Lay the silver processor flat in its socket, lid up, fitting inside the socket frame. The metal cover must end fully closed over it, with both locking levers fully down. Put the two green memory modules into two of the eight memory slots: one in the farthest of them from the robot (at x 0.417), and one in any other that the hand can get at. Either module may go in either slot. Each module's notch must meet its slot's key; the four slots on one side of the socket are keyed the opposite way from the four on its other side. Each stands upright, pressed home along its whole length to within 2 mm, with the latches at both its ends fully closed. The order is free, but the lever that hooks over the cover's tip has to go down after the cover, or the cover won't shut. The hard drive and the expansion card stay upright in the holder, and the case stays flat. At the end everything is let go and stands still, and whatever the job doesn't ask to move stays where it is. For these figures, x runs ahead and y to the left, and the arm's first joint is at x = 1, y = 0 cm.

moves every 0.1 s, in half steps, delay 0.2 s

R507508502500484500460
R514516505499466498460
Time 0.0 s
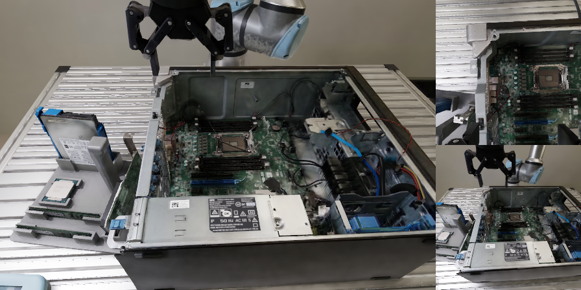C545 R490563347500600506600500501086

R519522505499454498460
R518520504499454498460
R521520504499456498460
R519520505497456500460
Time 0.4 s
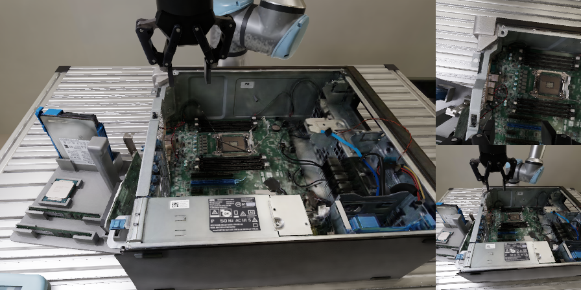C545 R492566347500600506597499525044

R521522504497456500470
R518522504499454498485
R519522505499454498500
R519520505499454498500
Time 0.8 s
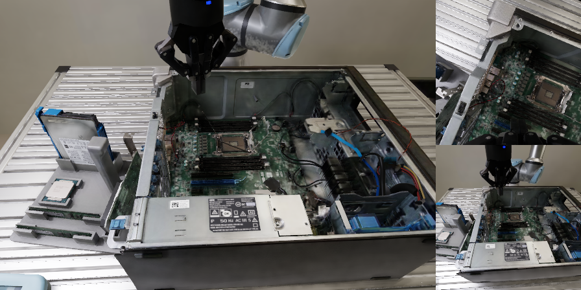C545 R496570348499600504586499551000

R521520504499456498500
R520520503499456498500
R519522505499456498500
R519522505497454500500
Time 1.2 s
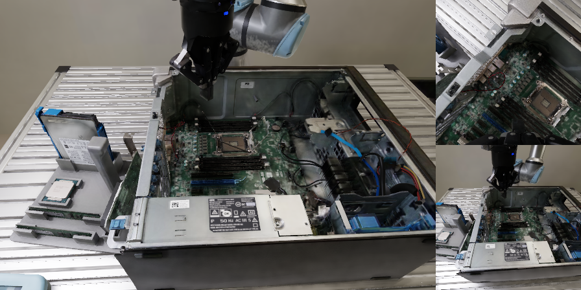C545 R499574349499600503568498573000

R519522505499454498500
R521520504499454498500
R521520504499456498500
R519522505499456498500
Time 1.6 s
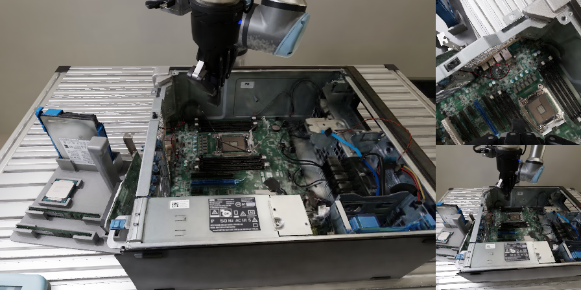C545 R503578350499600502544498590000

R516522505497456500500
R515522503499454498500
R514524502499454498500
R514524502499454498500
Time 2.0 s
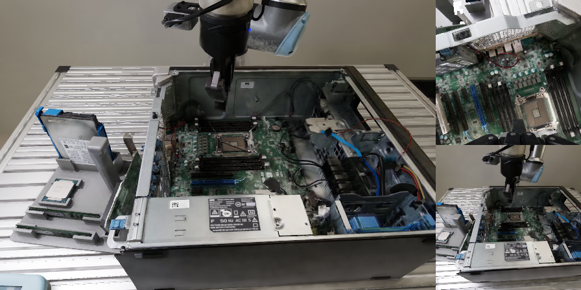C545 R506582351499600501517499599000

R510528503499470498500
R507530502499486498500
R503534500
R503534500
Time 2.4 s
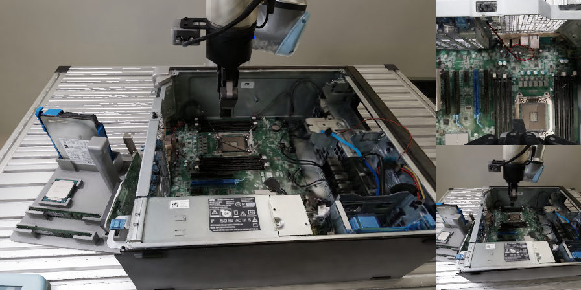C545 R508587351500600500496500600000

R503534500500498500500
R506532501
R506530501
R503530500
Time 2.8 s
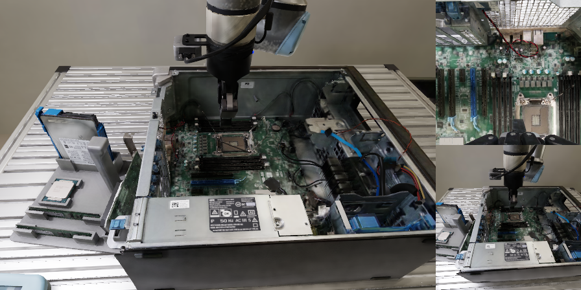C545 R508593351500600500496500600000

R498532501
R498534501
R497532502
R497530500
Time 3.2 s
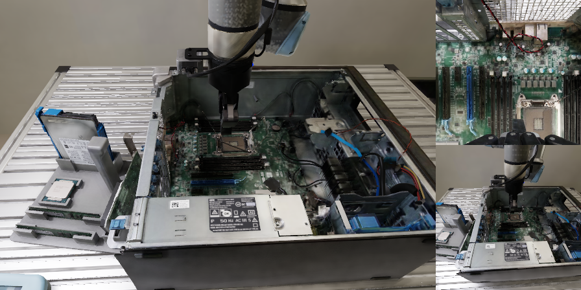C545 R508599352500600500495500600000

R497526500
R497518500
R498516501
R496518501
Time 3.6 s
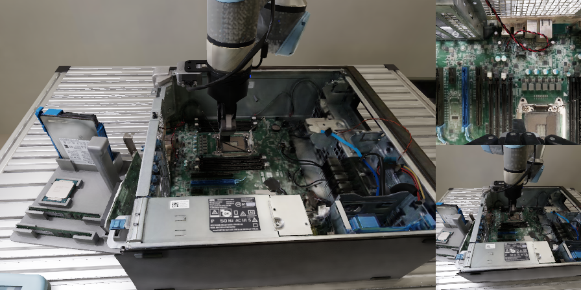C545 R508603352500600500495500600000

R496520501
R496518501
R497516500
R497514500
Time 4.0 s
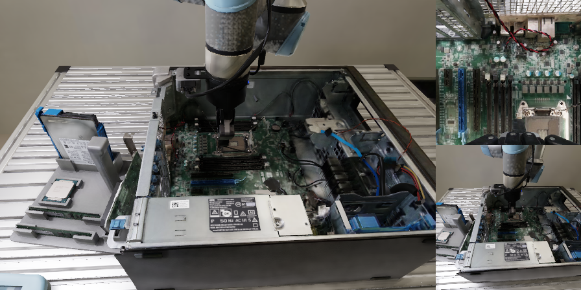C545 R507606352500600500495500600000

R497512500
R498510501
R498510501
R498510501
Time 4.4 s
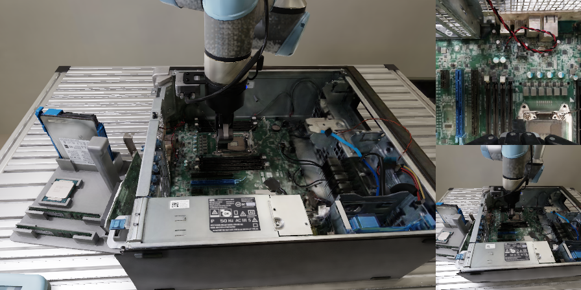C545 R507609352500600500495500600000

R500510500
R500508500
R500506500
R500506500
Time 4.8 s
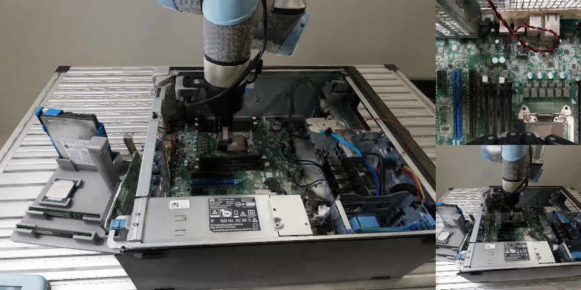C545 R507610352500600500495500600000

R500506500
R500508500
R498506501
R498506501
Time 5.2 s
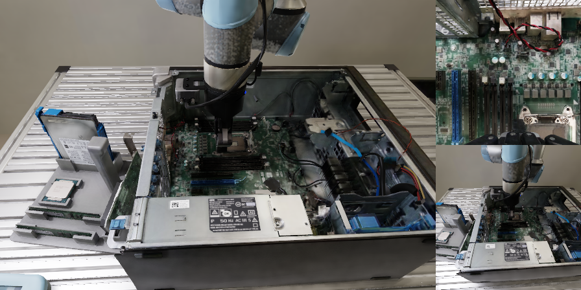C545 R507611352500600500495500600000

R498506501
R500506500
R500506500
R500506500
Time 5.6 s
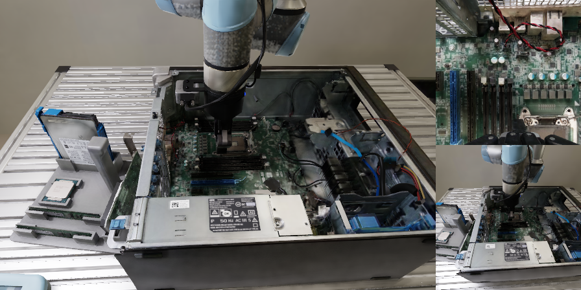C545 R507612352500600500495500600000

R500506500
R500506500
hold
hold
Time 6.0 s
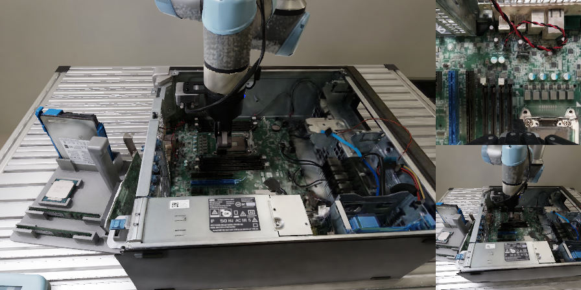C545 R507613352500600500495500600000

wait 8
R500502500
R500504500
hold
hold
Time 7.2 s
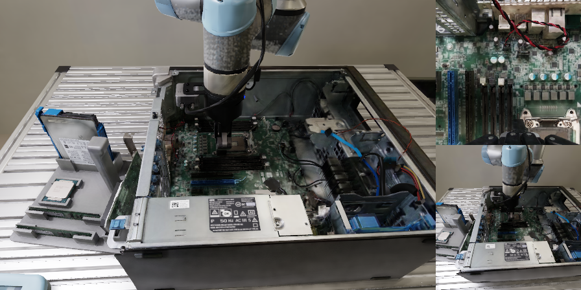C545 R507614352500600500495500600000

hold
hold
R497462500
R494422499
R474390489498482501500
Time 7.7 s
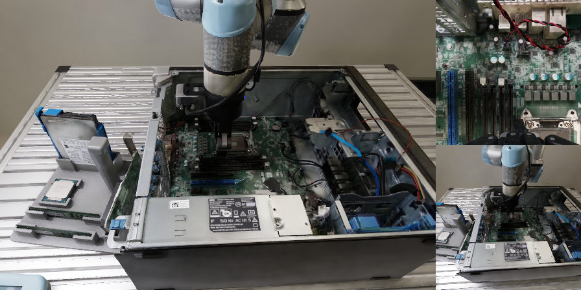C545 R507613352500600501495499600000

R456388486498466501500
R440390481500454500500
R437390480500456500500
R436390479500456500500
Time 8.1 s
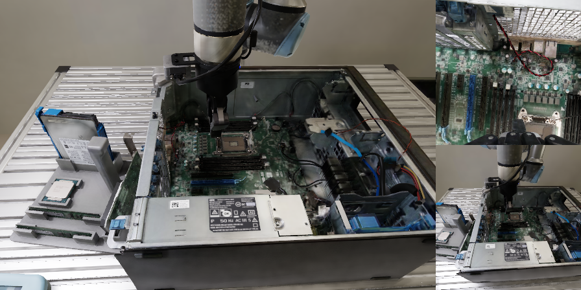C545 R500593350500600500479500598000

R437390480498456501500
R437390480498456501500
R435390482498456501500
R435390482500456500500
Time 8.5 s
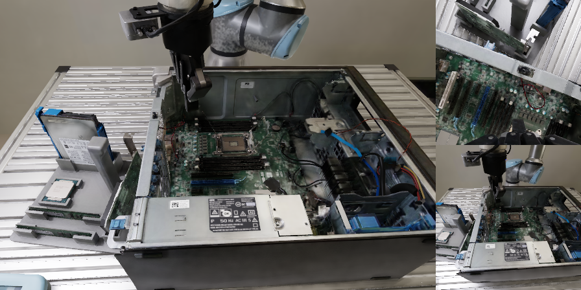C545 R487571346500600500449500586000

R435390482500456500500
R460432488500472500500
R484470495500488500500
hold
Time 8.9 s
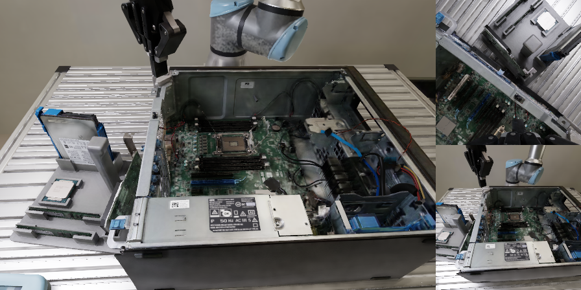C545 R478555343500600500431500572000

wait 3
R495500496
R480508487500492500500
R457520477500484500500
R434532467498474501500
R417542461498468501500
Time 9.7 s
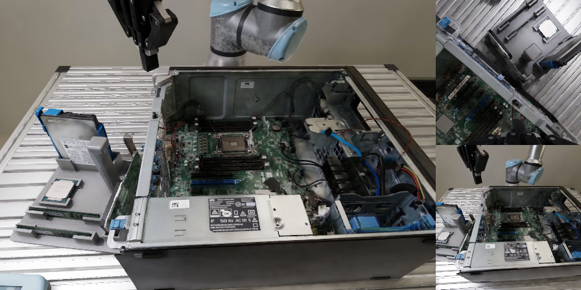C545 R475556341500600500428500569000

R402552457500462500500
R392562457500460500500
R384570461500458500500
R383576466500458500500
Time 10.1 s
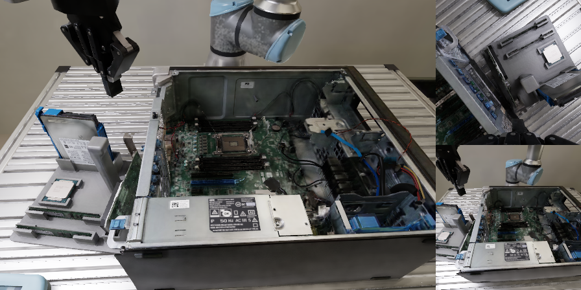C545 R458565334500600500414500551000

R385578472500458500500
R394578480500460500500
R403572486500464500500
R420562491500470500500
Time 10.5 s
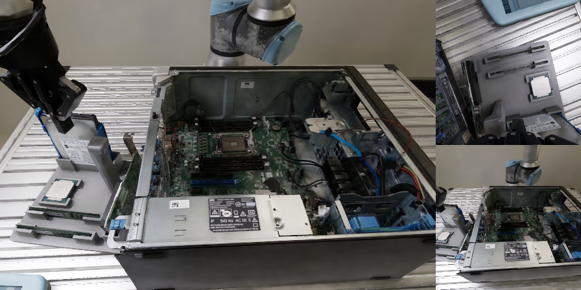C545 R438580328500600500404500526000

R438548495500478500500
R462530499500486500500
R482514499500494500500
R493504500
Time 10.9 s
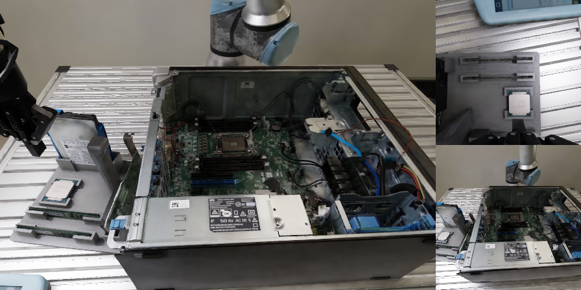C545 R426589327500600500401500511000

hold
hold
hold
R498512501500500500540
R498524501500500500540
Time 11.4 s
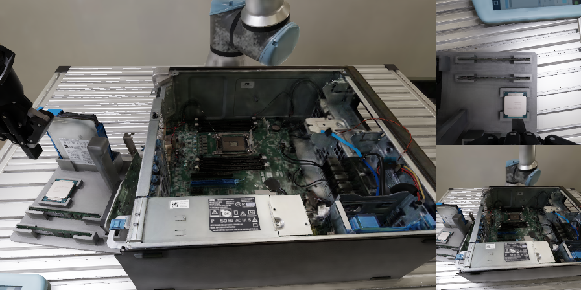C545 R425590327500600500401500510000

R501534502500500500540
R501530502500500500540
R501530502500500500534
R501532502500500500522
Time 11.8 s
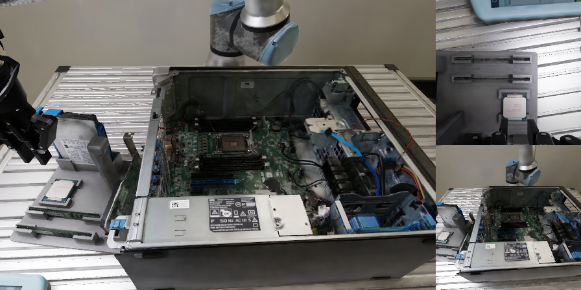C545 R425595327500600500401500510042

R501536502500502500510
R501530502
R501530502
R501532502
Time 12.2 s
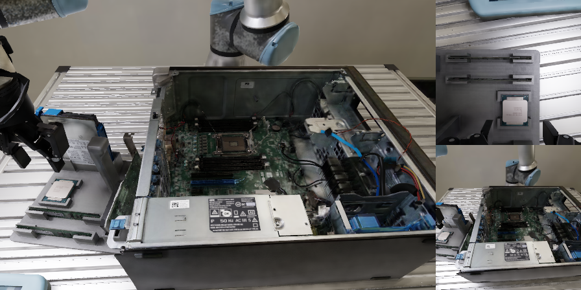C545 R425600327500600500401500511059

R501534502
R501530502
R501528502
R501526502
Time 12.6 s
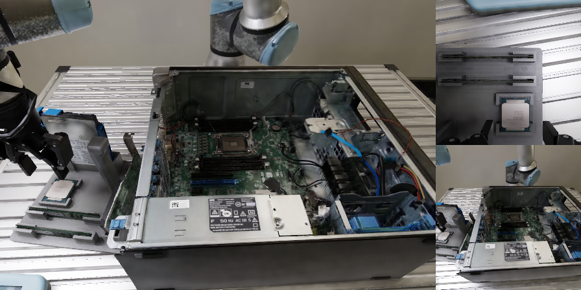C545 R425605327500600500401500511059

R501524502
R501522502
R501520502
R501518502
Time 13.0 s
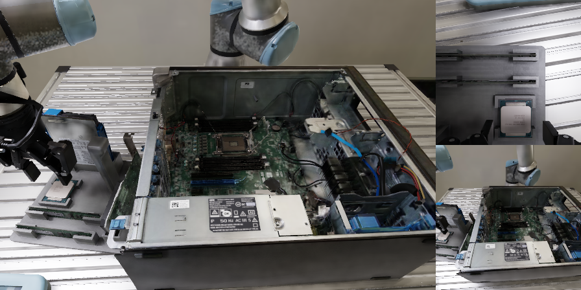C545 R425609327500600500401500511059

R501514502
R501512502
R501512502
R501512502
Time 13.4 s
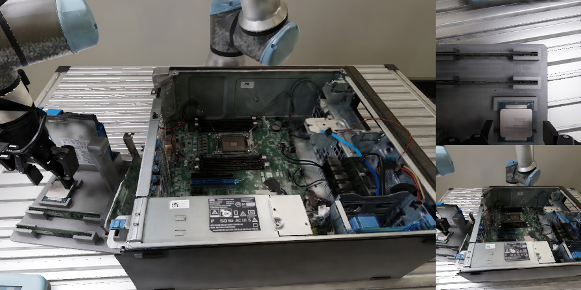C545 R425612327500600500401500511059

R502512503
R502510503
R501510502
R501510502
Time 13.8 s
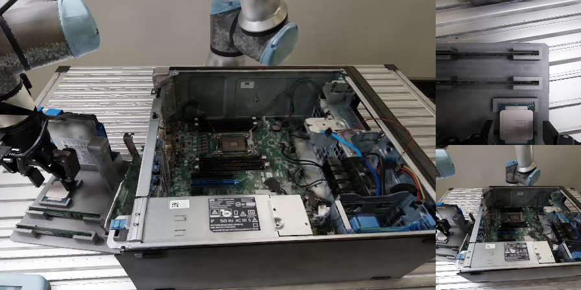C545 R425613327500600500401500511059

R501510502
R501508502
R501508502
R501506502
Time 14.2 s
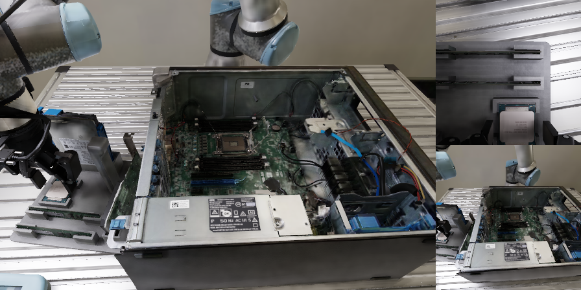C545 R425615327500600500401500511058

R501506502
R501506502
R501508502
R501508502
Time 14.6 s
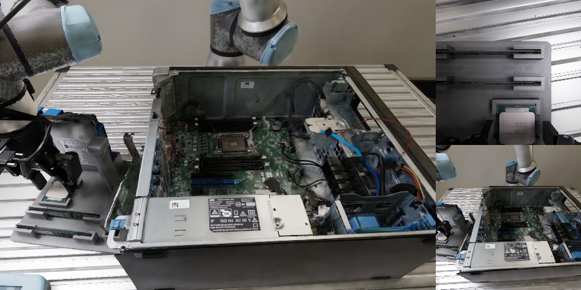C545 R425616327500600500401500511058

R501508502
R501508502
R501506502
R501504502
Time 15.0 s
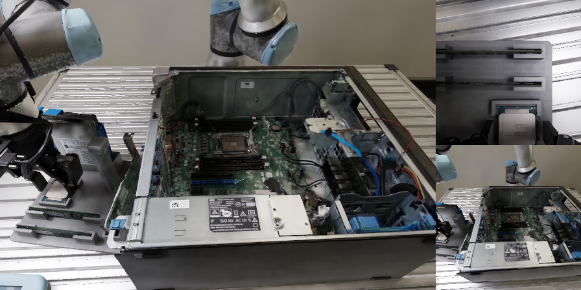C545 R425617327500600500401500511058

hold
hold
hold
R501502502500500500460
R501502502500500500460
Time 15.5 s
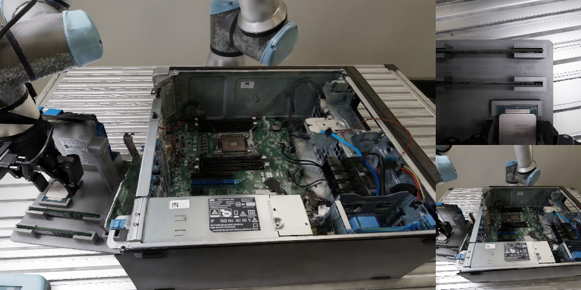C545 R425617327500600500401500511058

R500500500500500500460
R500500500500500500460
R500500500502500499460
R500500500500500500460
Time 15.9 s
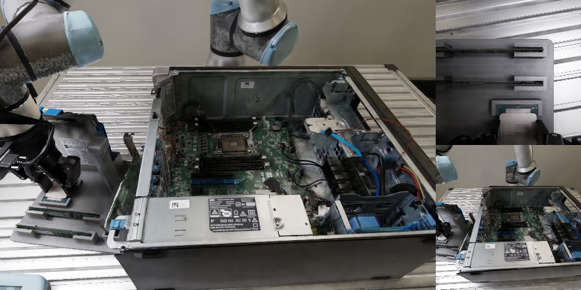C545 R425617327500600500401500511042

hold
hold
hold
hold
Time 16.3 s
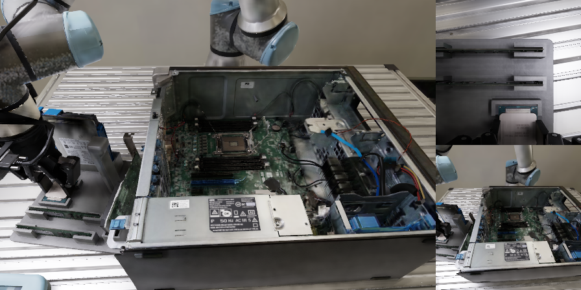C545 R425617327500600500401500511042

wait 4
R502498499
R500494497
R500490497
R499488496
R499472496
R499458496
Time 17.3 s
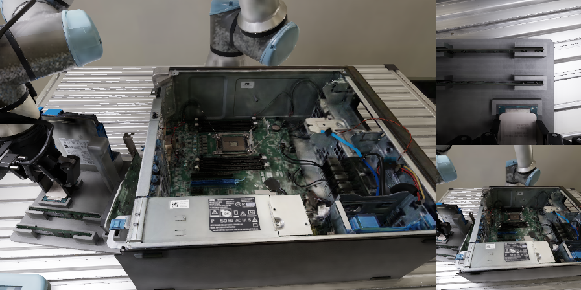C545 R425617327500600500401500511042

R498430497
R498416497
R499390498
R499380498
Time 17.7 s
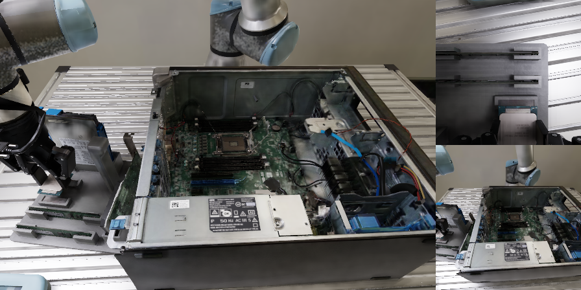C545 R425607327500600500401500511042

R510372503
R519376505500502500490
R538394514500518500490
R551408517500534500490
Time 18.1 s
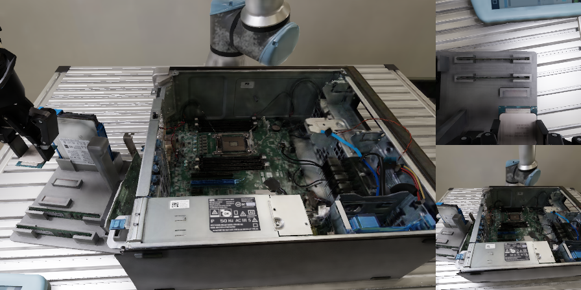C545 R427583328501600500401501513042

R567424524498544501490
R576430527500542500490
R580434529500542500490
R580434529500542500490
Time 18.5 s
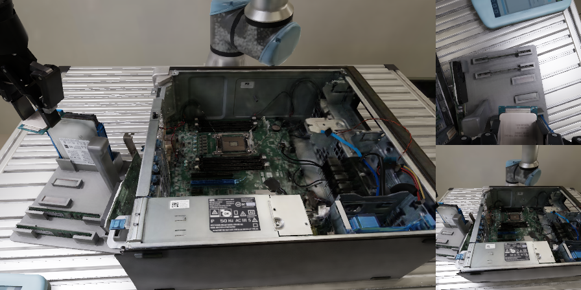C545 R437570332500600500406500534042

R580434532498544501490
R582434531500544500490
R582434531500542500490
R580432529500542500490
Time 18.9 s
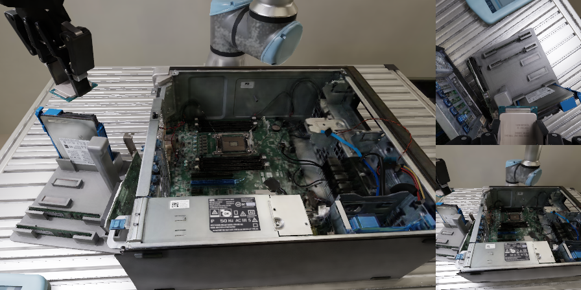C545 R452558338500600500419500559042

R550454519500526503490
R522480509500512500490
hold
hold
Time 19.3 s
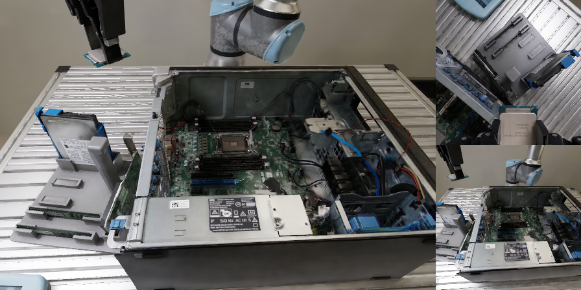C545 R462550341500600500431500573042

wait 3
R504502499
R517510502500508500490
R535522506500516500490
R551532511500526500490
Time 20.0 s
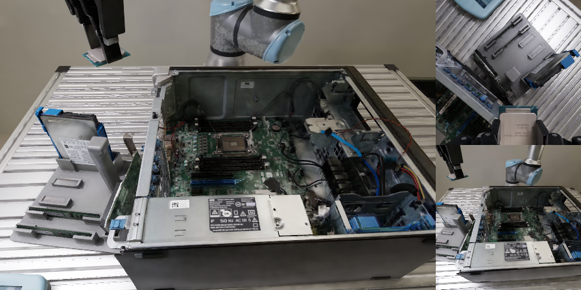C545 R463550341500600500432500573042

R565540516500530500490
R576548520500536500490
R585554525500540500490
R586558530500544500490
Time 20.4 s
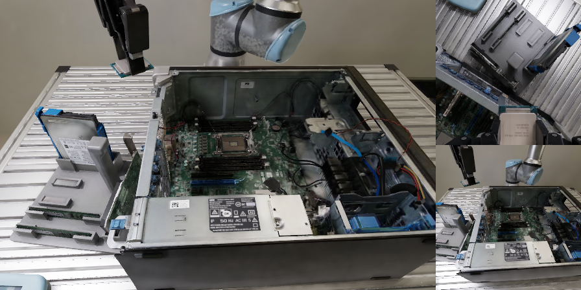C545 R473557344501600500447500585042

R587558534500544500490
R584558537500542500490
R576554537500538500490
R568550536500536500490
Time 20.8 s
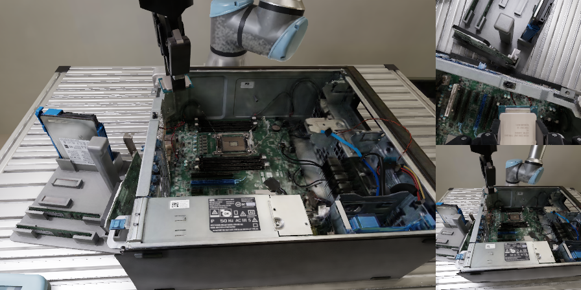C545 R491569351501600500475500597042

R557544532500530500490
R544534524500524500490
R527520515500514500490
R510508507500506500490
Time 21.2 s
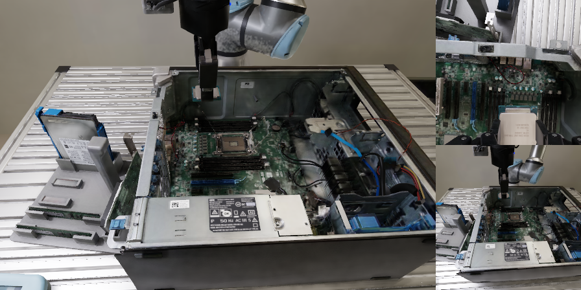C545 R500577356501600501492499600042

R504502502
hold
hold
hold
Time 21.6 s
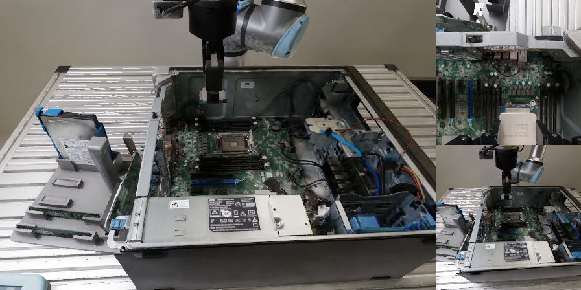C545 R501577357501600501495499600042

R506516501
R517556499
R534606502
R549640511
R557644525
R556622533
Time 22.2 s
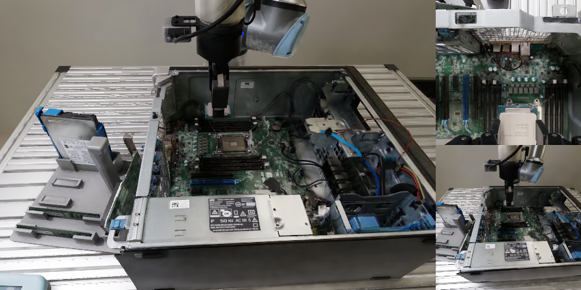C545 R506593357501600500495500600042

R541582527
R518536514
R505510504
hold
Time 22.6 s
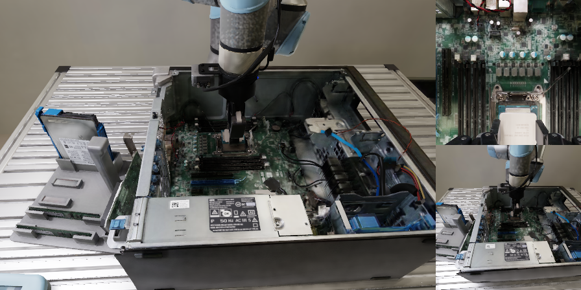C545 R514610362501600501495500600042

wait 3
R500504500
R500508500
R498510501
R498508501
R498508501
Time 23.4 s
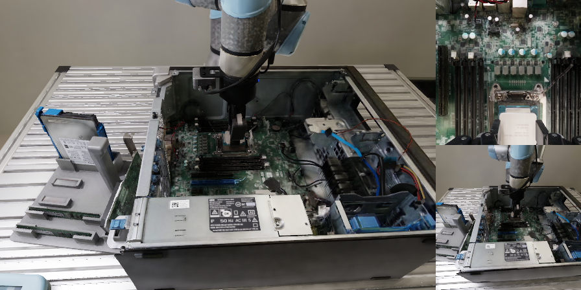C545 R514611362501600501495500600042

R500508500
R500508500
R500506500
R500506500
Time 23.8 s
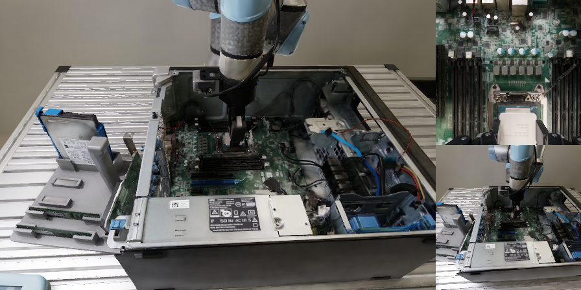C545 R514612362501600501495500600042

R500506500
R500504500
R500504500
R500504500
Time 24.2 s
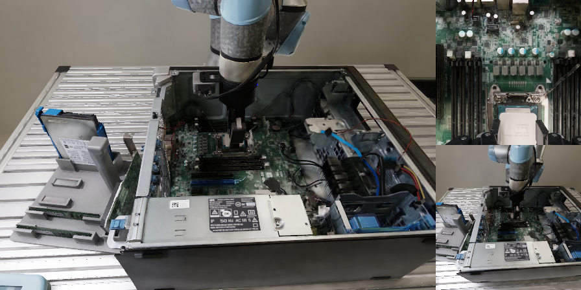C545 R514613362501600501495499600042

R500506500
R501506502
R501506502
hold
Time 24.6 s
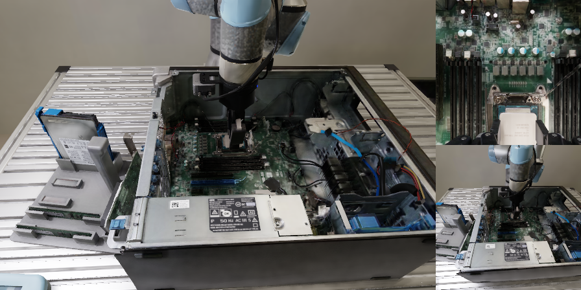C545 R514614362501600501495500600042

R500504500
R500504500
hold
hold
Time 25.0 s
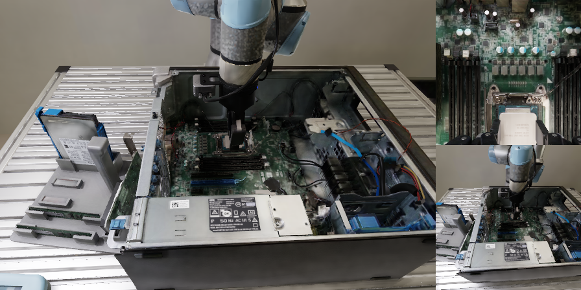C545 R514615362501600500495500600042

hold
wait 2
R500502500500500500514
hold
hold
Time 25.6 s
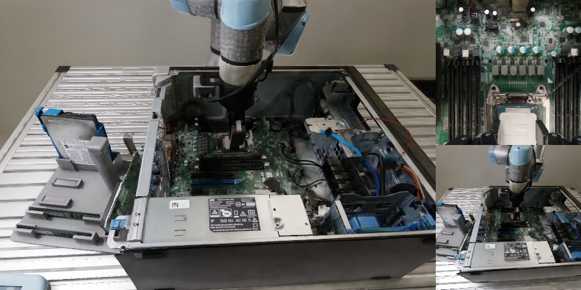C545 R514615362501600500495500600042

R498500501500500500496
R498500501500500500490
R500500500500500500491
hold
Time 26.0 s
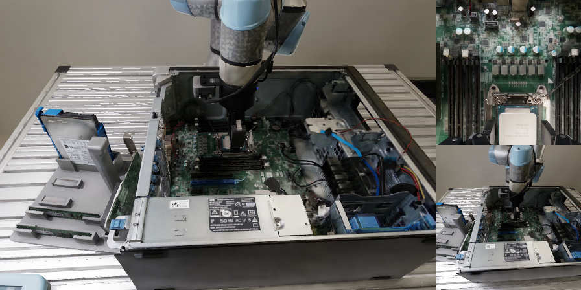C545 R514615362501600500494500600045

hold
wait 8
R500492500
R500484500
R502464499
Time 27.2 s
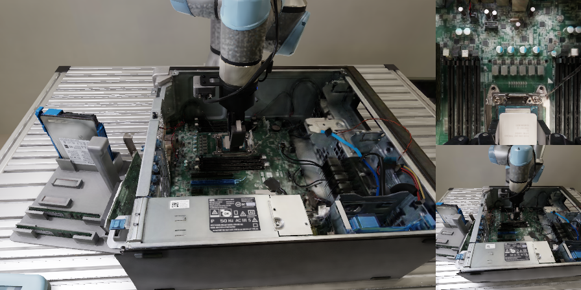C545 R514615362501600501495499600046

R506452498
R537434499
R570426502
R590420502
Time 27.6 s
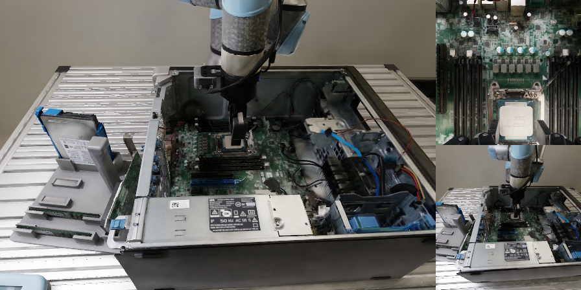C545 R516608362501600501495499600046

R588422503
R554450501
R523478500
hold
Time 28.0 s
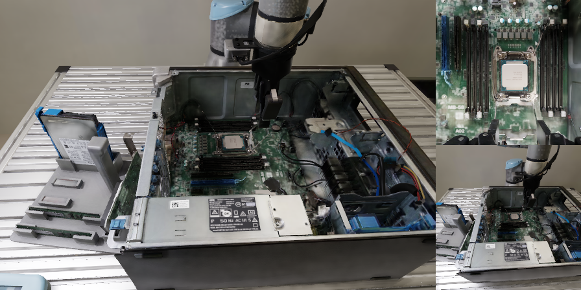C545 R531594363501600501494499600046

hold
R510504500500500500460
R521508501498500501460
R521508501498500501460
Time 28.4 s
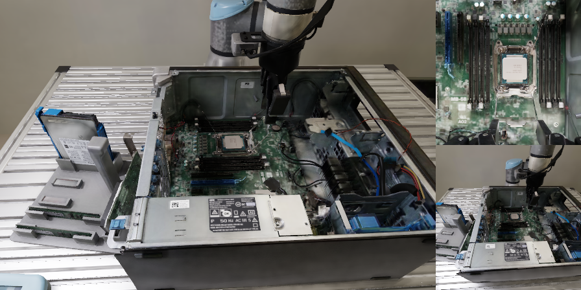C545 R532594363501600501494499600037

R520510503498500501470
R521514501500500500485
R518514501
R510518500
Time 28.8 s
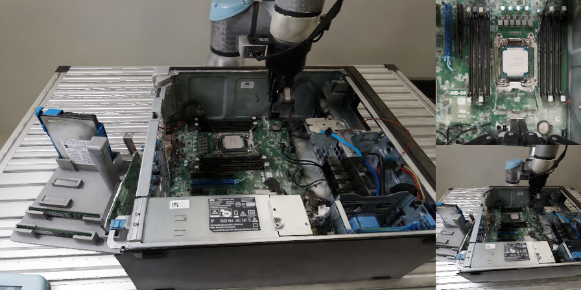C545 R536596363500600500494500600000

R503524500
R503522500
R490510500
R476498498
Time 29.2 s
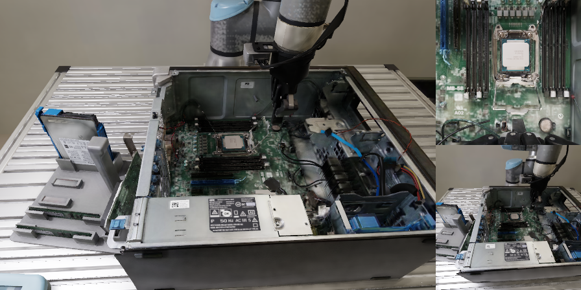C545 R537600363500600500494500600000

R477498500
R477496500
R500500500
hold
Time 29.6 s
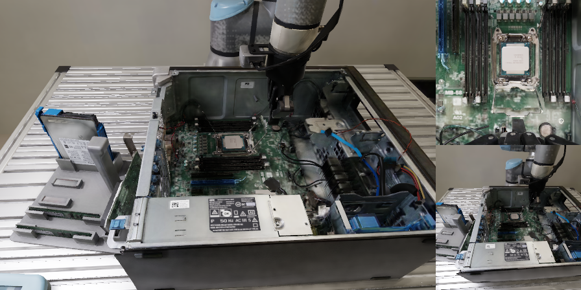C545 R535600363500600500494500600000

R517502502
hold
hold
R488496497
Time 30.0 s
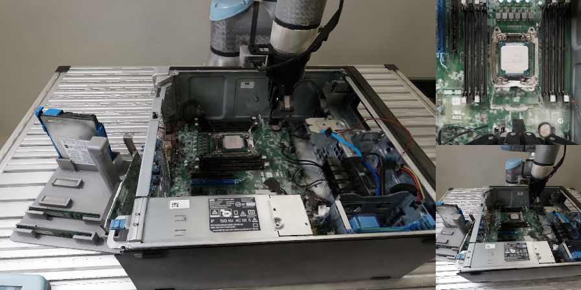C545 R535600364500600500494500600000

R475494494
R476494495
R476494495
R475492497
R476494495
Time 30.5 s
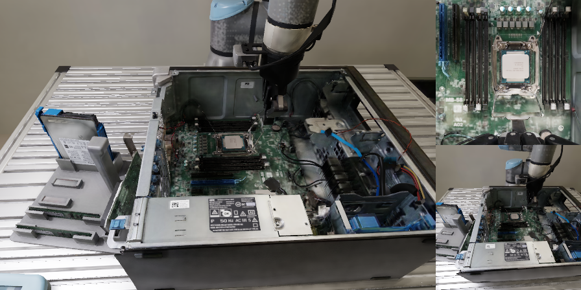C545 R532599363500600500494500600000

R476494495
R472496496
R475496497
R476500498
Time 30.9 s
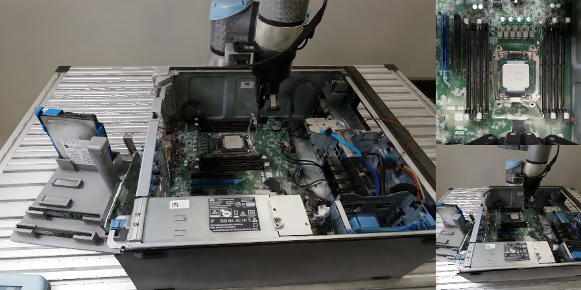C545 R527598362500600500494500600000

R476504498
R476504498
R477506500
R474510499
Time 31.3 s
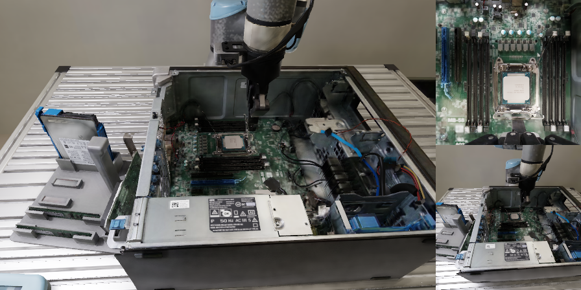C545 R522599362500600500494500600000

R477510500
R479512499
R479514499
R480514500
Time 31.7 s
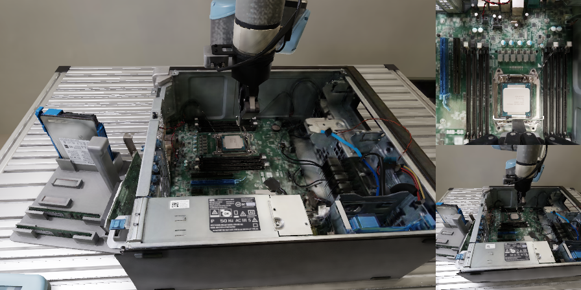C545 R518600362500600500494500600000

R483514501
R484516499
R483518498
R486518498
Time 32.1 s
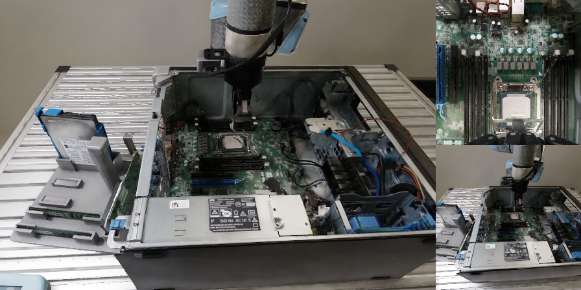C545 R515603362500600500494500600000

R487516500
R488516501
R491514502
R493514500
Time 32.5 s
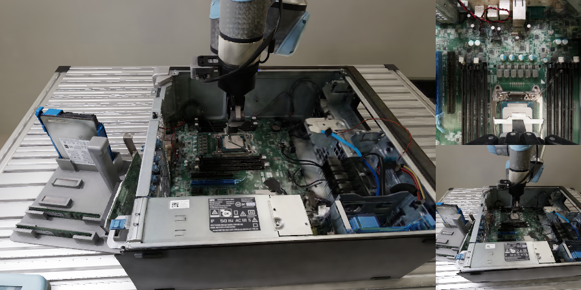C545 R512606361500600500494500600000

R494514499
R494514499
R496512501
R496510501
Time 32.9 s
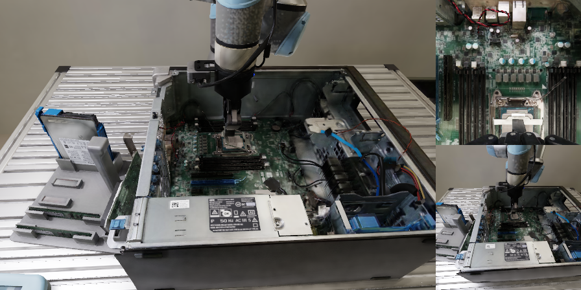C545 R511608361500600500494500600000

R497510500
R497508500
R498508501
R498506501
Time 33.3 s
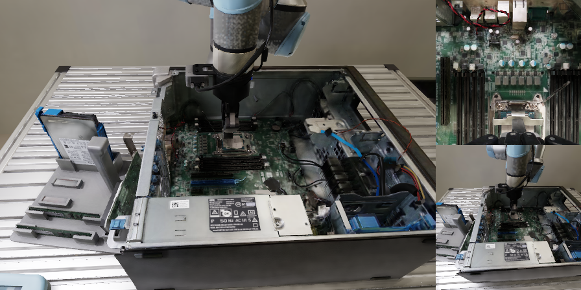C545 R510610361500600500494500600000

R500508500
R500506500
R500508500
R500506500
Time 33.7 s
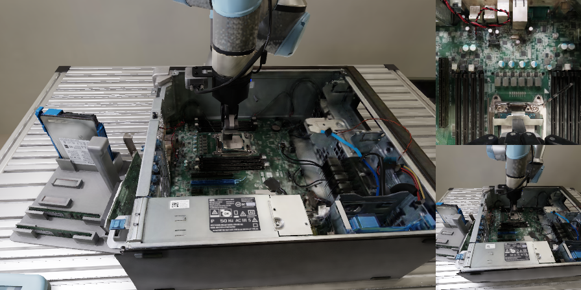C545 R510611361500600500494500600000

R498506501
R498506501
R498506501
R500506500
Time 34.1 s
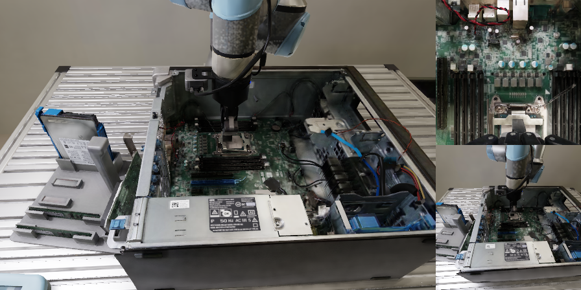C545 R510612361500600500494500600000

R500506500
R500508500
R500506500
hold
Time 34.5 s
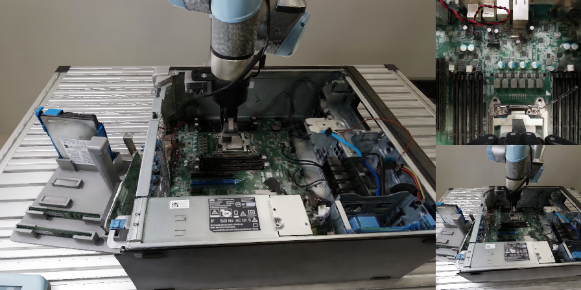C545 R510613361500600500494500600000

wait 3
R500502500
R500504500
hold
hold
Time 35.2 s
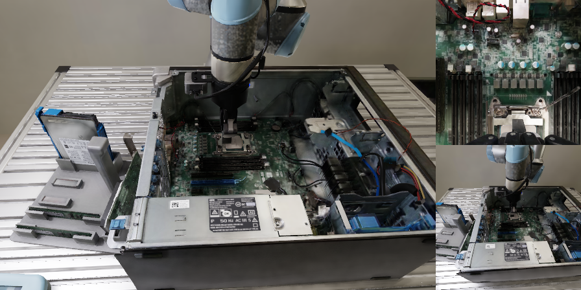C545 R510613361500600500494500600000

hold
hold
R496488501504500502500
R492476503508500501500
R461452505520500503500
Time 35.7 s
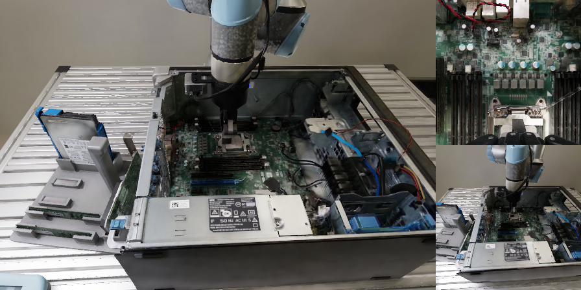C545 R510614362500600501494499600000

R434440506530500502500
R411432505538500504500
R414434506538500504500
R436456512527500502500
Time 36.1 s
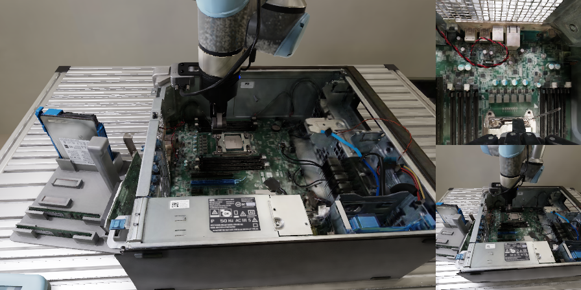C545 R500604363499598518495482598000

R459478519516500501500
R479498521507500500500
R489502521
R495506524
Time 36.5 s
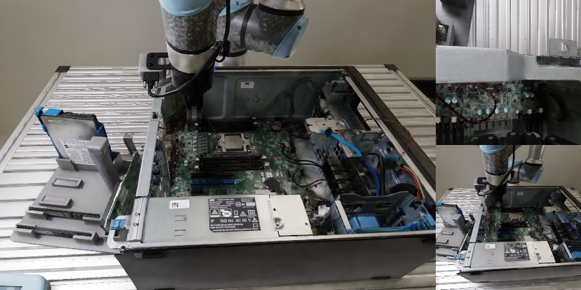C545 R491599366498595531495469595000

R501508522
R511502514
R522500509
R522498506
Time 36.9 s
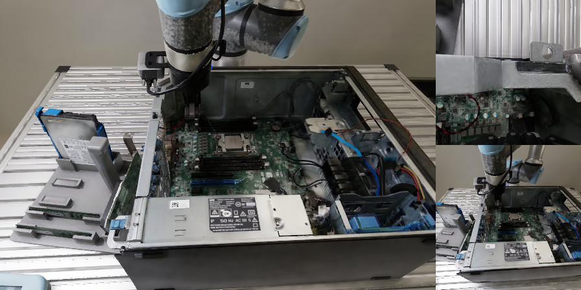C545 R491600370498595531495469595000

R524498502
R527496499
R526496501
R526496501
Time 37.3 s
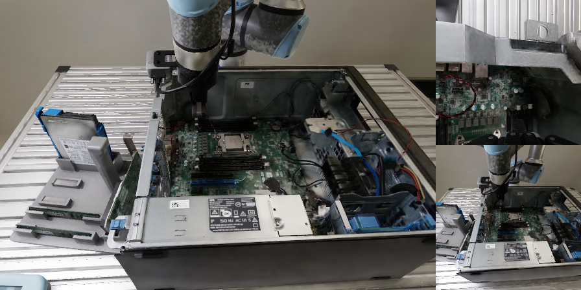C545 R495599370498595531495469595000

R527496502
R526496501
R526500501
R528502501
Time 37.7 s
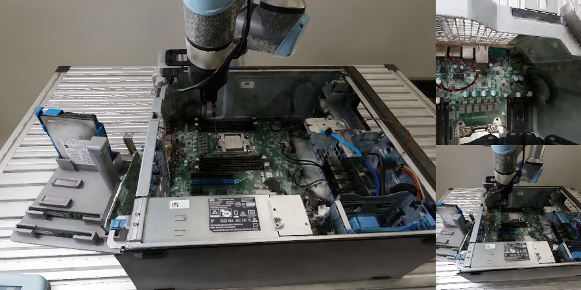C545 R500599370498595531495469595000

R526502501
R524502502
R526506501
R524506502
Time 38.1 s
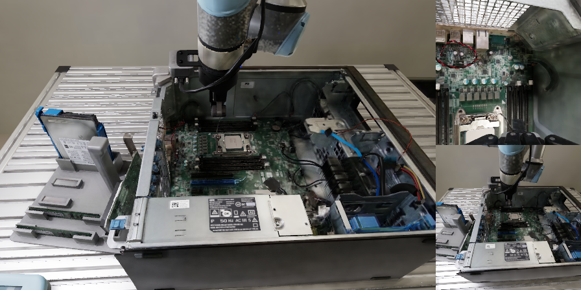C545 R504599370498595531495469595000

R523510500
R524514502
R523512500
R520514500
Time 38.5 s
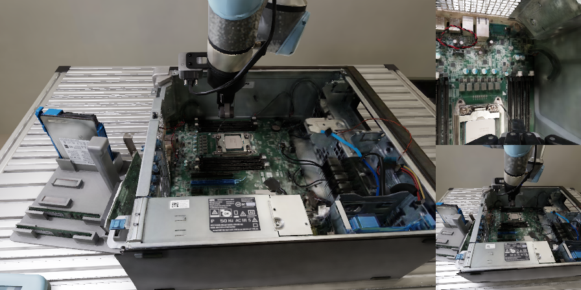C545 R508601371498595531495469595000

R518516501
R520518503
R515516503
R513516500
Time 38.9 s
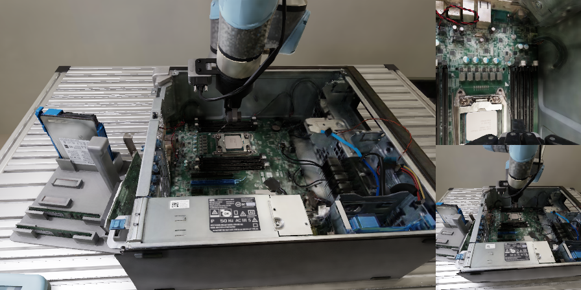C545 R512604371498595531495469595000

R511516501
R510514500
R508514501
R507514500
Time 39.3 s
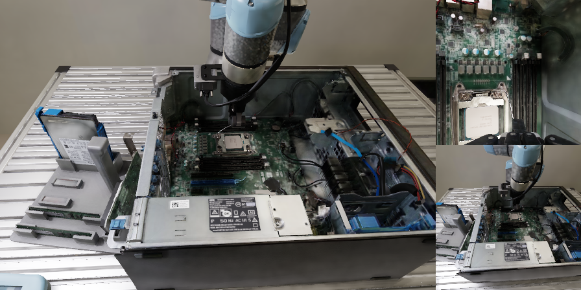C545 R514607371498595531495469595000

R507512502
R506510501
R506510501
R504510499
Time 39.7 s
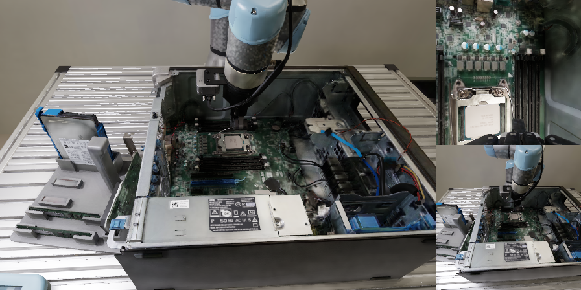C545 R515609371498595531495469595000

R504508502
R503506500
R503506500
R503506500
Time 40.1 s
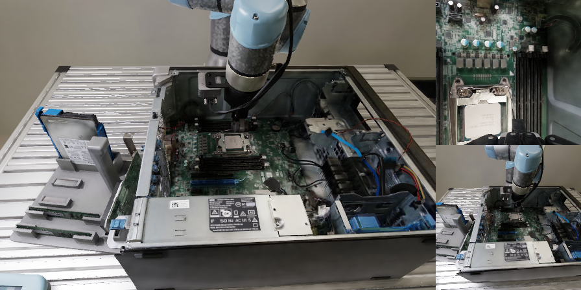C545 R515610372498595531495469595000

R503506500
R503506500
R502506499
R503506500
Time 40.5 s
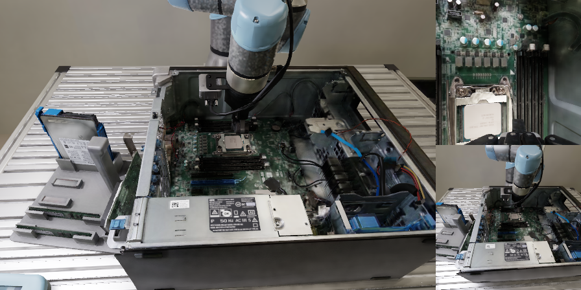C545 R516612372498595531495469595000

R503506500
R503506500
R502506499
R502504499
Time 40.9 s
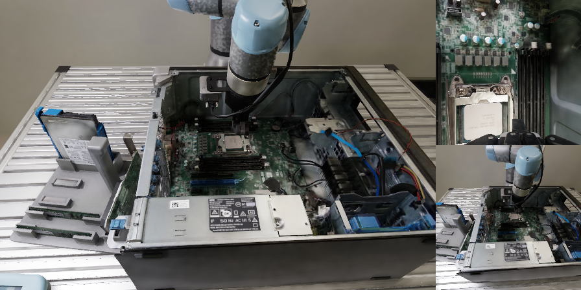C545 R516613372498595531495469595000

R503504500
R501506502
R501504502
hold
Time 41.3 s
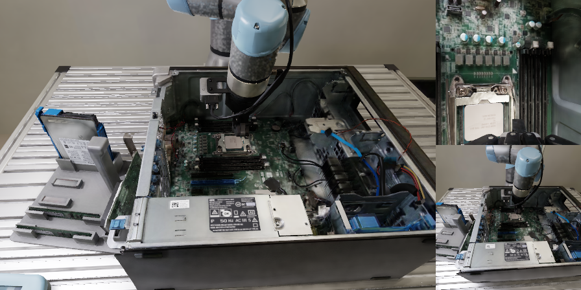C545 R516613372498595531495469595000

hold
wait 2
R501464489
R503428478
R500398464
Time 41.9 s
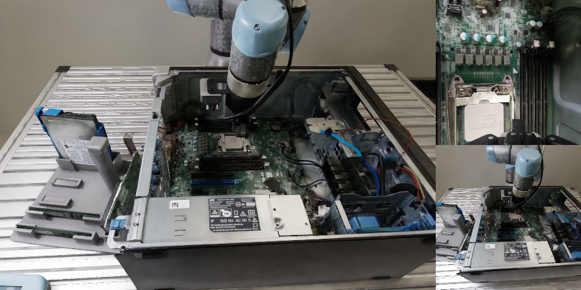C545 R516613372498595531495468595000

R498400464
R483400458496500501500
R472400454490500500500
R448402449484500499500
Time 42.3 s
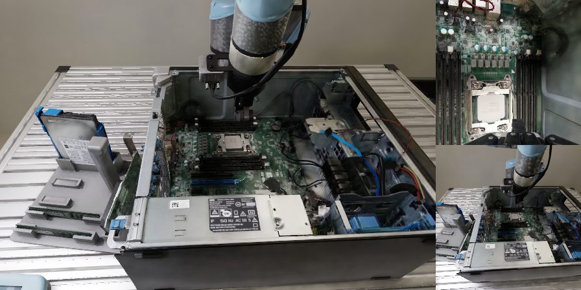C545 R516595365498595531495469595000

R435406444479500499500
R423410443479500499500
R422412441477500500500
R422412441479500499500
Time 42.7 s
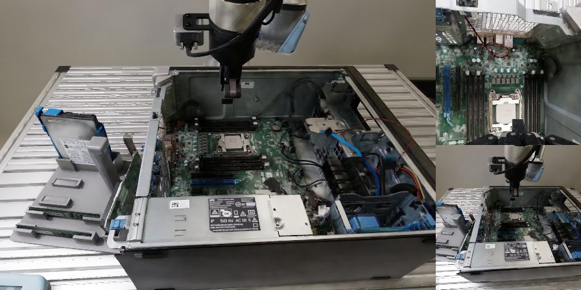C545 R505578355499598520495480598000

R422414441477500500500
R422412441479500499500
R421414442477500500500
R449444463486500498500
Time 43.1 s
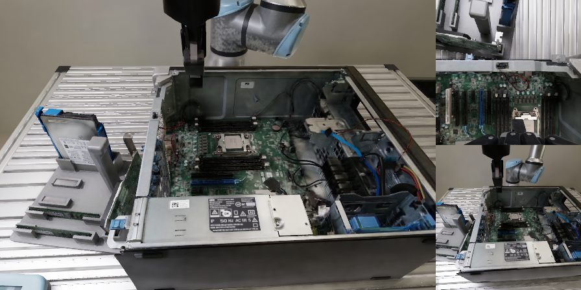C545 R491562345499600506495494600000

R478476484493500500500
hold
hold
hold
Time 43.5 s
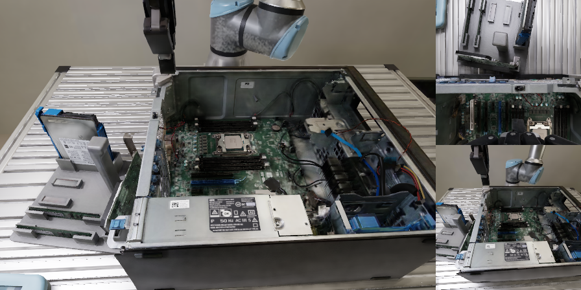C545 R484555340500600500495500600000

hold
R490504490
R461518462500504500500
R418542422499508498500
R376568391497512500500
R348596377496514501500
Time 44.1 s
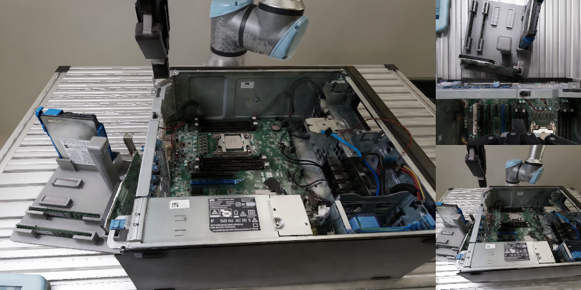C545 R478558334500600500497500600000

R336618379496514501500
R336632391496514498500
R352632412496512498500
R378614437497512500500
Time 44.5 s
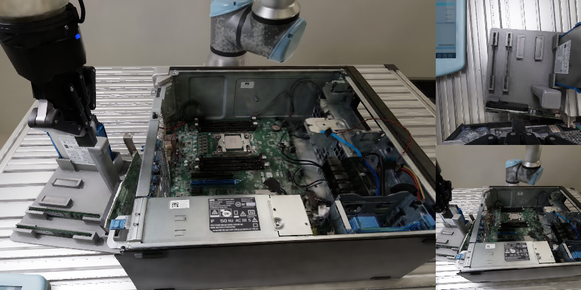C545 R449578312500600497505503600000

R422578461498508501500
R465536484
R489510496
hold
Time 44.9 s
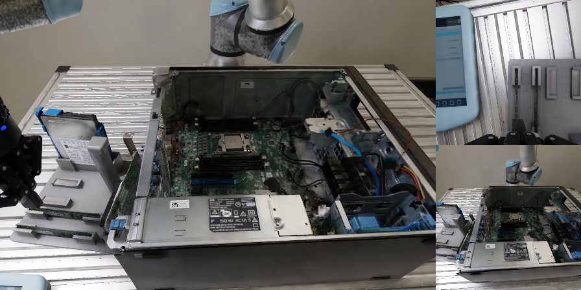C545 R433594303499600496511504599000

hold
hold
R498512501500500500519
R498524501500500500519
R500534503500500500518
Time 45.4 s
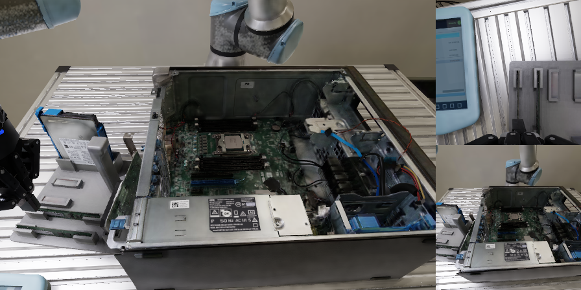C545 R433594303499600495511505599001

R500532503500500500505
R501530502
R501532502
R501534502
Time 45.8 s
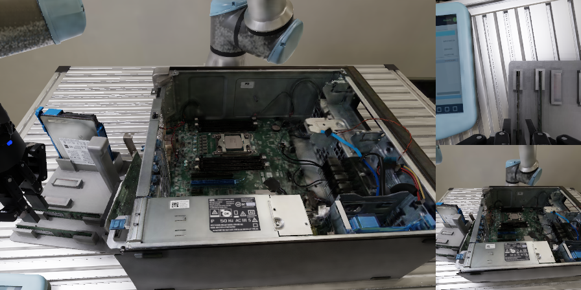C545 R433599304499600495511505599019

R501530502
R501526502
R501524502
R501524502
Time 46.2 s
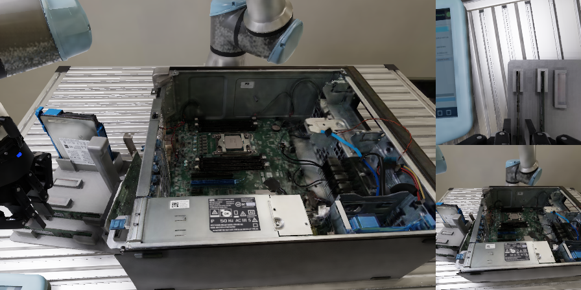C545 R433605304499600495511505599019

R501522502
R501520502
R501518502
R501514502
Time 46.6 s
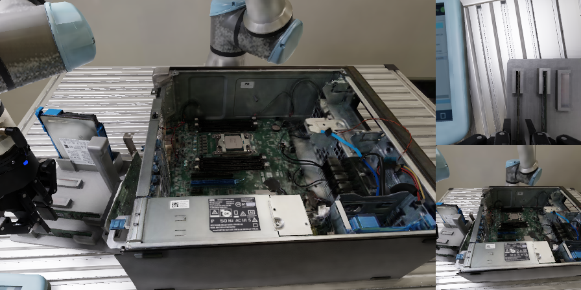C545 R433608304499600495511505599019

R501514502
R501512502
R500514500
R500512500
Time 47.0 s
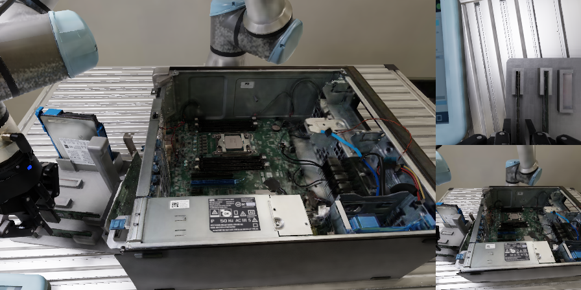C545 R433610304499600495511505599019

R501512502
R501508502
R501508502
R500508500
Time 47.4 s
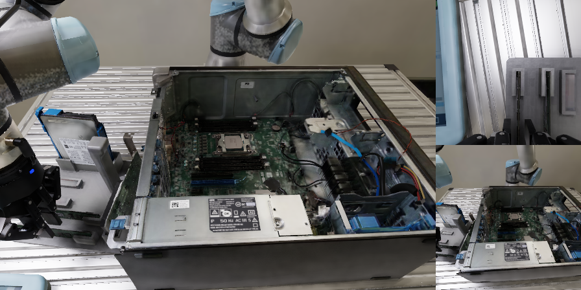C545 R433612304499600495511505599019

R500508500
R501508502
R501508502
R501508502
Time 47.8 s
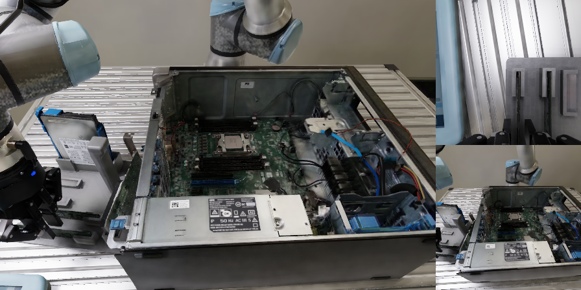C545 R433613304499600495511505599019

R501508502
R501508502
R501508502
R501508502
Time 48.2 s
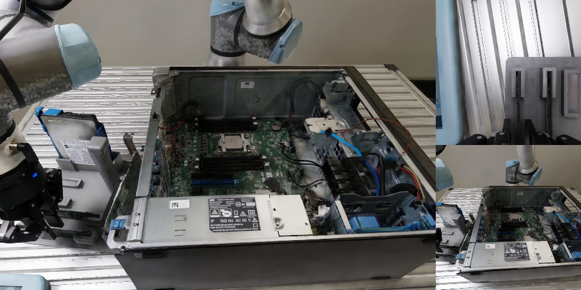C545 R433614304499600495511505599019

R501508502
R501506502
R500504500
hold
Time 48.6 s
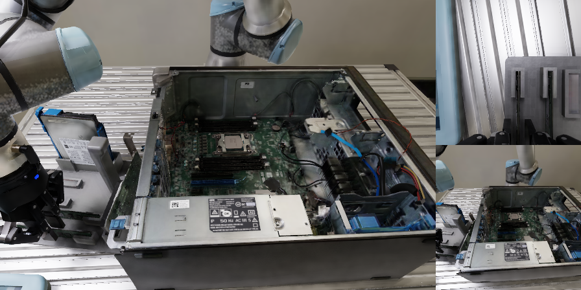C545 R433615304499600495511505599019

hold
hold
hold
R500502500500500500481
R500500500500500500481
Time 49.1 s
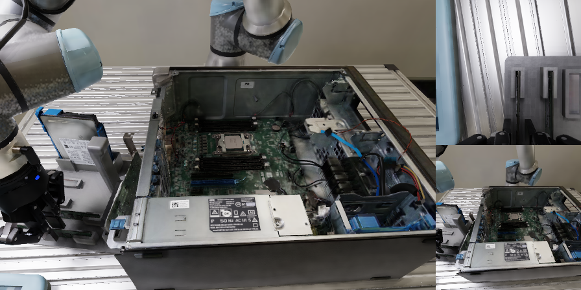C545 R433615304499600495511505599019

R500500500500500500482
hold
hold
hold
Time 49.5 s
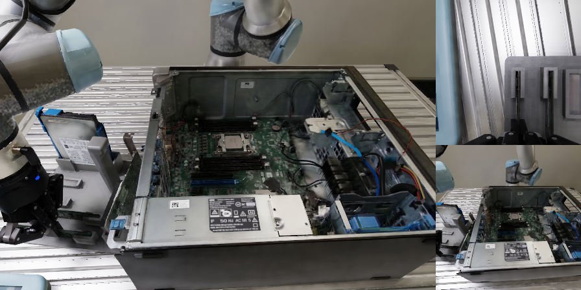C545 R433616304499600495511505599003

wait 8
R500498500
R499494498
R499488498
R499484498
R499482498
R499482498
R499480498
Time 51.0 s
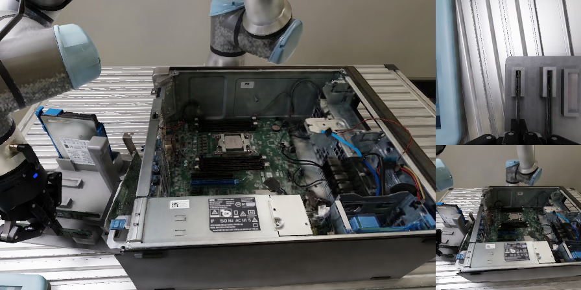C545 R433613304500600496511504599003

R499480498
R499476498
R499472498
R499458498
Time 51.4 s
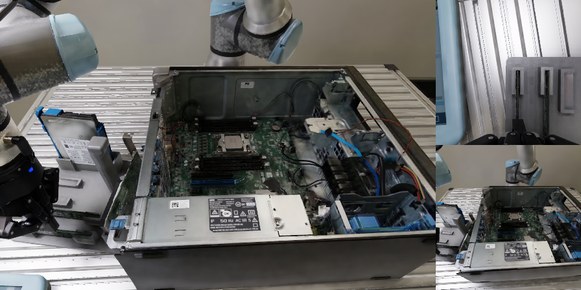C545 R433609304500600496511504599000

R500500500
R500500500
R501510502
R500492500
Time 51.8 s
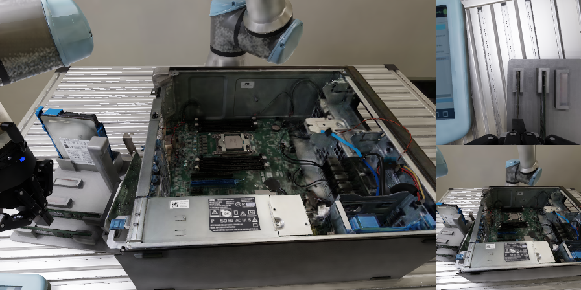C545 R433608304499600495511505599000

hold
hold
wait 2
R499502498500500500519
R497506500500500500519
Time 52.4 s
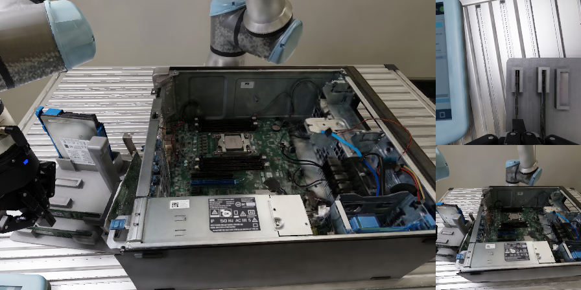C545 R433607304499600496511504599000

R497512500500500500518
R498518501500500500506
R501520502
R501518502
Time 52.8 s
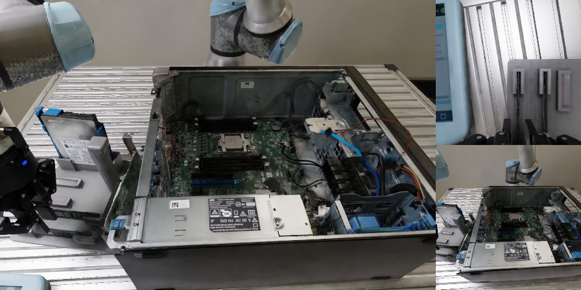C545 R433608304499600495511505599019

R501516502
R501512502
R502512503
R501512502
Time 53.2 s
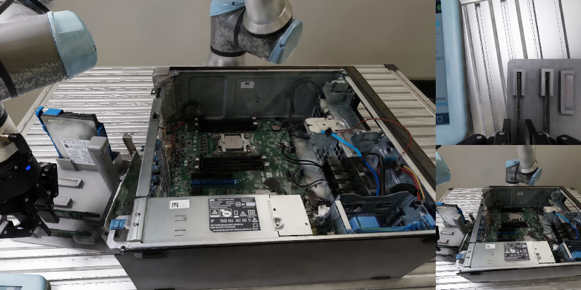C545 R433610304499600495511505599019

R501514502
R501512502
R501510502
R502510503
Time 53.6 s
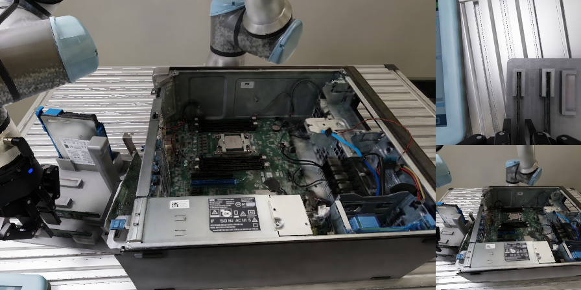C545 R433612304499600495511505599019

R501510502
R501510502
R501510502
R501510502
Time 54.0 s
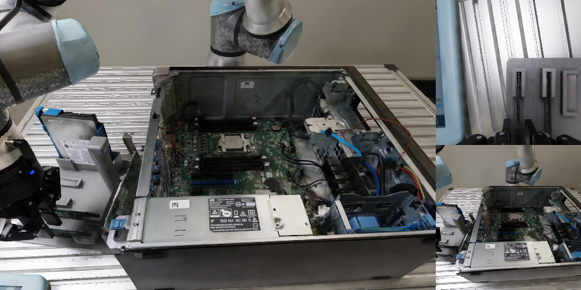C545 R433613304499600495511505599019

R501510502
R501512502
R501510502
R501510502
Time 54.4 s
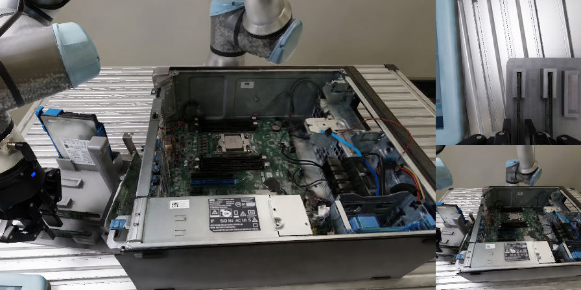C545 R433614304499600495511505599019

R502510503
R502510503
R502508503
R501506502
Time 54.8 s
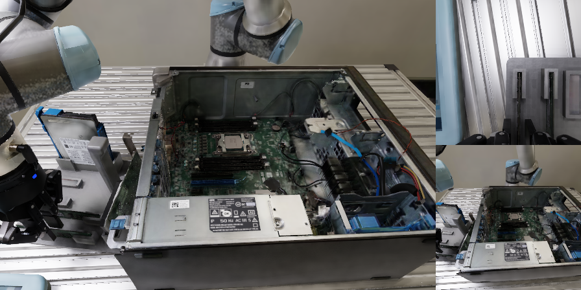C545 R433615304499600495511505599019

R501504502
hold
hold
hold
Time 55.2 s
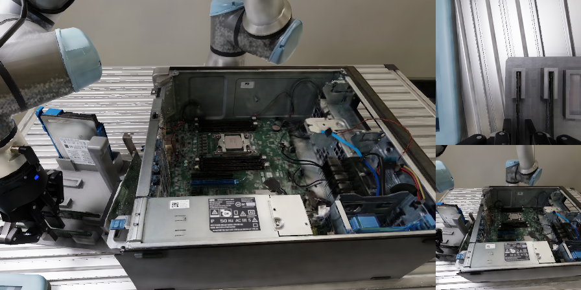C545 R433615304499600495511505599019

R500502500502500499481
R500500500502500499481
R500500500500500500482
hold
hold
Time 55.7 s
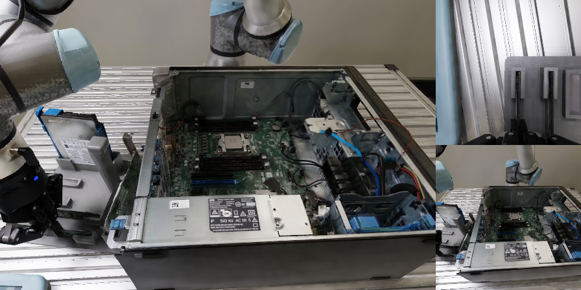C545 R433616304500600496511504599003

hold
hold
hold
hold
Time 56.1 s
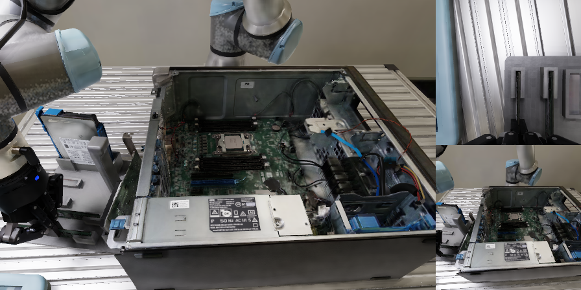C545 R433616304500600496511504599003

hold
hold
hold
hold
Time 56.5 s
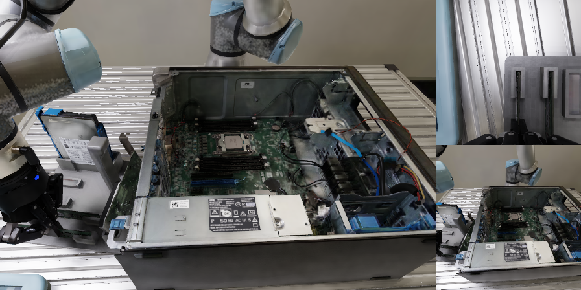C545 R433615304499600496511504599003

hold
R499496498
R499494498
R499490498
R499486498
R499482498
R499482498
R500482500
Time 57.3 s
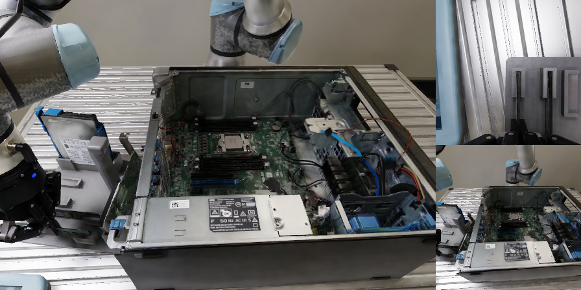C545 R433613304500600496511504599003

R500482500
R500478500
R499474498
R500460500
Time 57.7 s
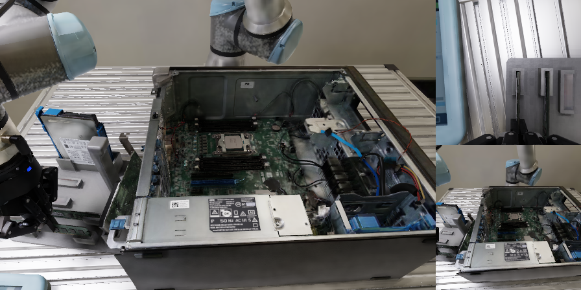C545 R433610304499600496511504599003

R500448500
R500418500
R499398498
R502380499
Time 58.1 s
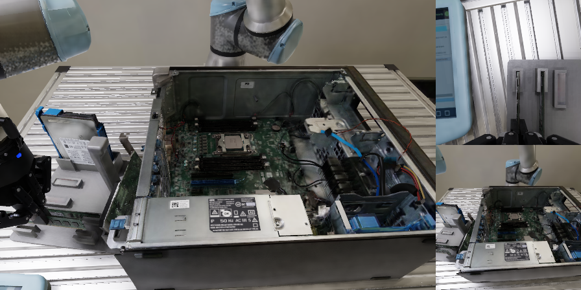C545 R433601304500600496511504599003

R503380500
R523384510
R543392520
R570408532
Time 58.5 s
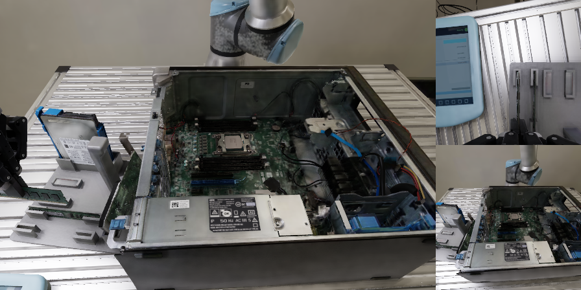C545 R435576305500600496511504599003

R579418538
R556454527
R524482512
R502504499
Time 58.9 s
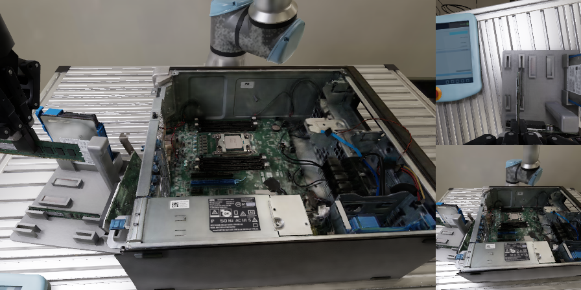C545 R446563310499600495511505599003

R502506499
R502504499
hold
hold
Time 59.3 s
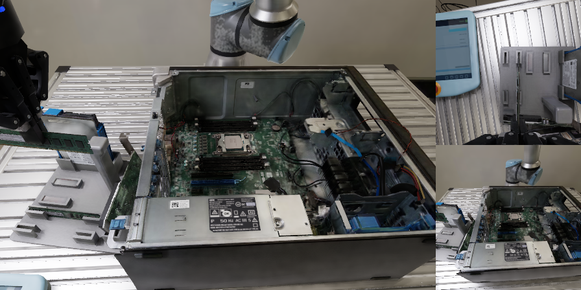C545 R446563310499600496511504599003

hold
R526498508500498500497
R595490528500492500497
R679484562500486500497
R733484596500480500497
R735498619498480501497
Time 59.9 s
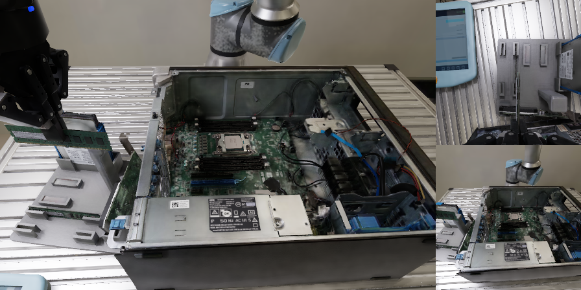C545 R461563315500600496506504600003

R699508617498482501497
R630512587498488501497
R557506542
R514502512
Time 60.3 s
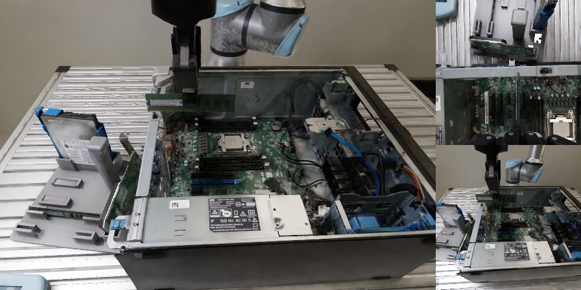C545 R498564335500600496495504600003

hold
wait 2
R502510499
R508544497
R518590494
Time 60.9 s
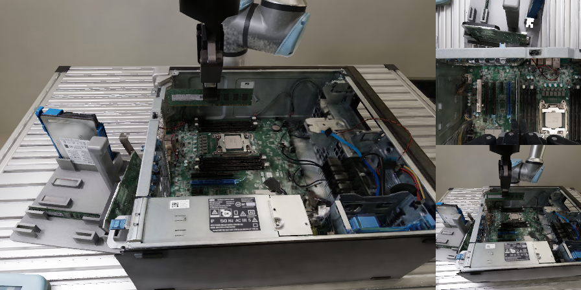C545 R500564336500600496494504600003

R530630500
R539648511
R544648524
R544634531
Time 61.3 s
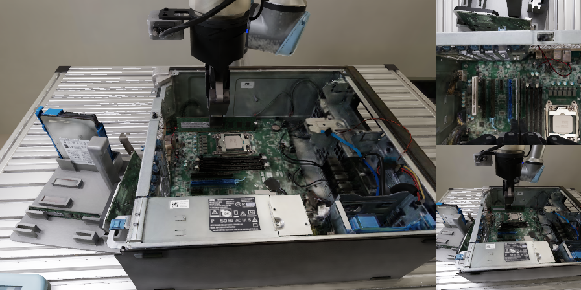C545 R505584336500600495494505600003

R538606534
R527568525
R513528513
R502508503
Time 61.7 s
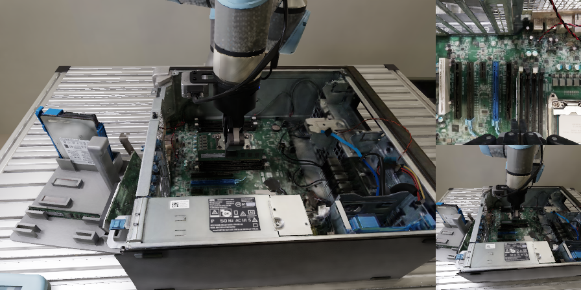C545 R512605342500600495494505600003

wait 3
R500504500
R500508500
R500510500503500500497
R501510502
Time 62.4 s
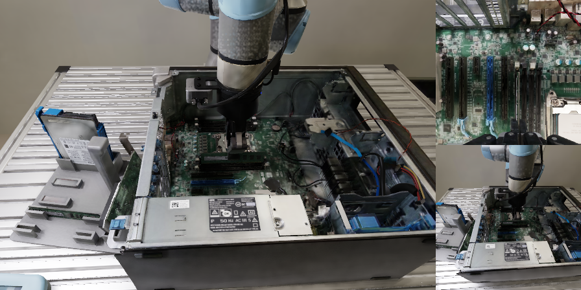C545 R512606342500600495494505600003

R500506500
R500504500
R500506500
R500506500
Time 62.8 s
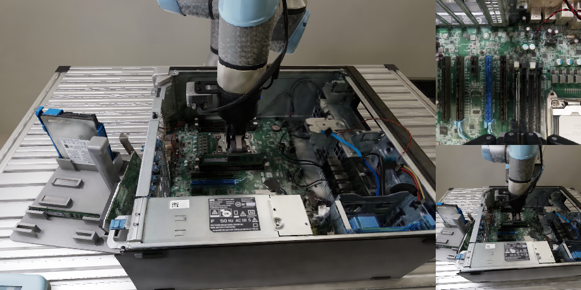C545 R512608342500600497494503600003

R500506500
R500504500
R500506500
R500506500
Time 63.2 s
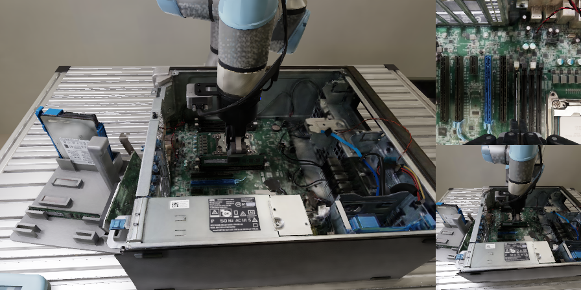C545 R512609342500600497494503600003

R500506500
R501504502
R501504502
R501504502
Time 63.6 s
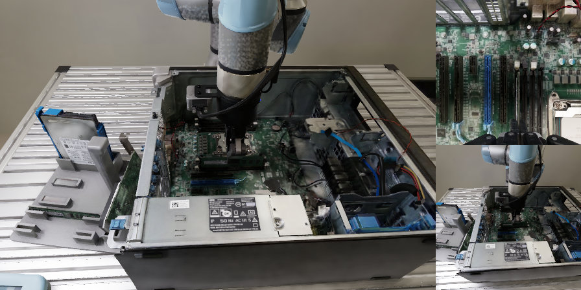C545 R512609342500600497494503600003

R501504502
R501504502
R501504502
R501504502
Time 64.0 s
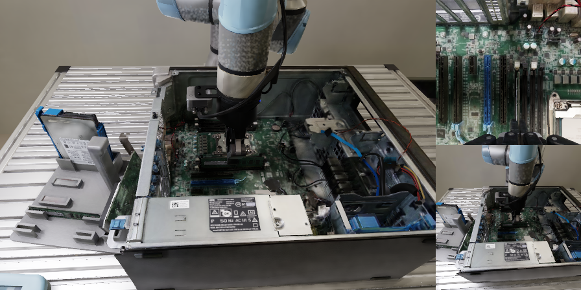C545 R512610342500600496494504600003

R501506502
R501506502
R501506502
R502506503
R501506504
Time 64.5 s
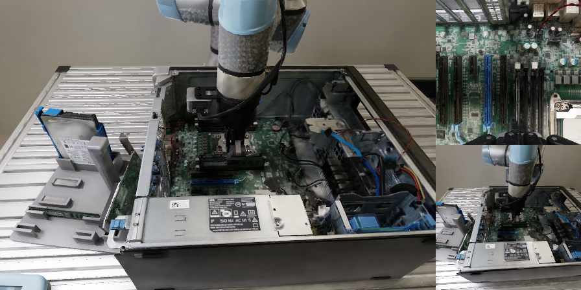C545 R512610342500600496494504600003

R501506504
R501506504
R502506503
R502504503
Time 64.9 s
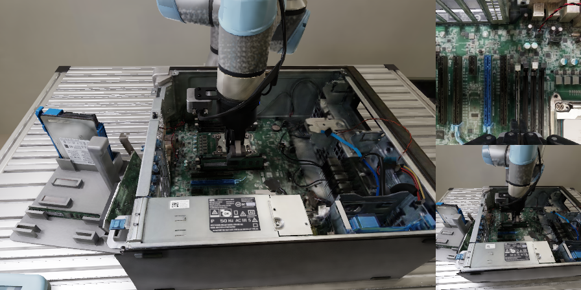C545 R512611342499600496494504600003

R502504503
R501504504
R501504504
R501502504
R502502503
R502502503
R502502503502500499516
R501502504502500499516
R501502504502500499515
R500502500500500500505
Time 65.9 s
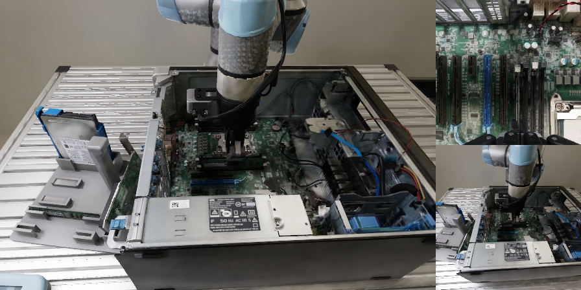C545 R512611342500600497494503600014

hold
hold
hold
hold
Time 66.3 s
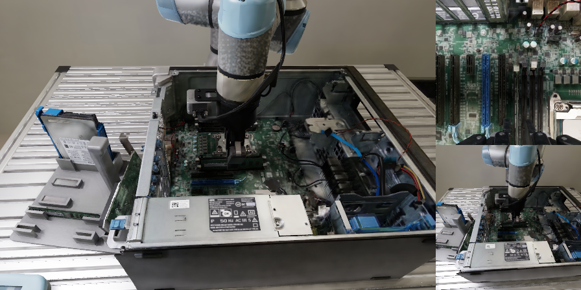C545 R512611342500600497494503600019

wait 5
R498460501
R500420503
R493380498503500500500
R486376495507500500500
R453386481506500501500
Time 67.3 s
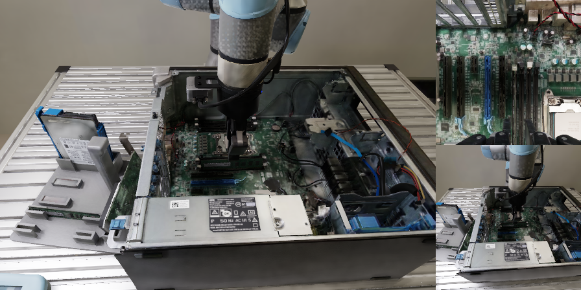C545 R512600343500600497494503600019

R422402471
R401416463
R400416461
R400420461
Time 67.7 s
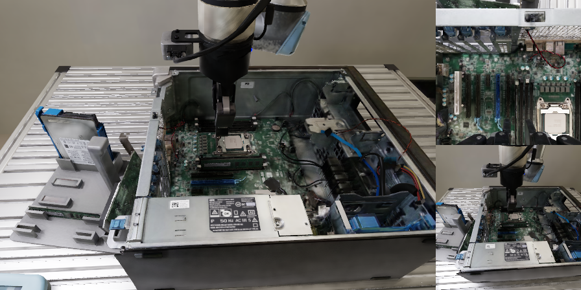C545 R501581339500600500494500600019

R400420461
R401422463
R401420463
R436450476
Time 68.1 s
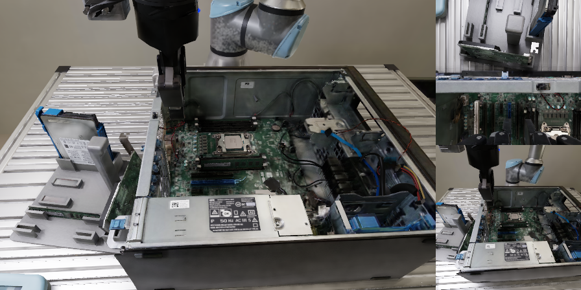C545 R481565331500600500494500600019

R471478489
hold
hold
hold
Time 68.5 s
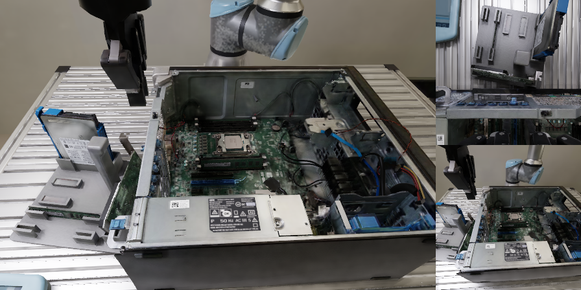C545 R475560329500600500494500600019

R476516485500504500500
R416554453497510500500
R342606422494518499500
R297646416494522499500
R302654435494522499500
R356616464496516501500
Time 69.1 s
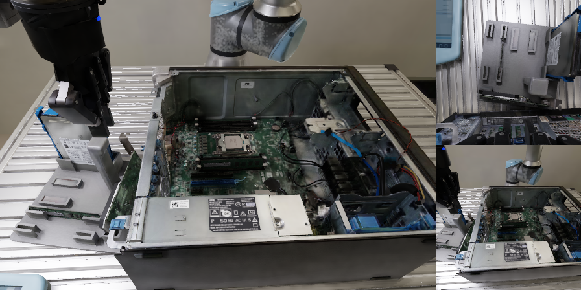C545 R452576317500600497503503600019

R431556485497508500500
R482512496
hold
hold
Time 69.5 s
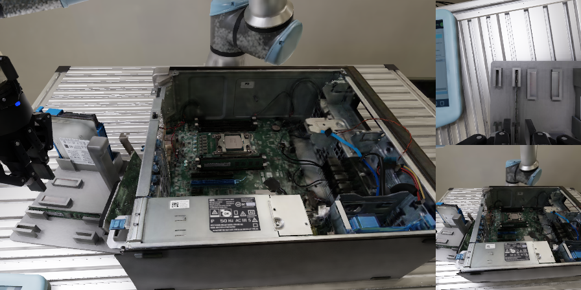C545 R434591313500600496510504599019

hold
R497512500
R498524501
R500534500
R501526502
R500526500
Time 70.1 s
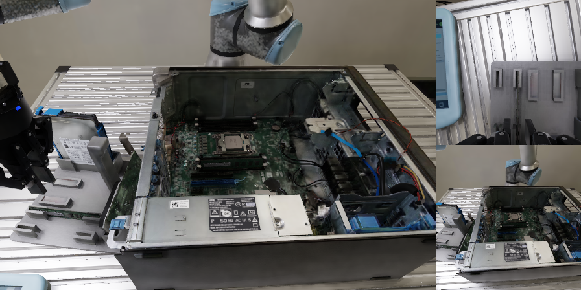C545 R434594313500600495510504599019

R501528502
R501536502
R501526502
R500526500
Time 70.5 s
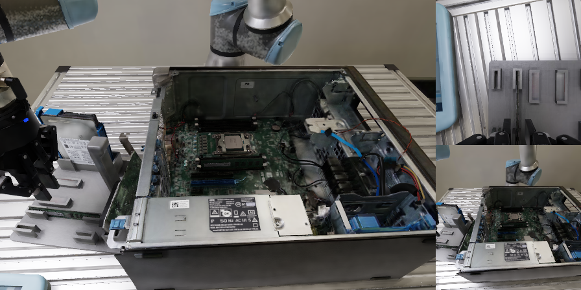C545 R434600313500600496510504599019

R500526500
R501532502
R501528502
R501524502
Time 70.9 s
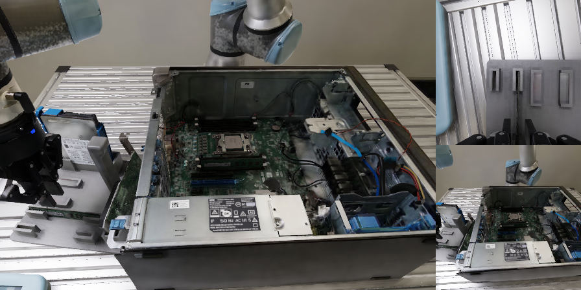C545 R434604313500600495510504599019

R500522500
R501522502
R501520502
R501518502
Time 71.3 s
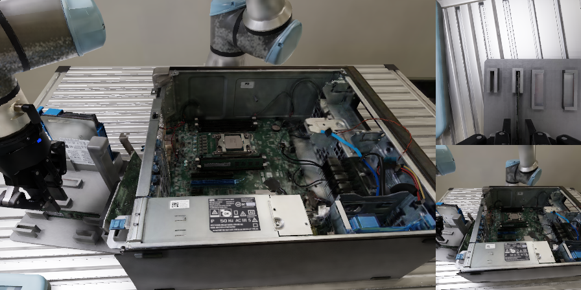C545 R434607313500600495510504599019

R500516500
R500514500
R501512502
R501512502
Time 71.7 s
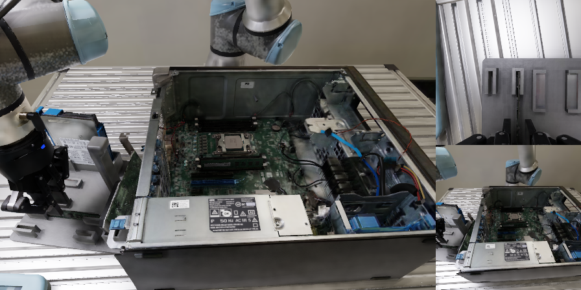C545 R434610313500600496510504599019

R501512502
R500510500
R501510502
R501510502
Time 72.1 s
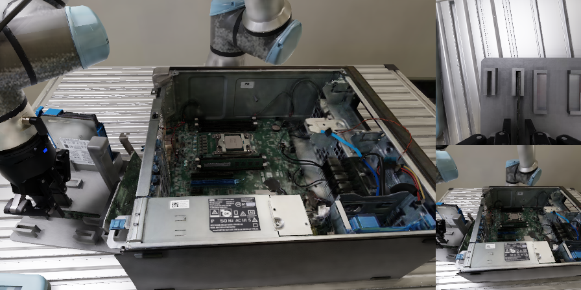C545 R434612313500600496510504599019

R501510502
R501508502
R501508502
R501508502
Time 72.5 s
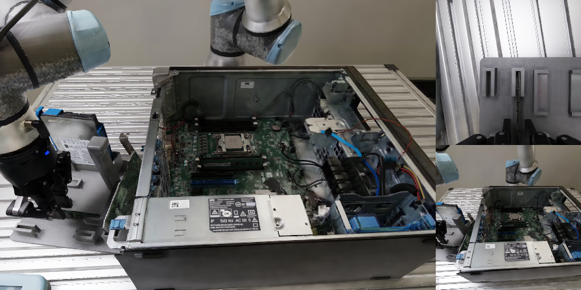C545 R434613313500600496510504599019

R500508500
R500508500
R500506500
R500506500
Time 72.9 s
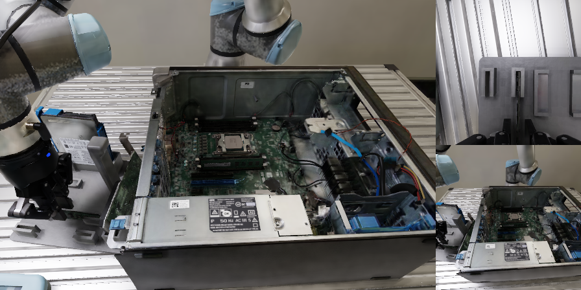C545 R434614313500600496510504599019

R501506502
R501508502
R501506502
R501506502
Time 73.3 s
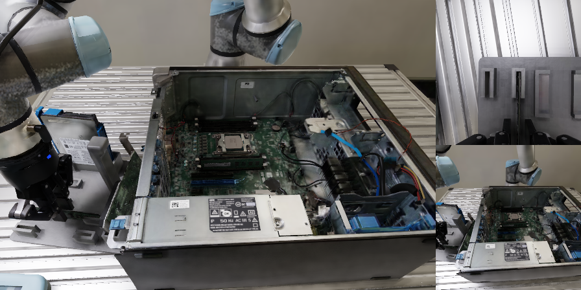C545 R434615313500600496510504599019

hold
hold
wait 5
R500500500500500500480
R500500500500500500480
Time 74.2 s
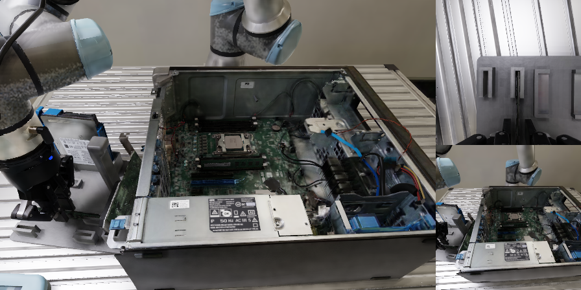C545 R434616313500600496510504599018

R500500500500500500482
hold
hold
hold
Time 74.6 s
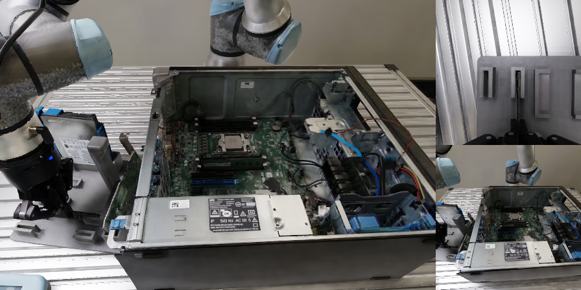C545 R434616313500600496510504599003

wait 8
R499496498
R499494498
R499488498
R498484497
R498478497
R498478497
R499476498
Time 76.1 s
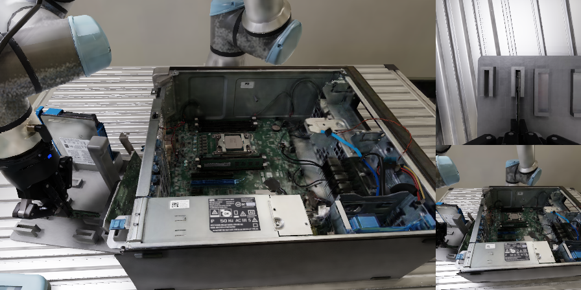C545 R434614313500600496511504599003

R498476497
R498472497
R498468497
R499454498
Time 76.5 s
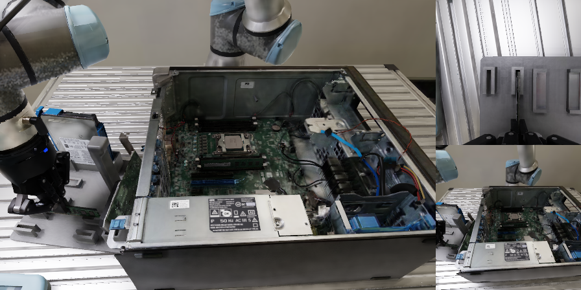C545 R434611313500600496511504599003

R498442497
R498414497
R498392497
R499374498
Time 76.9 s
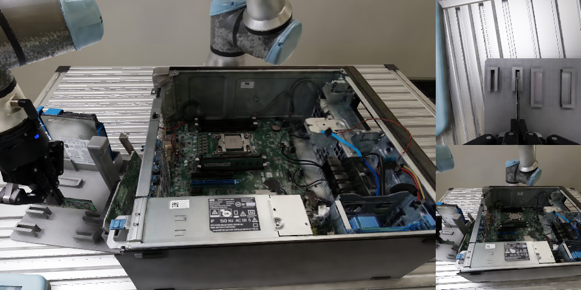C545 R434601313501600496511504599003

R502372499
R522380509
R542386518
R569402530
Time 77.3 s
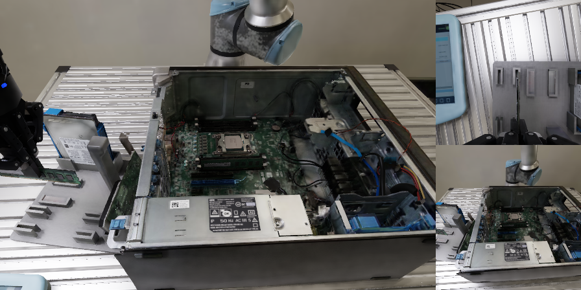C545 R435579313500600496511504599003

R578412536
R557450525
R525478509
hold
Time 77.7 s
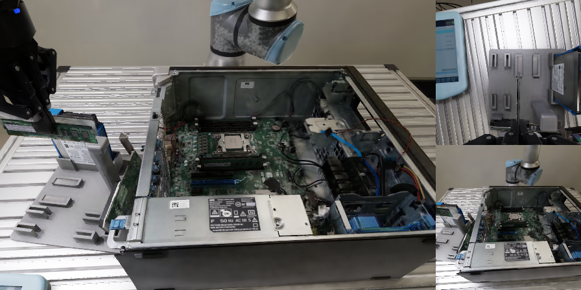C545 R447564319500600496511504599003

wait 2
R526494505
R594488527498494501497
R673482558498486501497
R727488593500480500497
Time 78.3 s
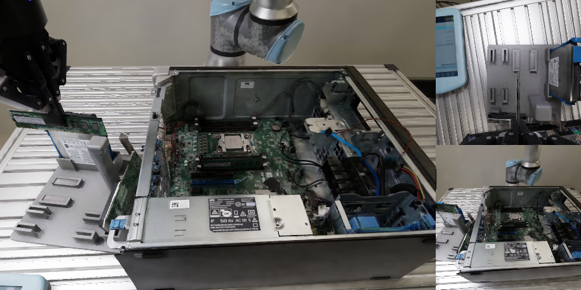C545 R452563321500600496510504599003

R730500613500478500497
R695512613500480500497
R627512584498486501497
R556506540
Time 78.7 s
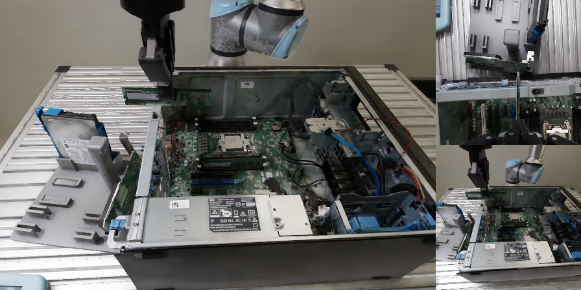C545 R493563339501600496497504600003

R513500510
hold
hold
hold
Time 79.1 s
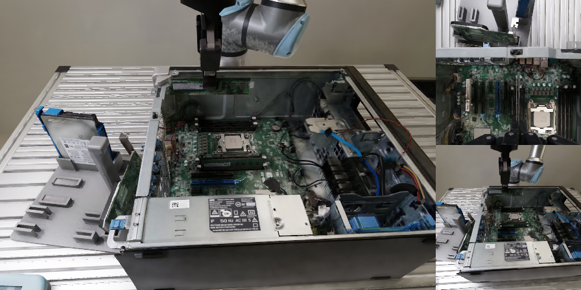C545 R500564344500600495494505600003

R502512499
R509546495
R519592495
R530630500
R539650511
R545650523
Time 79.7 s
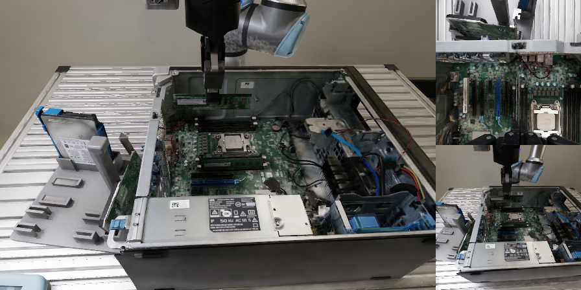C545 R502577343500600495494505600003

R546636533
R540606535
R528568526
R514530515
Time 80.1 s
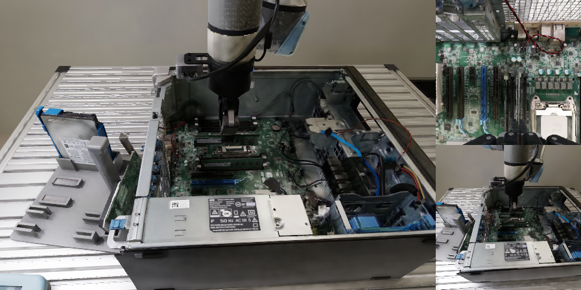C545 R510602348500600495494505600003

R504508505
hold
hold
hold
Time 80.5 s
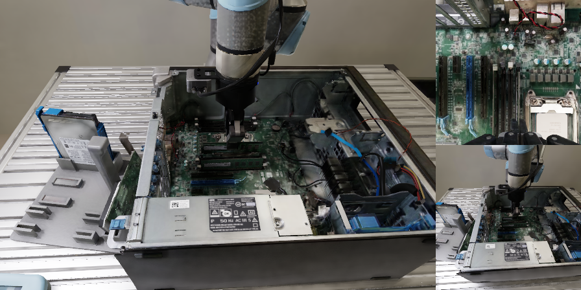C545 R512606350500600495494505600003

R501504502
R501508502503500500497
R500512500
R500512500504500499497
R500506500
R500504500
R500504500
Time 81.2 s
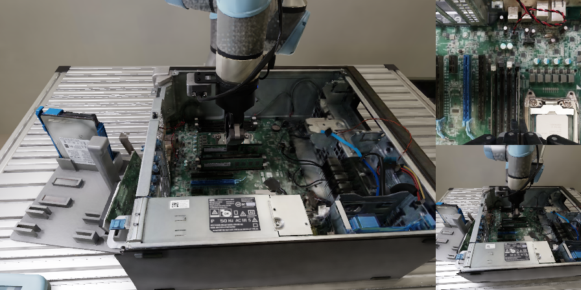C545 R512608350501600497494503600003

R499506498
R500506500
R500506500
R501506502
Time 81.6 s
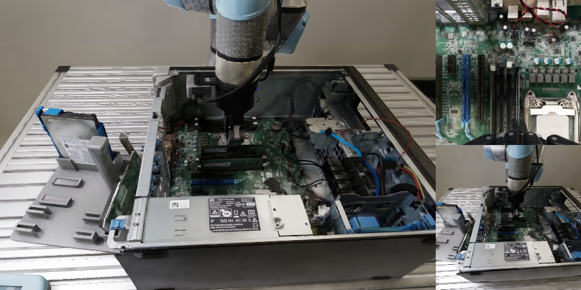C545 R512609350501600497494503600003

R501508502
R501506502
R501506502
R501506502
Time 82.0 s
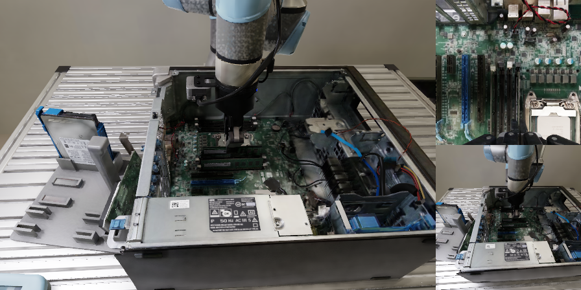C545 R512609350501600497494503600003

R501506502
R501506502
R501504502
R500504503
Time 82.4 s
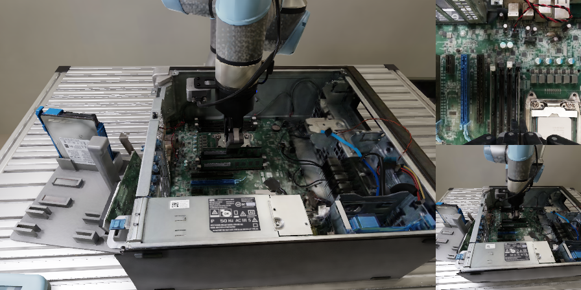C545 R512610350501600497494503600003

R500504503
R500506503
R501506502
R501506502
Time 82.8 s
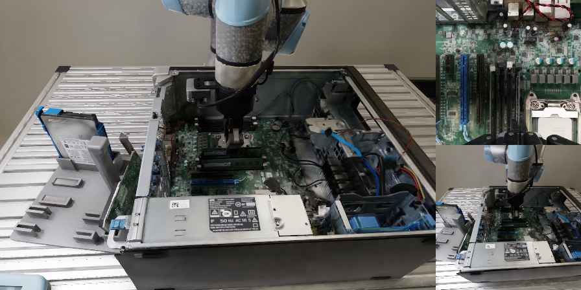C545 R512610350501600497494503600003

R501504502
R501504504
R501506504
R501506504
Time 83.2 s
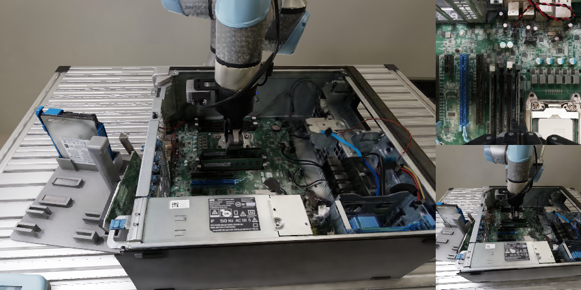C545 R512611350501600497494503600003

R502504503
R502504503
R502504503
R500504503
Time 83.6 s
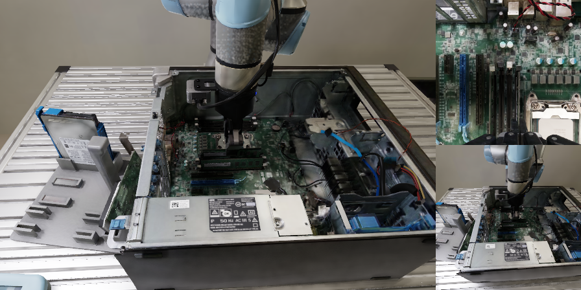C545 R512611350500600497494503600003

R500504503
R502504503
R502504503
R501504504
R501504504500500500514
R501504504500500500514
R502504503502502499514
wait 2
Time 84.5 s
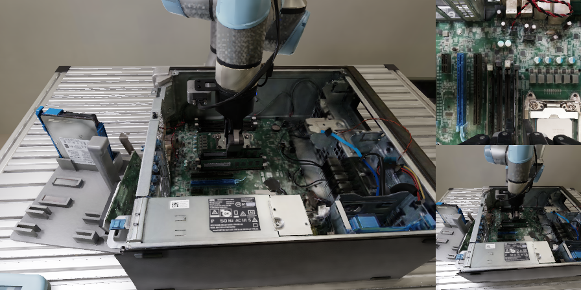C545 R512612350501600497494503600017

hold
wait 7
R500470500
R500440500
R512412496
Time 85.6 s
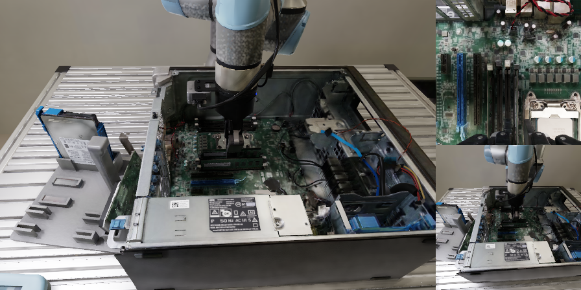C545 R512609350501600498495502600017

R525412493
R541412491
R548414491
R551414491
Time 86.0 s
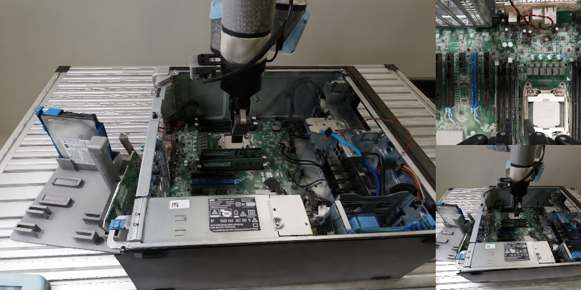C545 R516595349501600498495503600017

R551414491
R534444494
R515476496
hold
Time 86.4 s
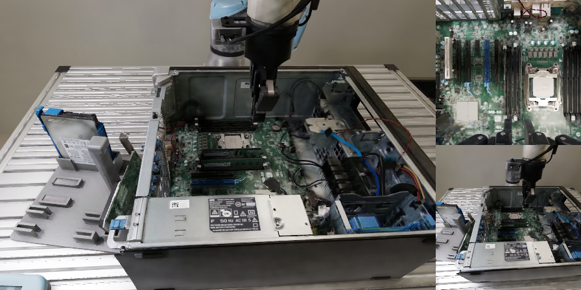C545 R525580348501600497495503600017

hold
R499512498500498500483
R499524496501498502483
R501534494501500502484
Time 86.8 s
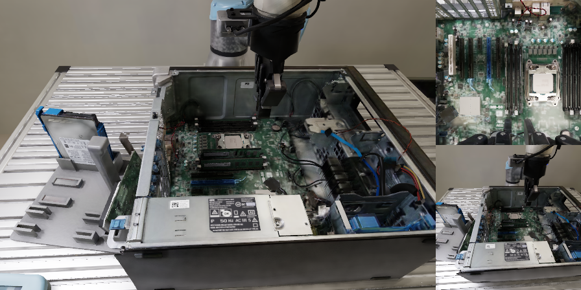C545 R525580347501600497495503600016

R502534496
R502534496
R502534496
R501534494
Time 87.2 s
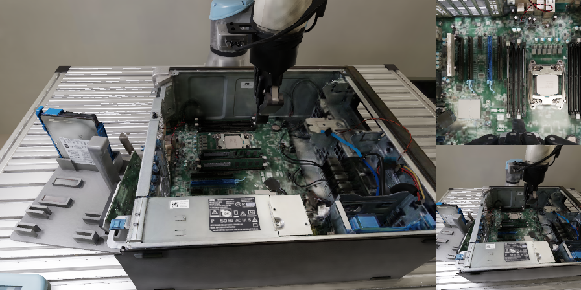C545 R525586346500600497495503600000

R500530497
R500530497503500500500
R500530497
R502532496
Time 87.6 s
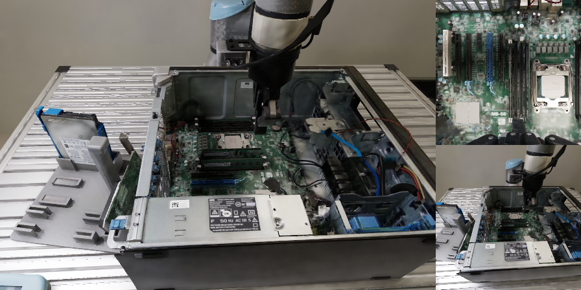C545 R524592345500600498495502600000

R502530496
R502528496
R500526497
R500524497503498500500
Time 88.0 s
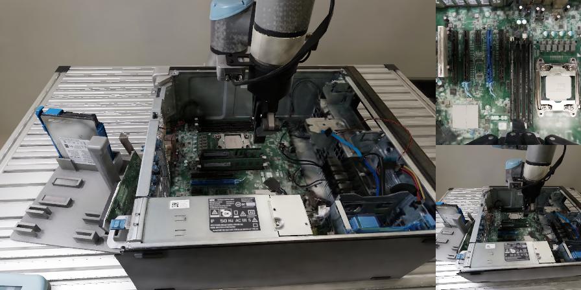C545 R525597344500600498495502600000

R502522499
R502518499
R500516497
R500516500
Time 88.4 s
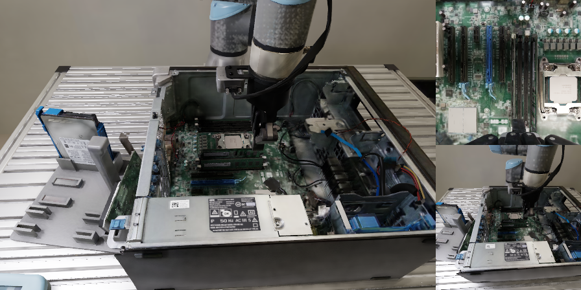C545 R525601343500600499494501600000

R500514500
R500512500
R500512500
R501512502
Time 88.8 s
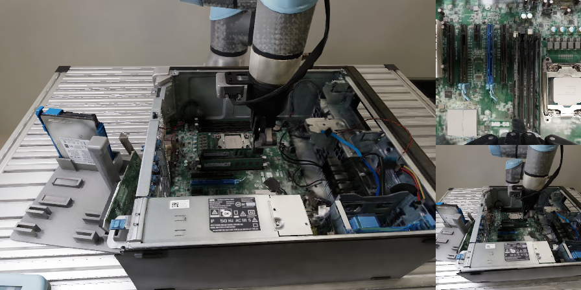C545 R525603343500600500494500600000

R501510502
R501510502
R501506502
R501506502
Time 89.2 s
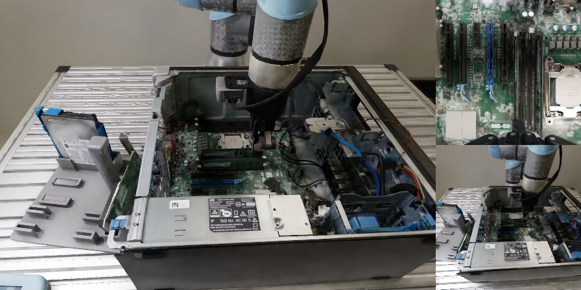C545 R525605343500600500494500600000

R501506502
R501508502
R501508502
R501508502
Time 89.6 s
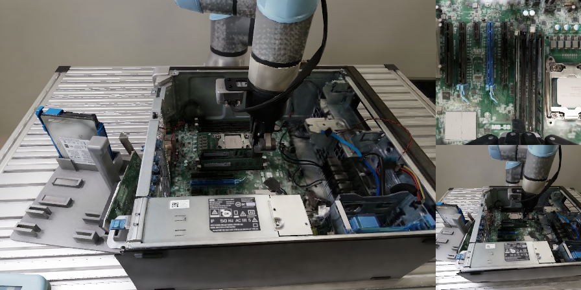C545 R525605343500600500494500600000

R501506502
R502504503
R501504502
R501504502
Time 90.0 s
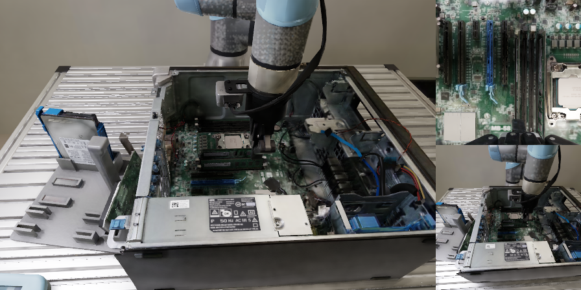C545 R525606343500600500494500600000

R500504503
hold
R500502500
R500502500
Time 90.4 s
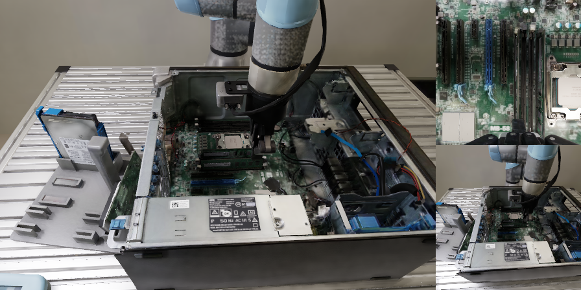C545 R525607343500600500494500600000

hold
R500504500
R500504500
R500504500
R500504503
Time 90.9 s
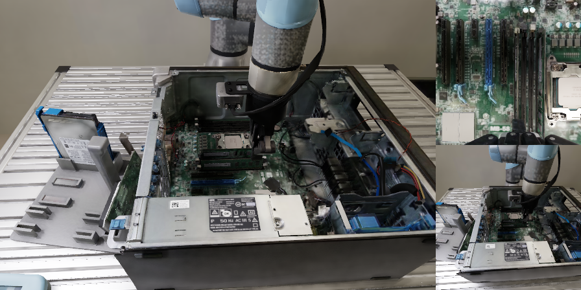C545 R525607343500600499494501600000

R500506503
R500506503
R500504503
R500504503
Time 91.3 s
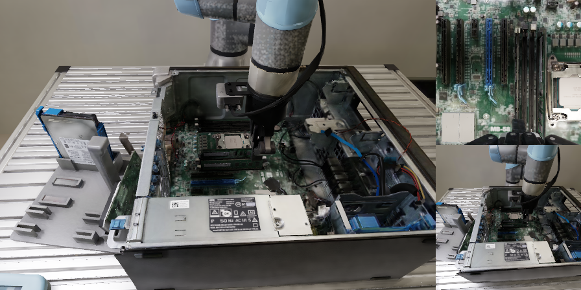C545 R525607343500600499494501600000

R500504503
R500504503
R500504503
R500504503
R500504503
R500504503
R500470503503500500517
R501438504503500500517
R499402508500500500516
R499398516
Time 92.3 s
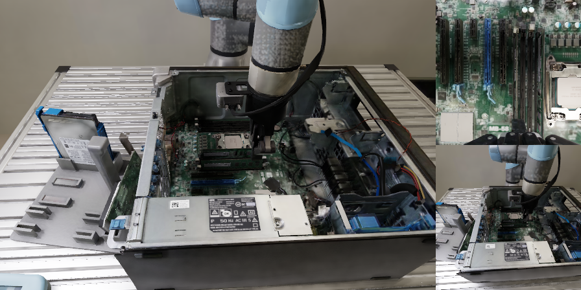C545 R525601344500600501494499600015

R498392524
R499392526
R498430517
R499470506
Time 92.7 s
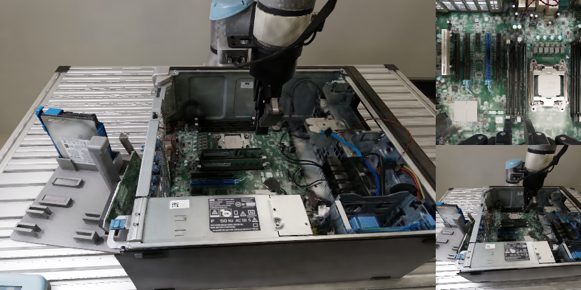C545 R525584347500600500494500600017

hold
hold
hold
hold
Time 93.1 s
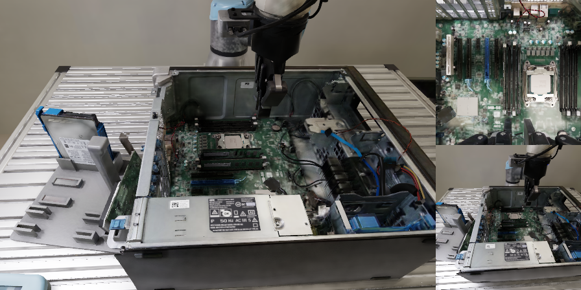C545 R525580348500600500494500600017

hold
hold
hold
hold
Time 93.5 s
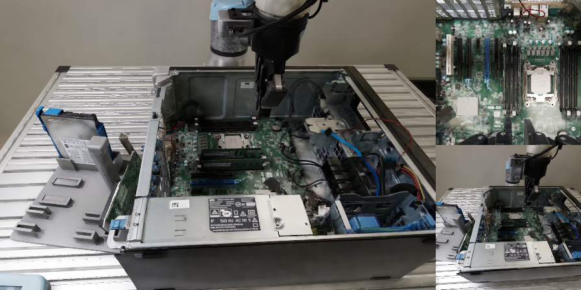C545 R525580348500600500494500600017

hold
hold
hold
hold
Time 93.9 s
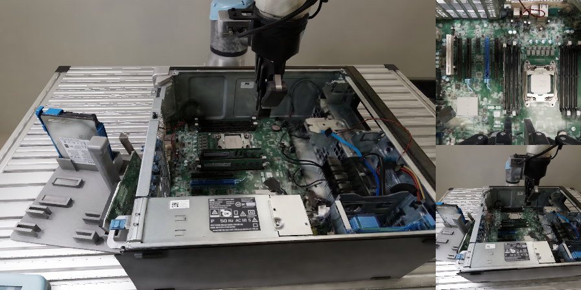C545 R525580348500600500494500600017

hold
hold
hold
hold
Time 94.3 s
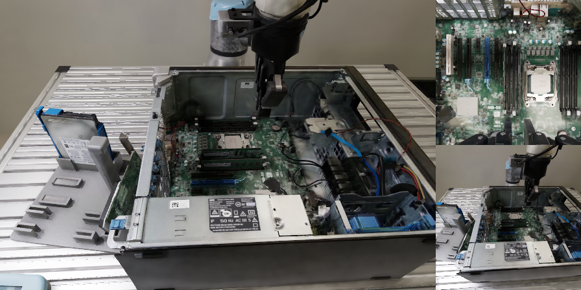C545 R525580348500600500494500600017

done
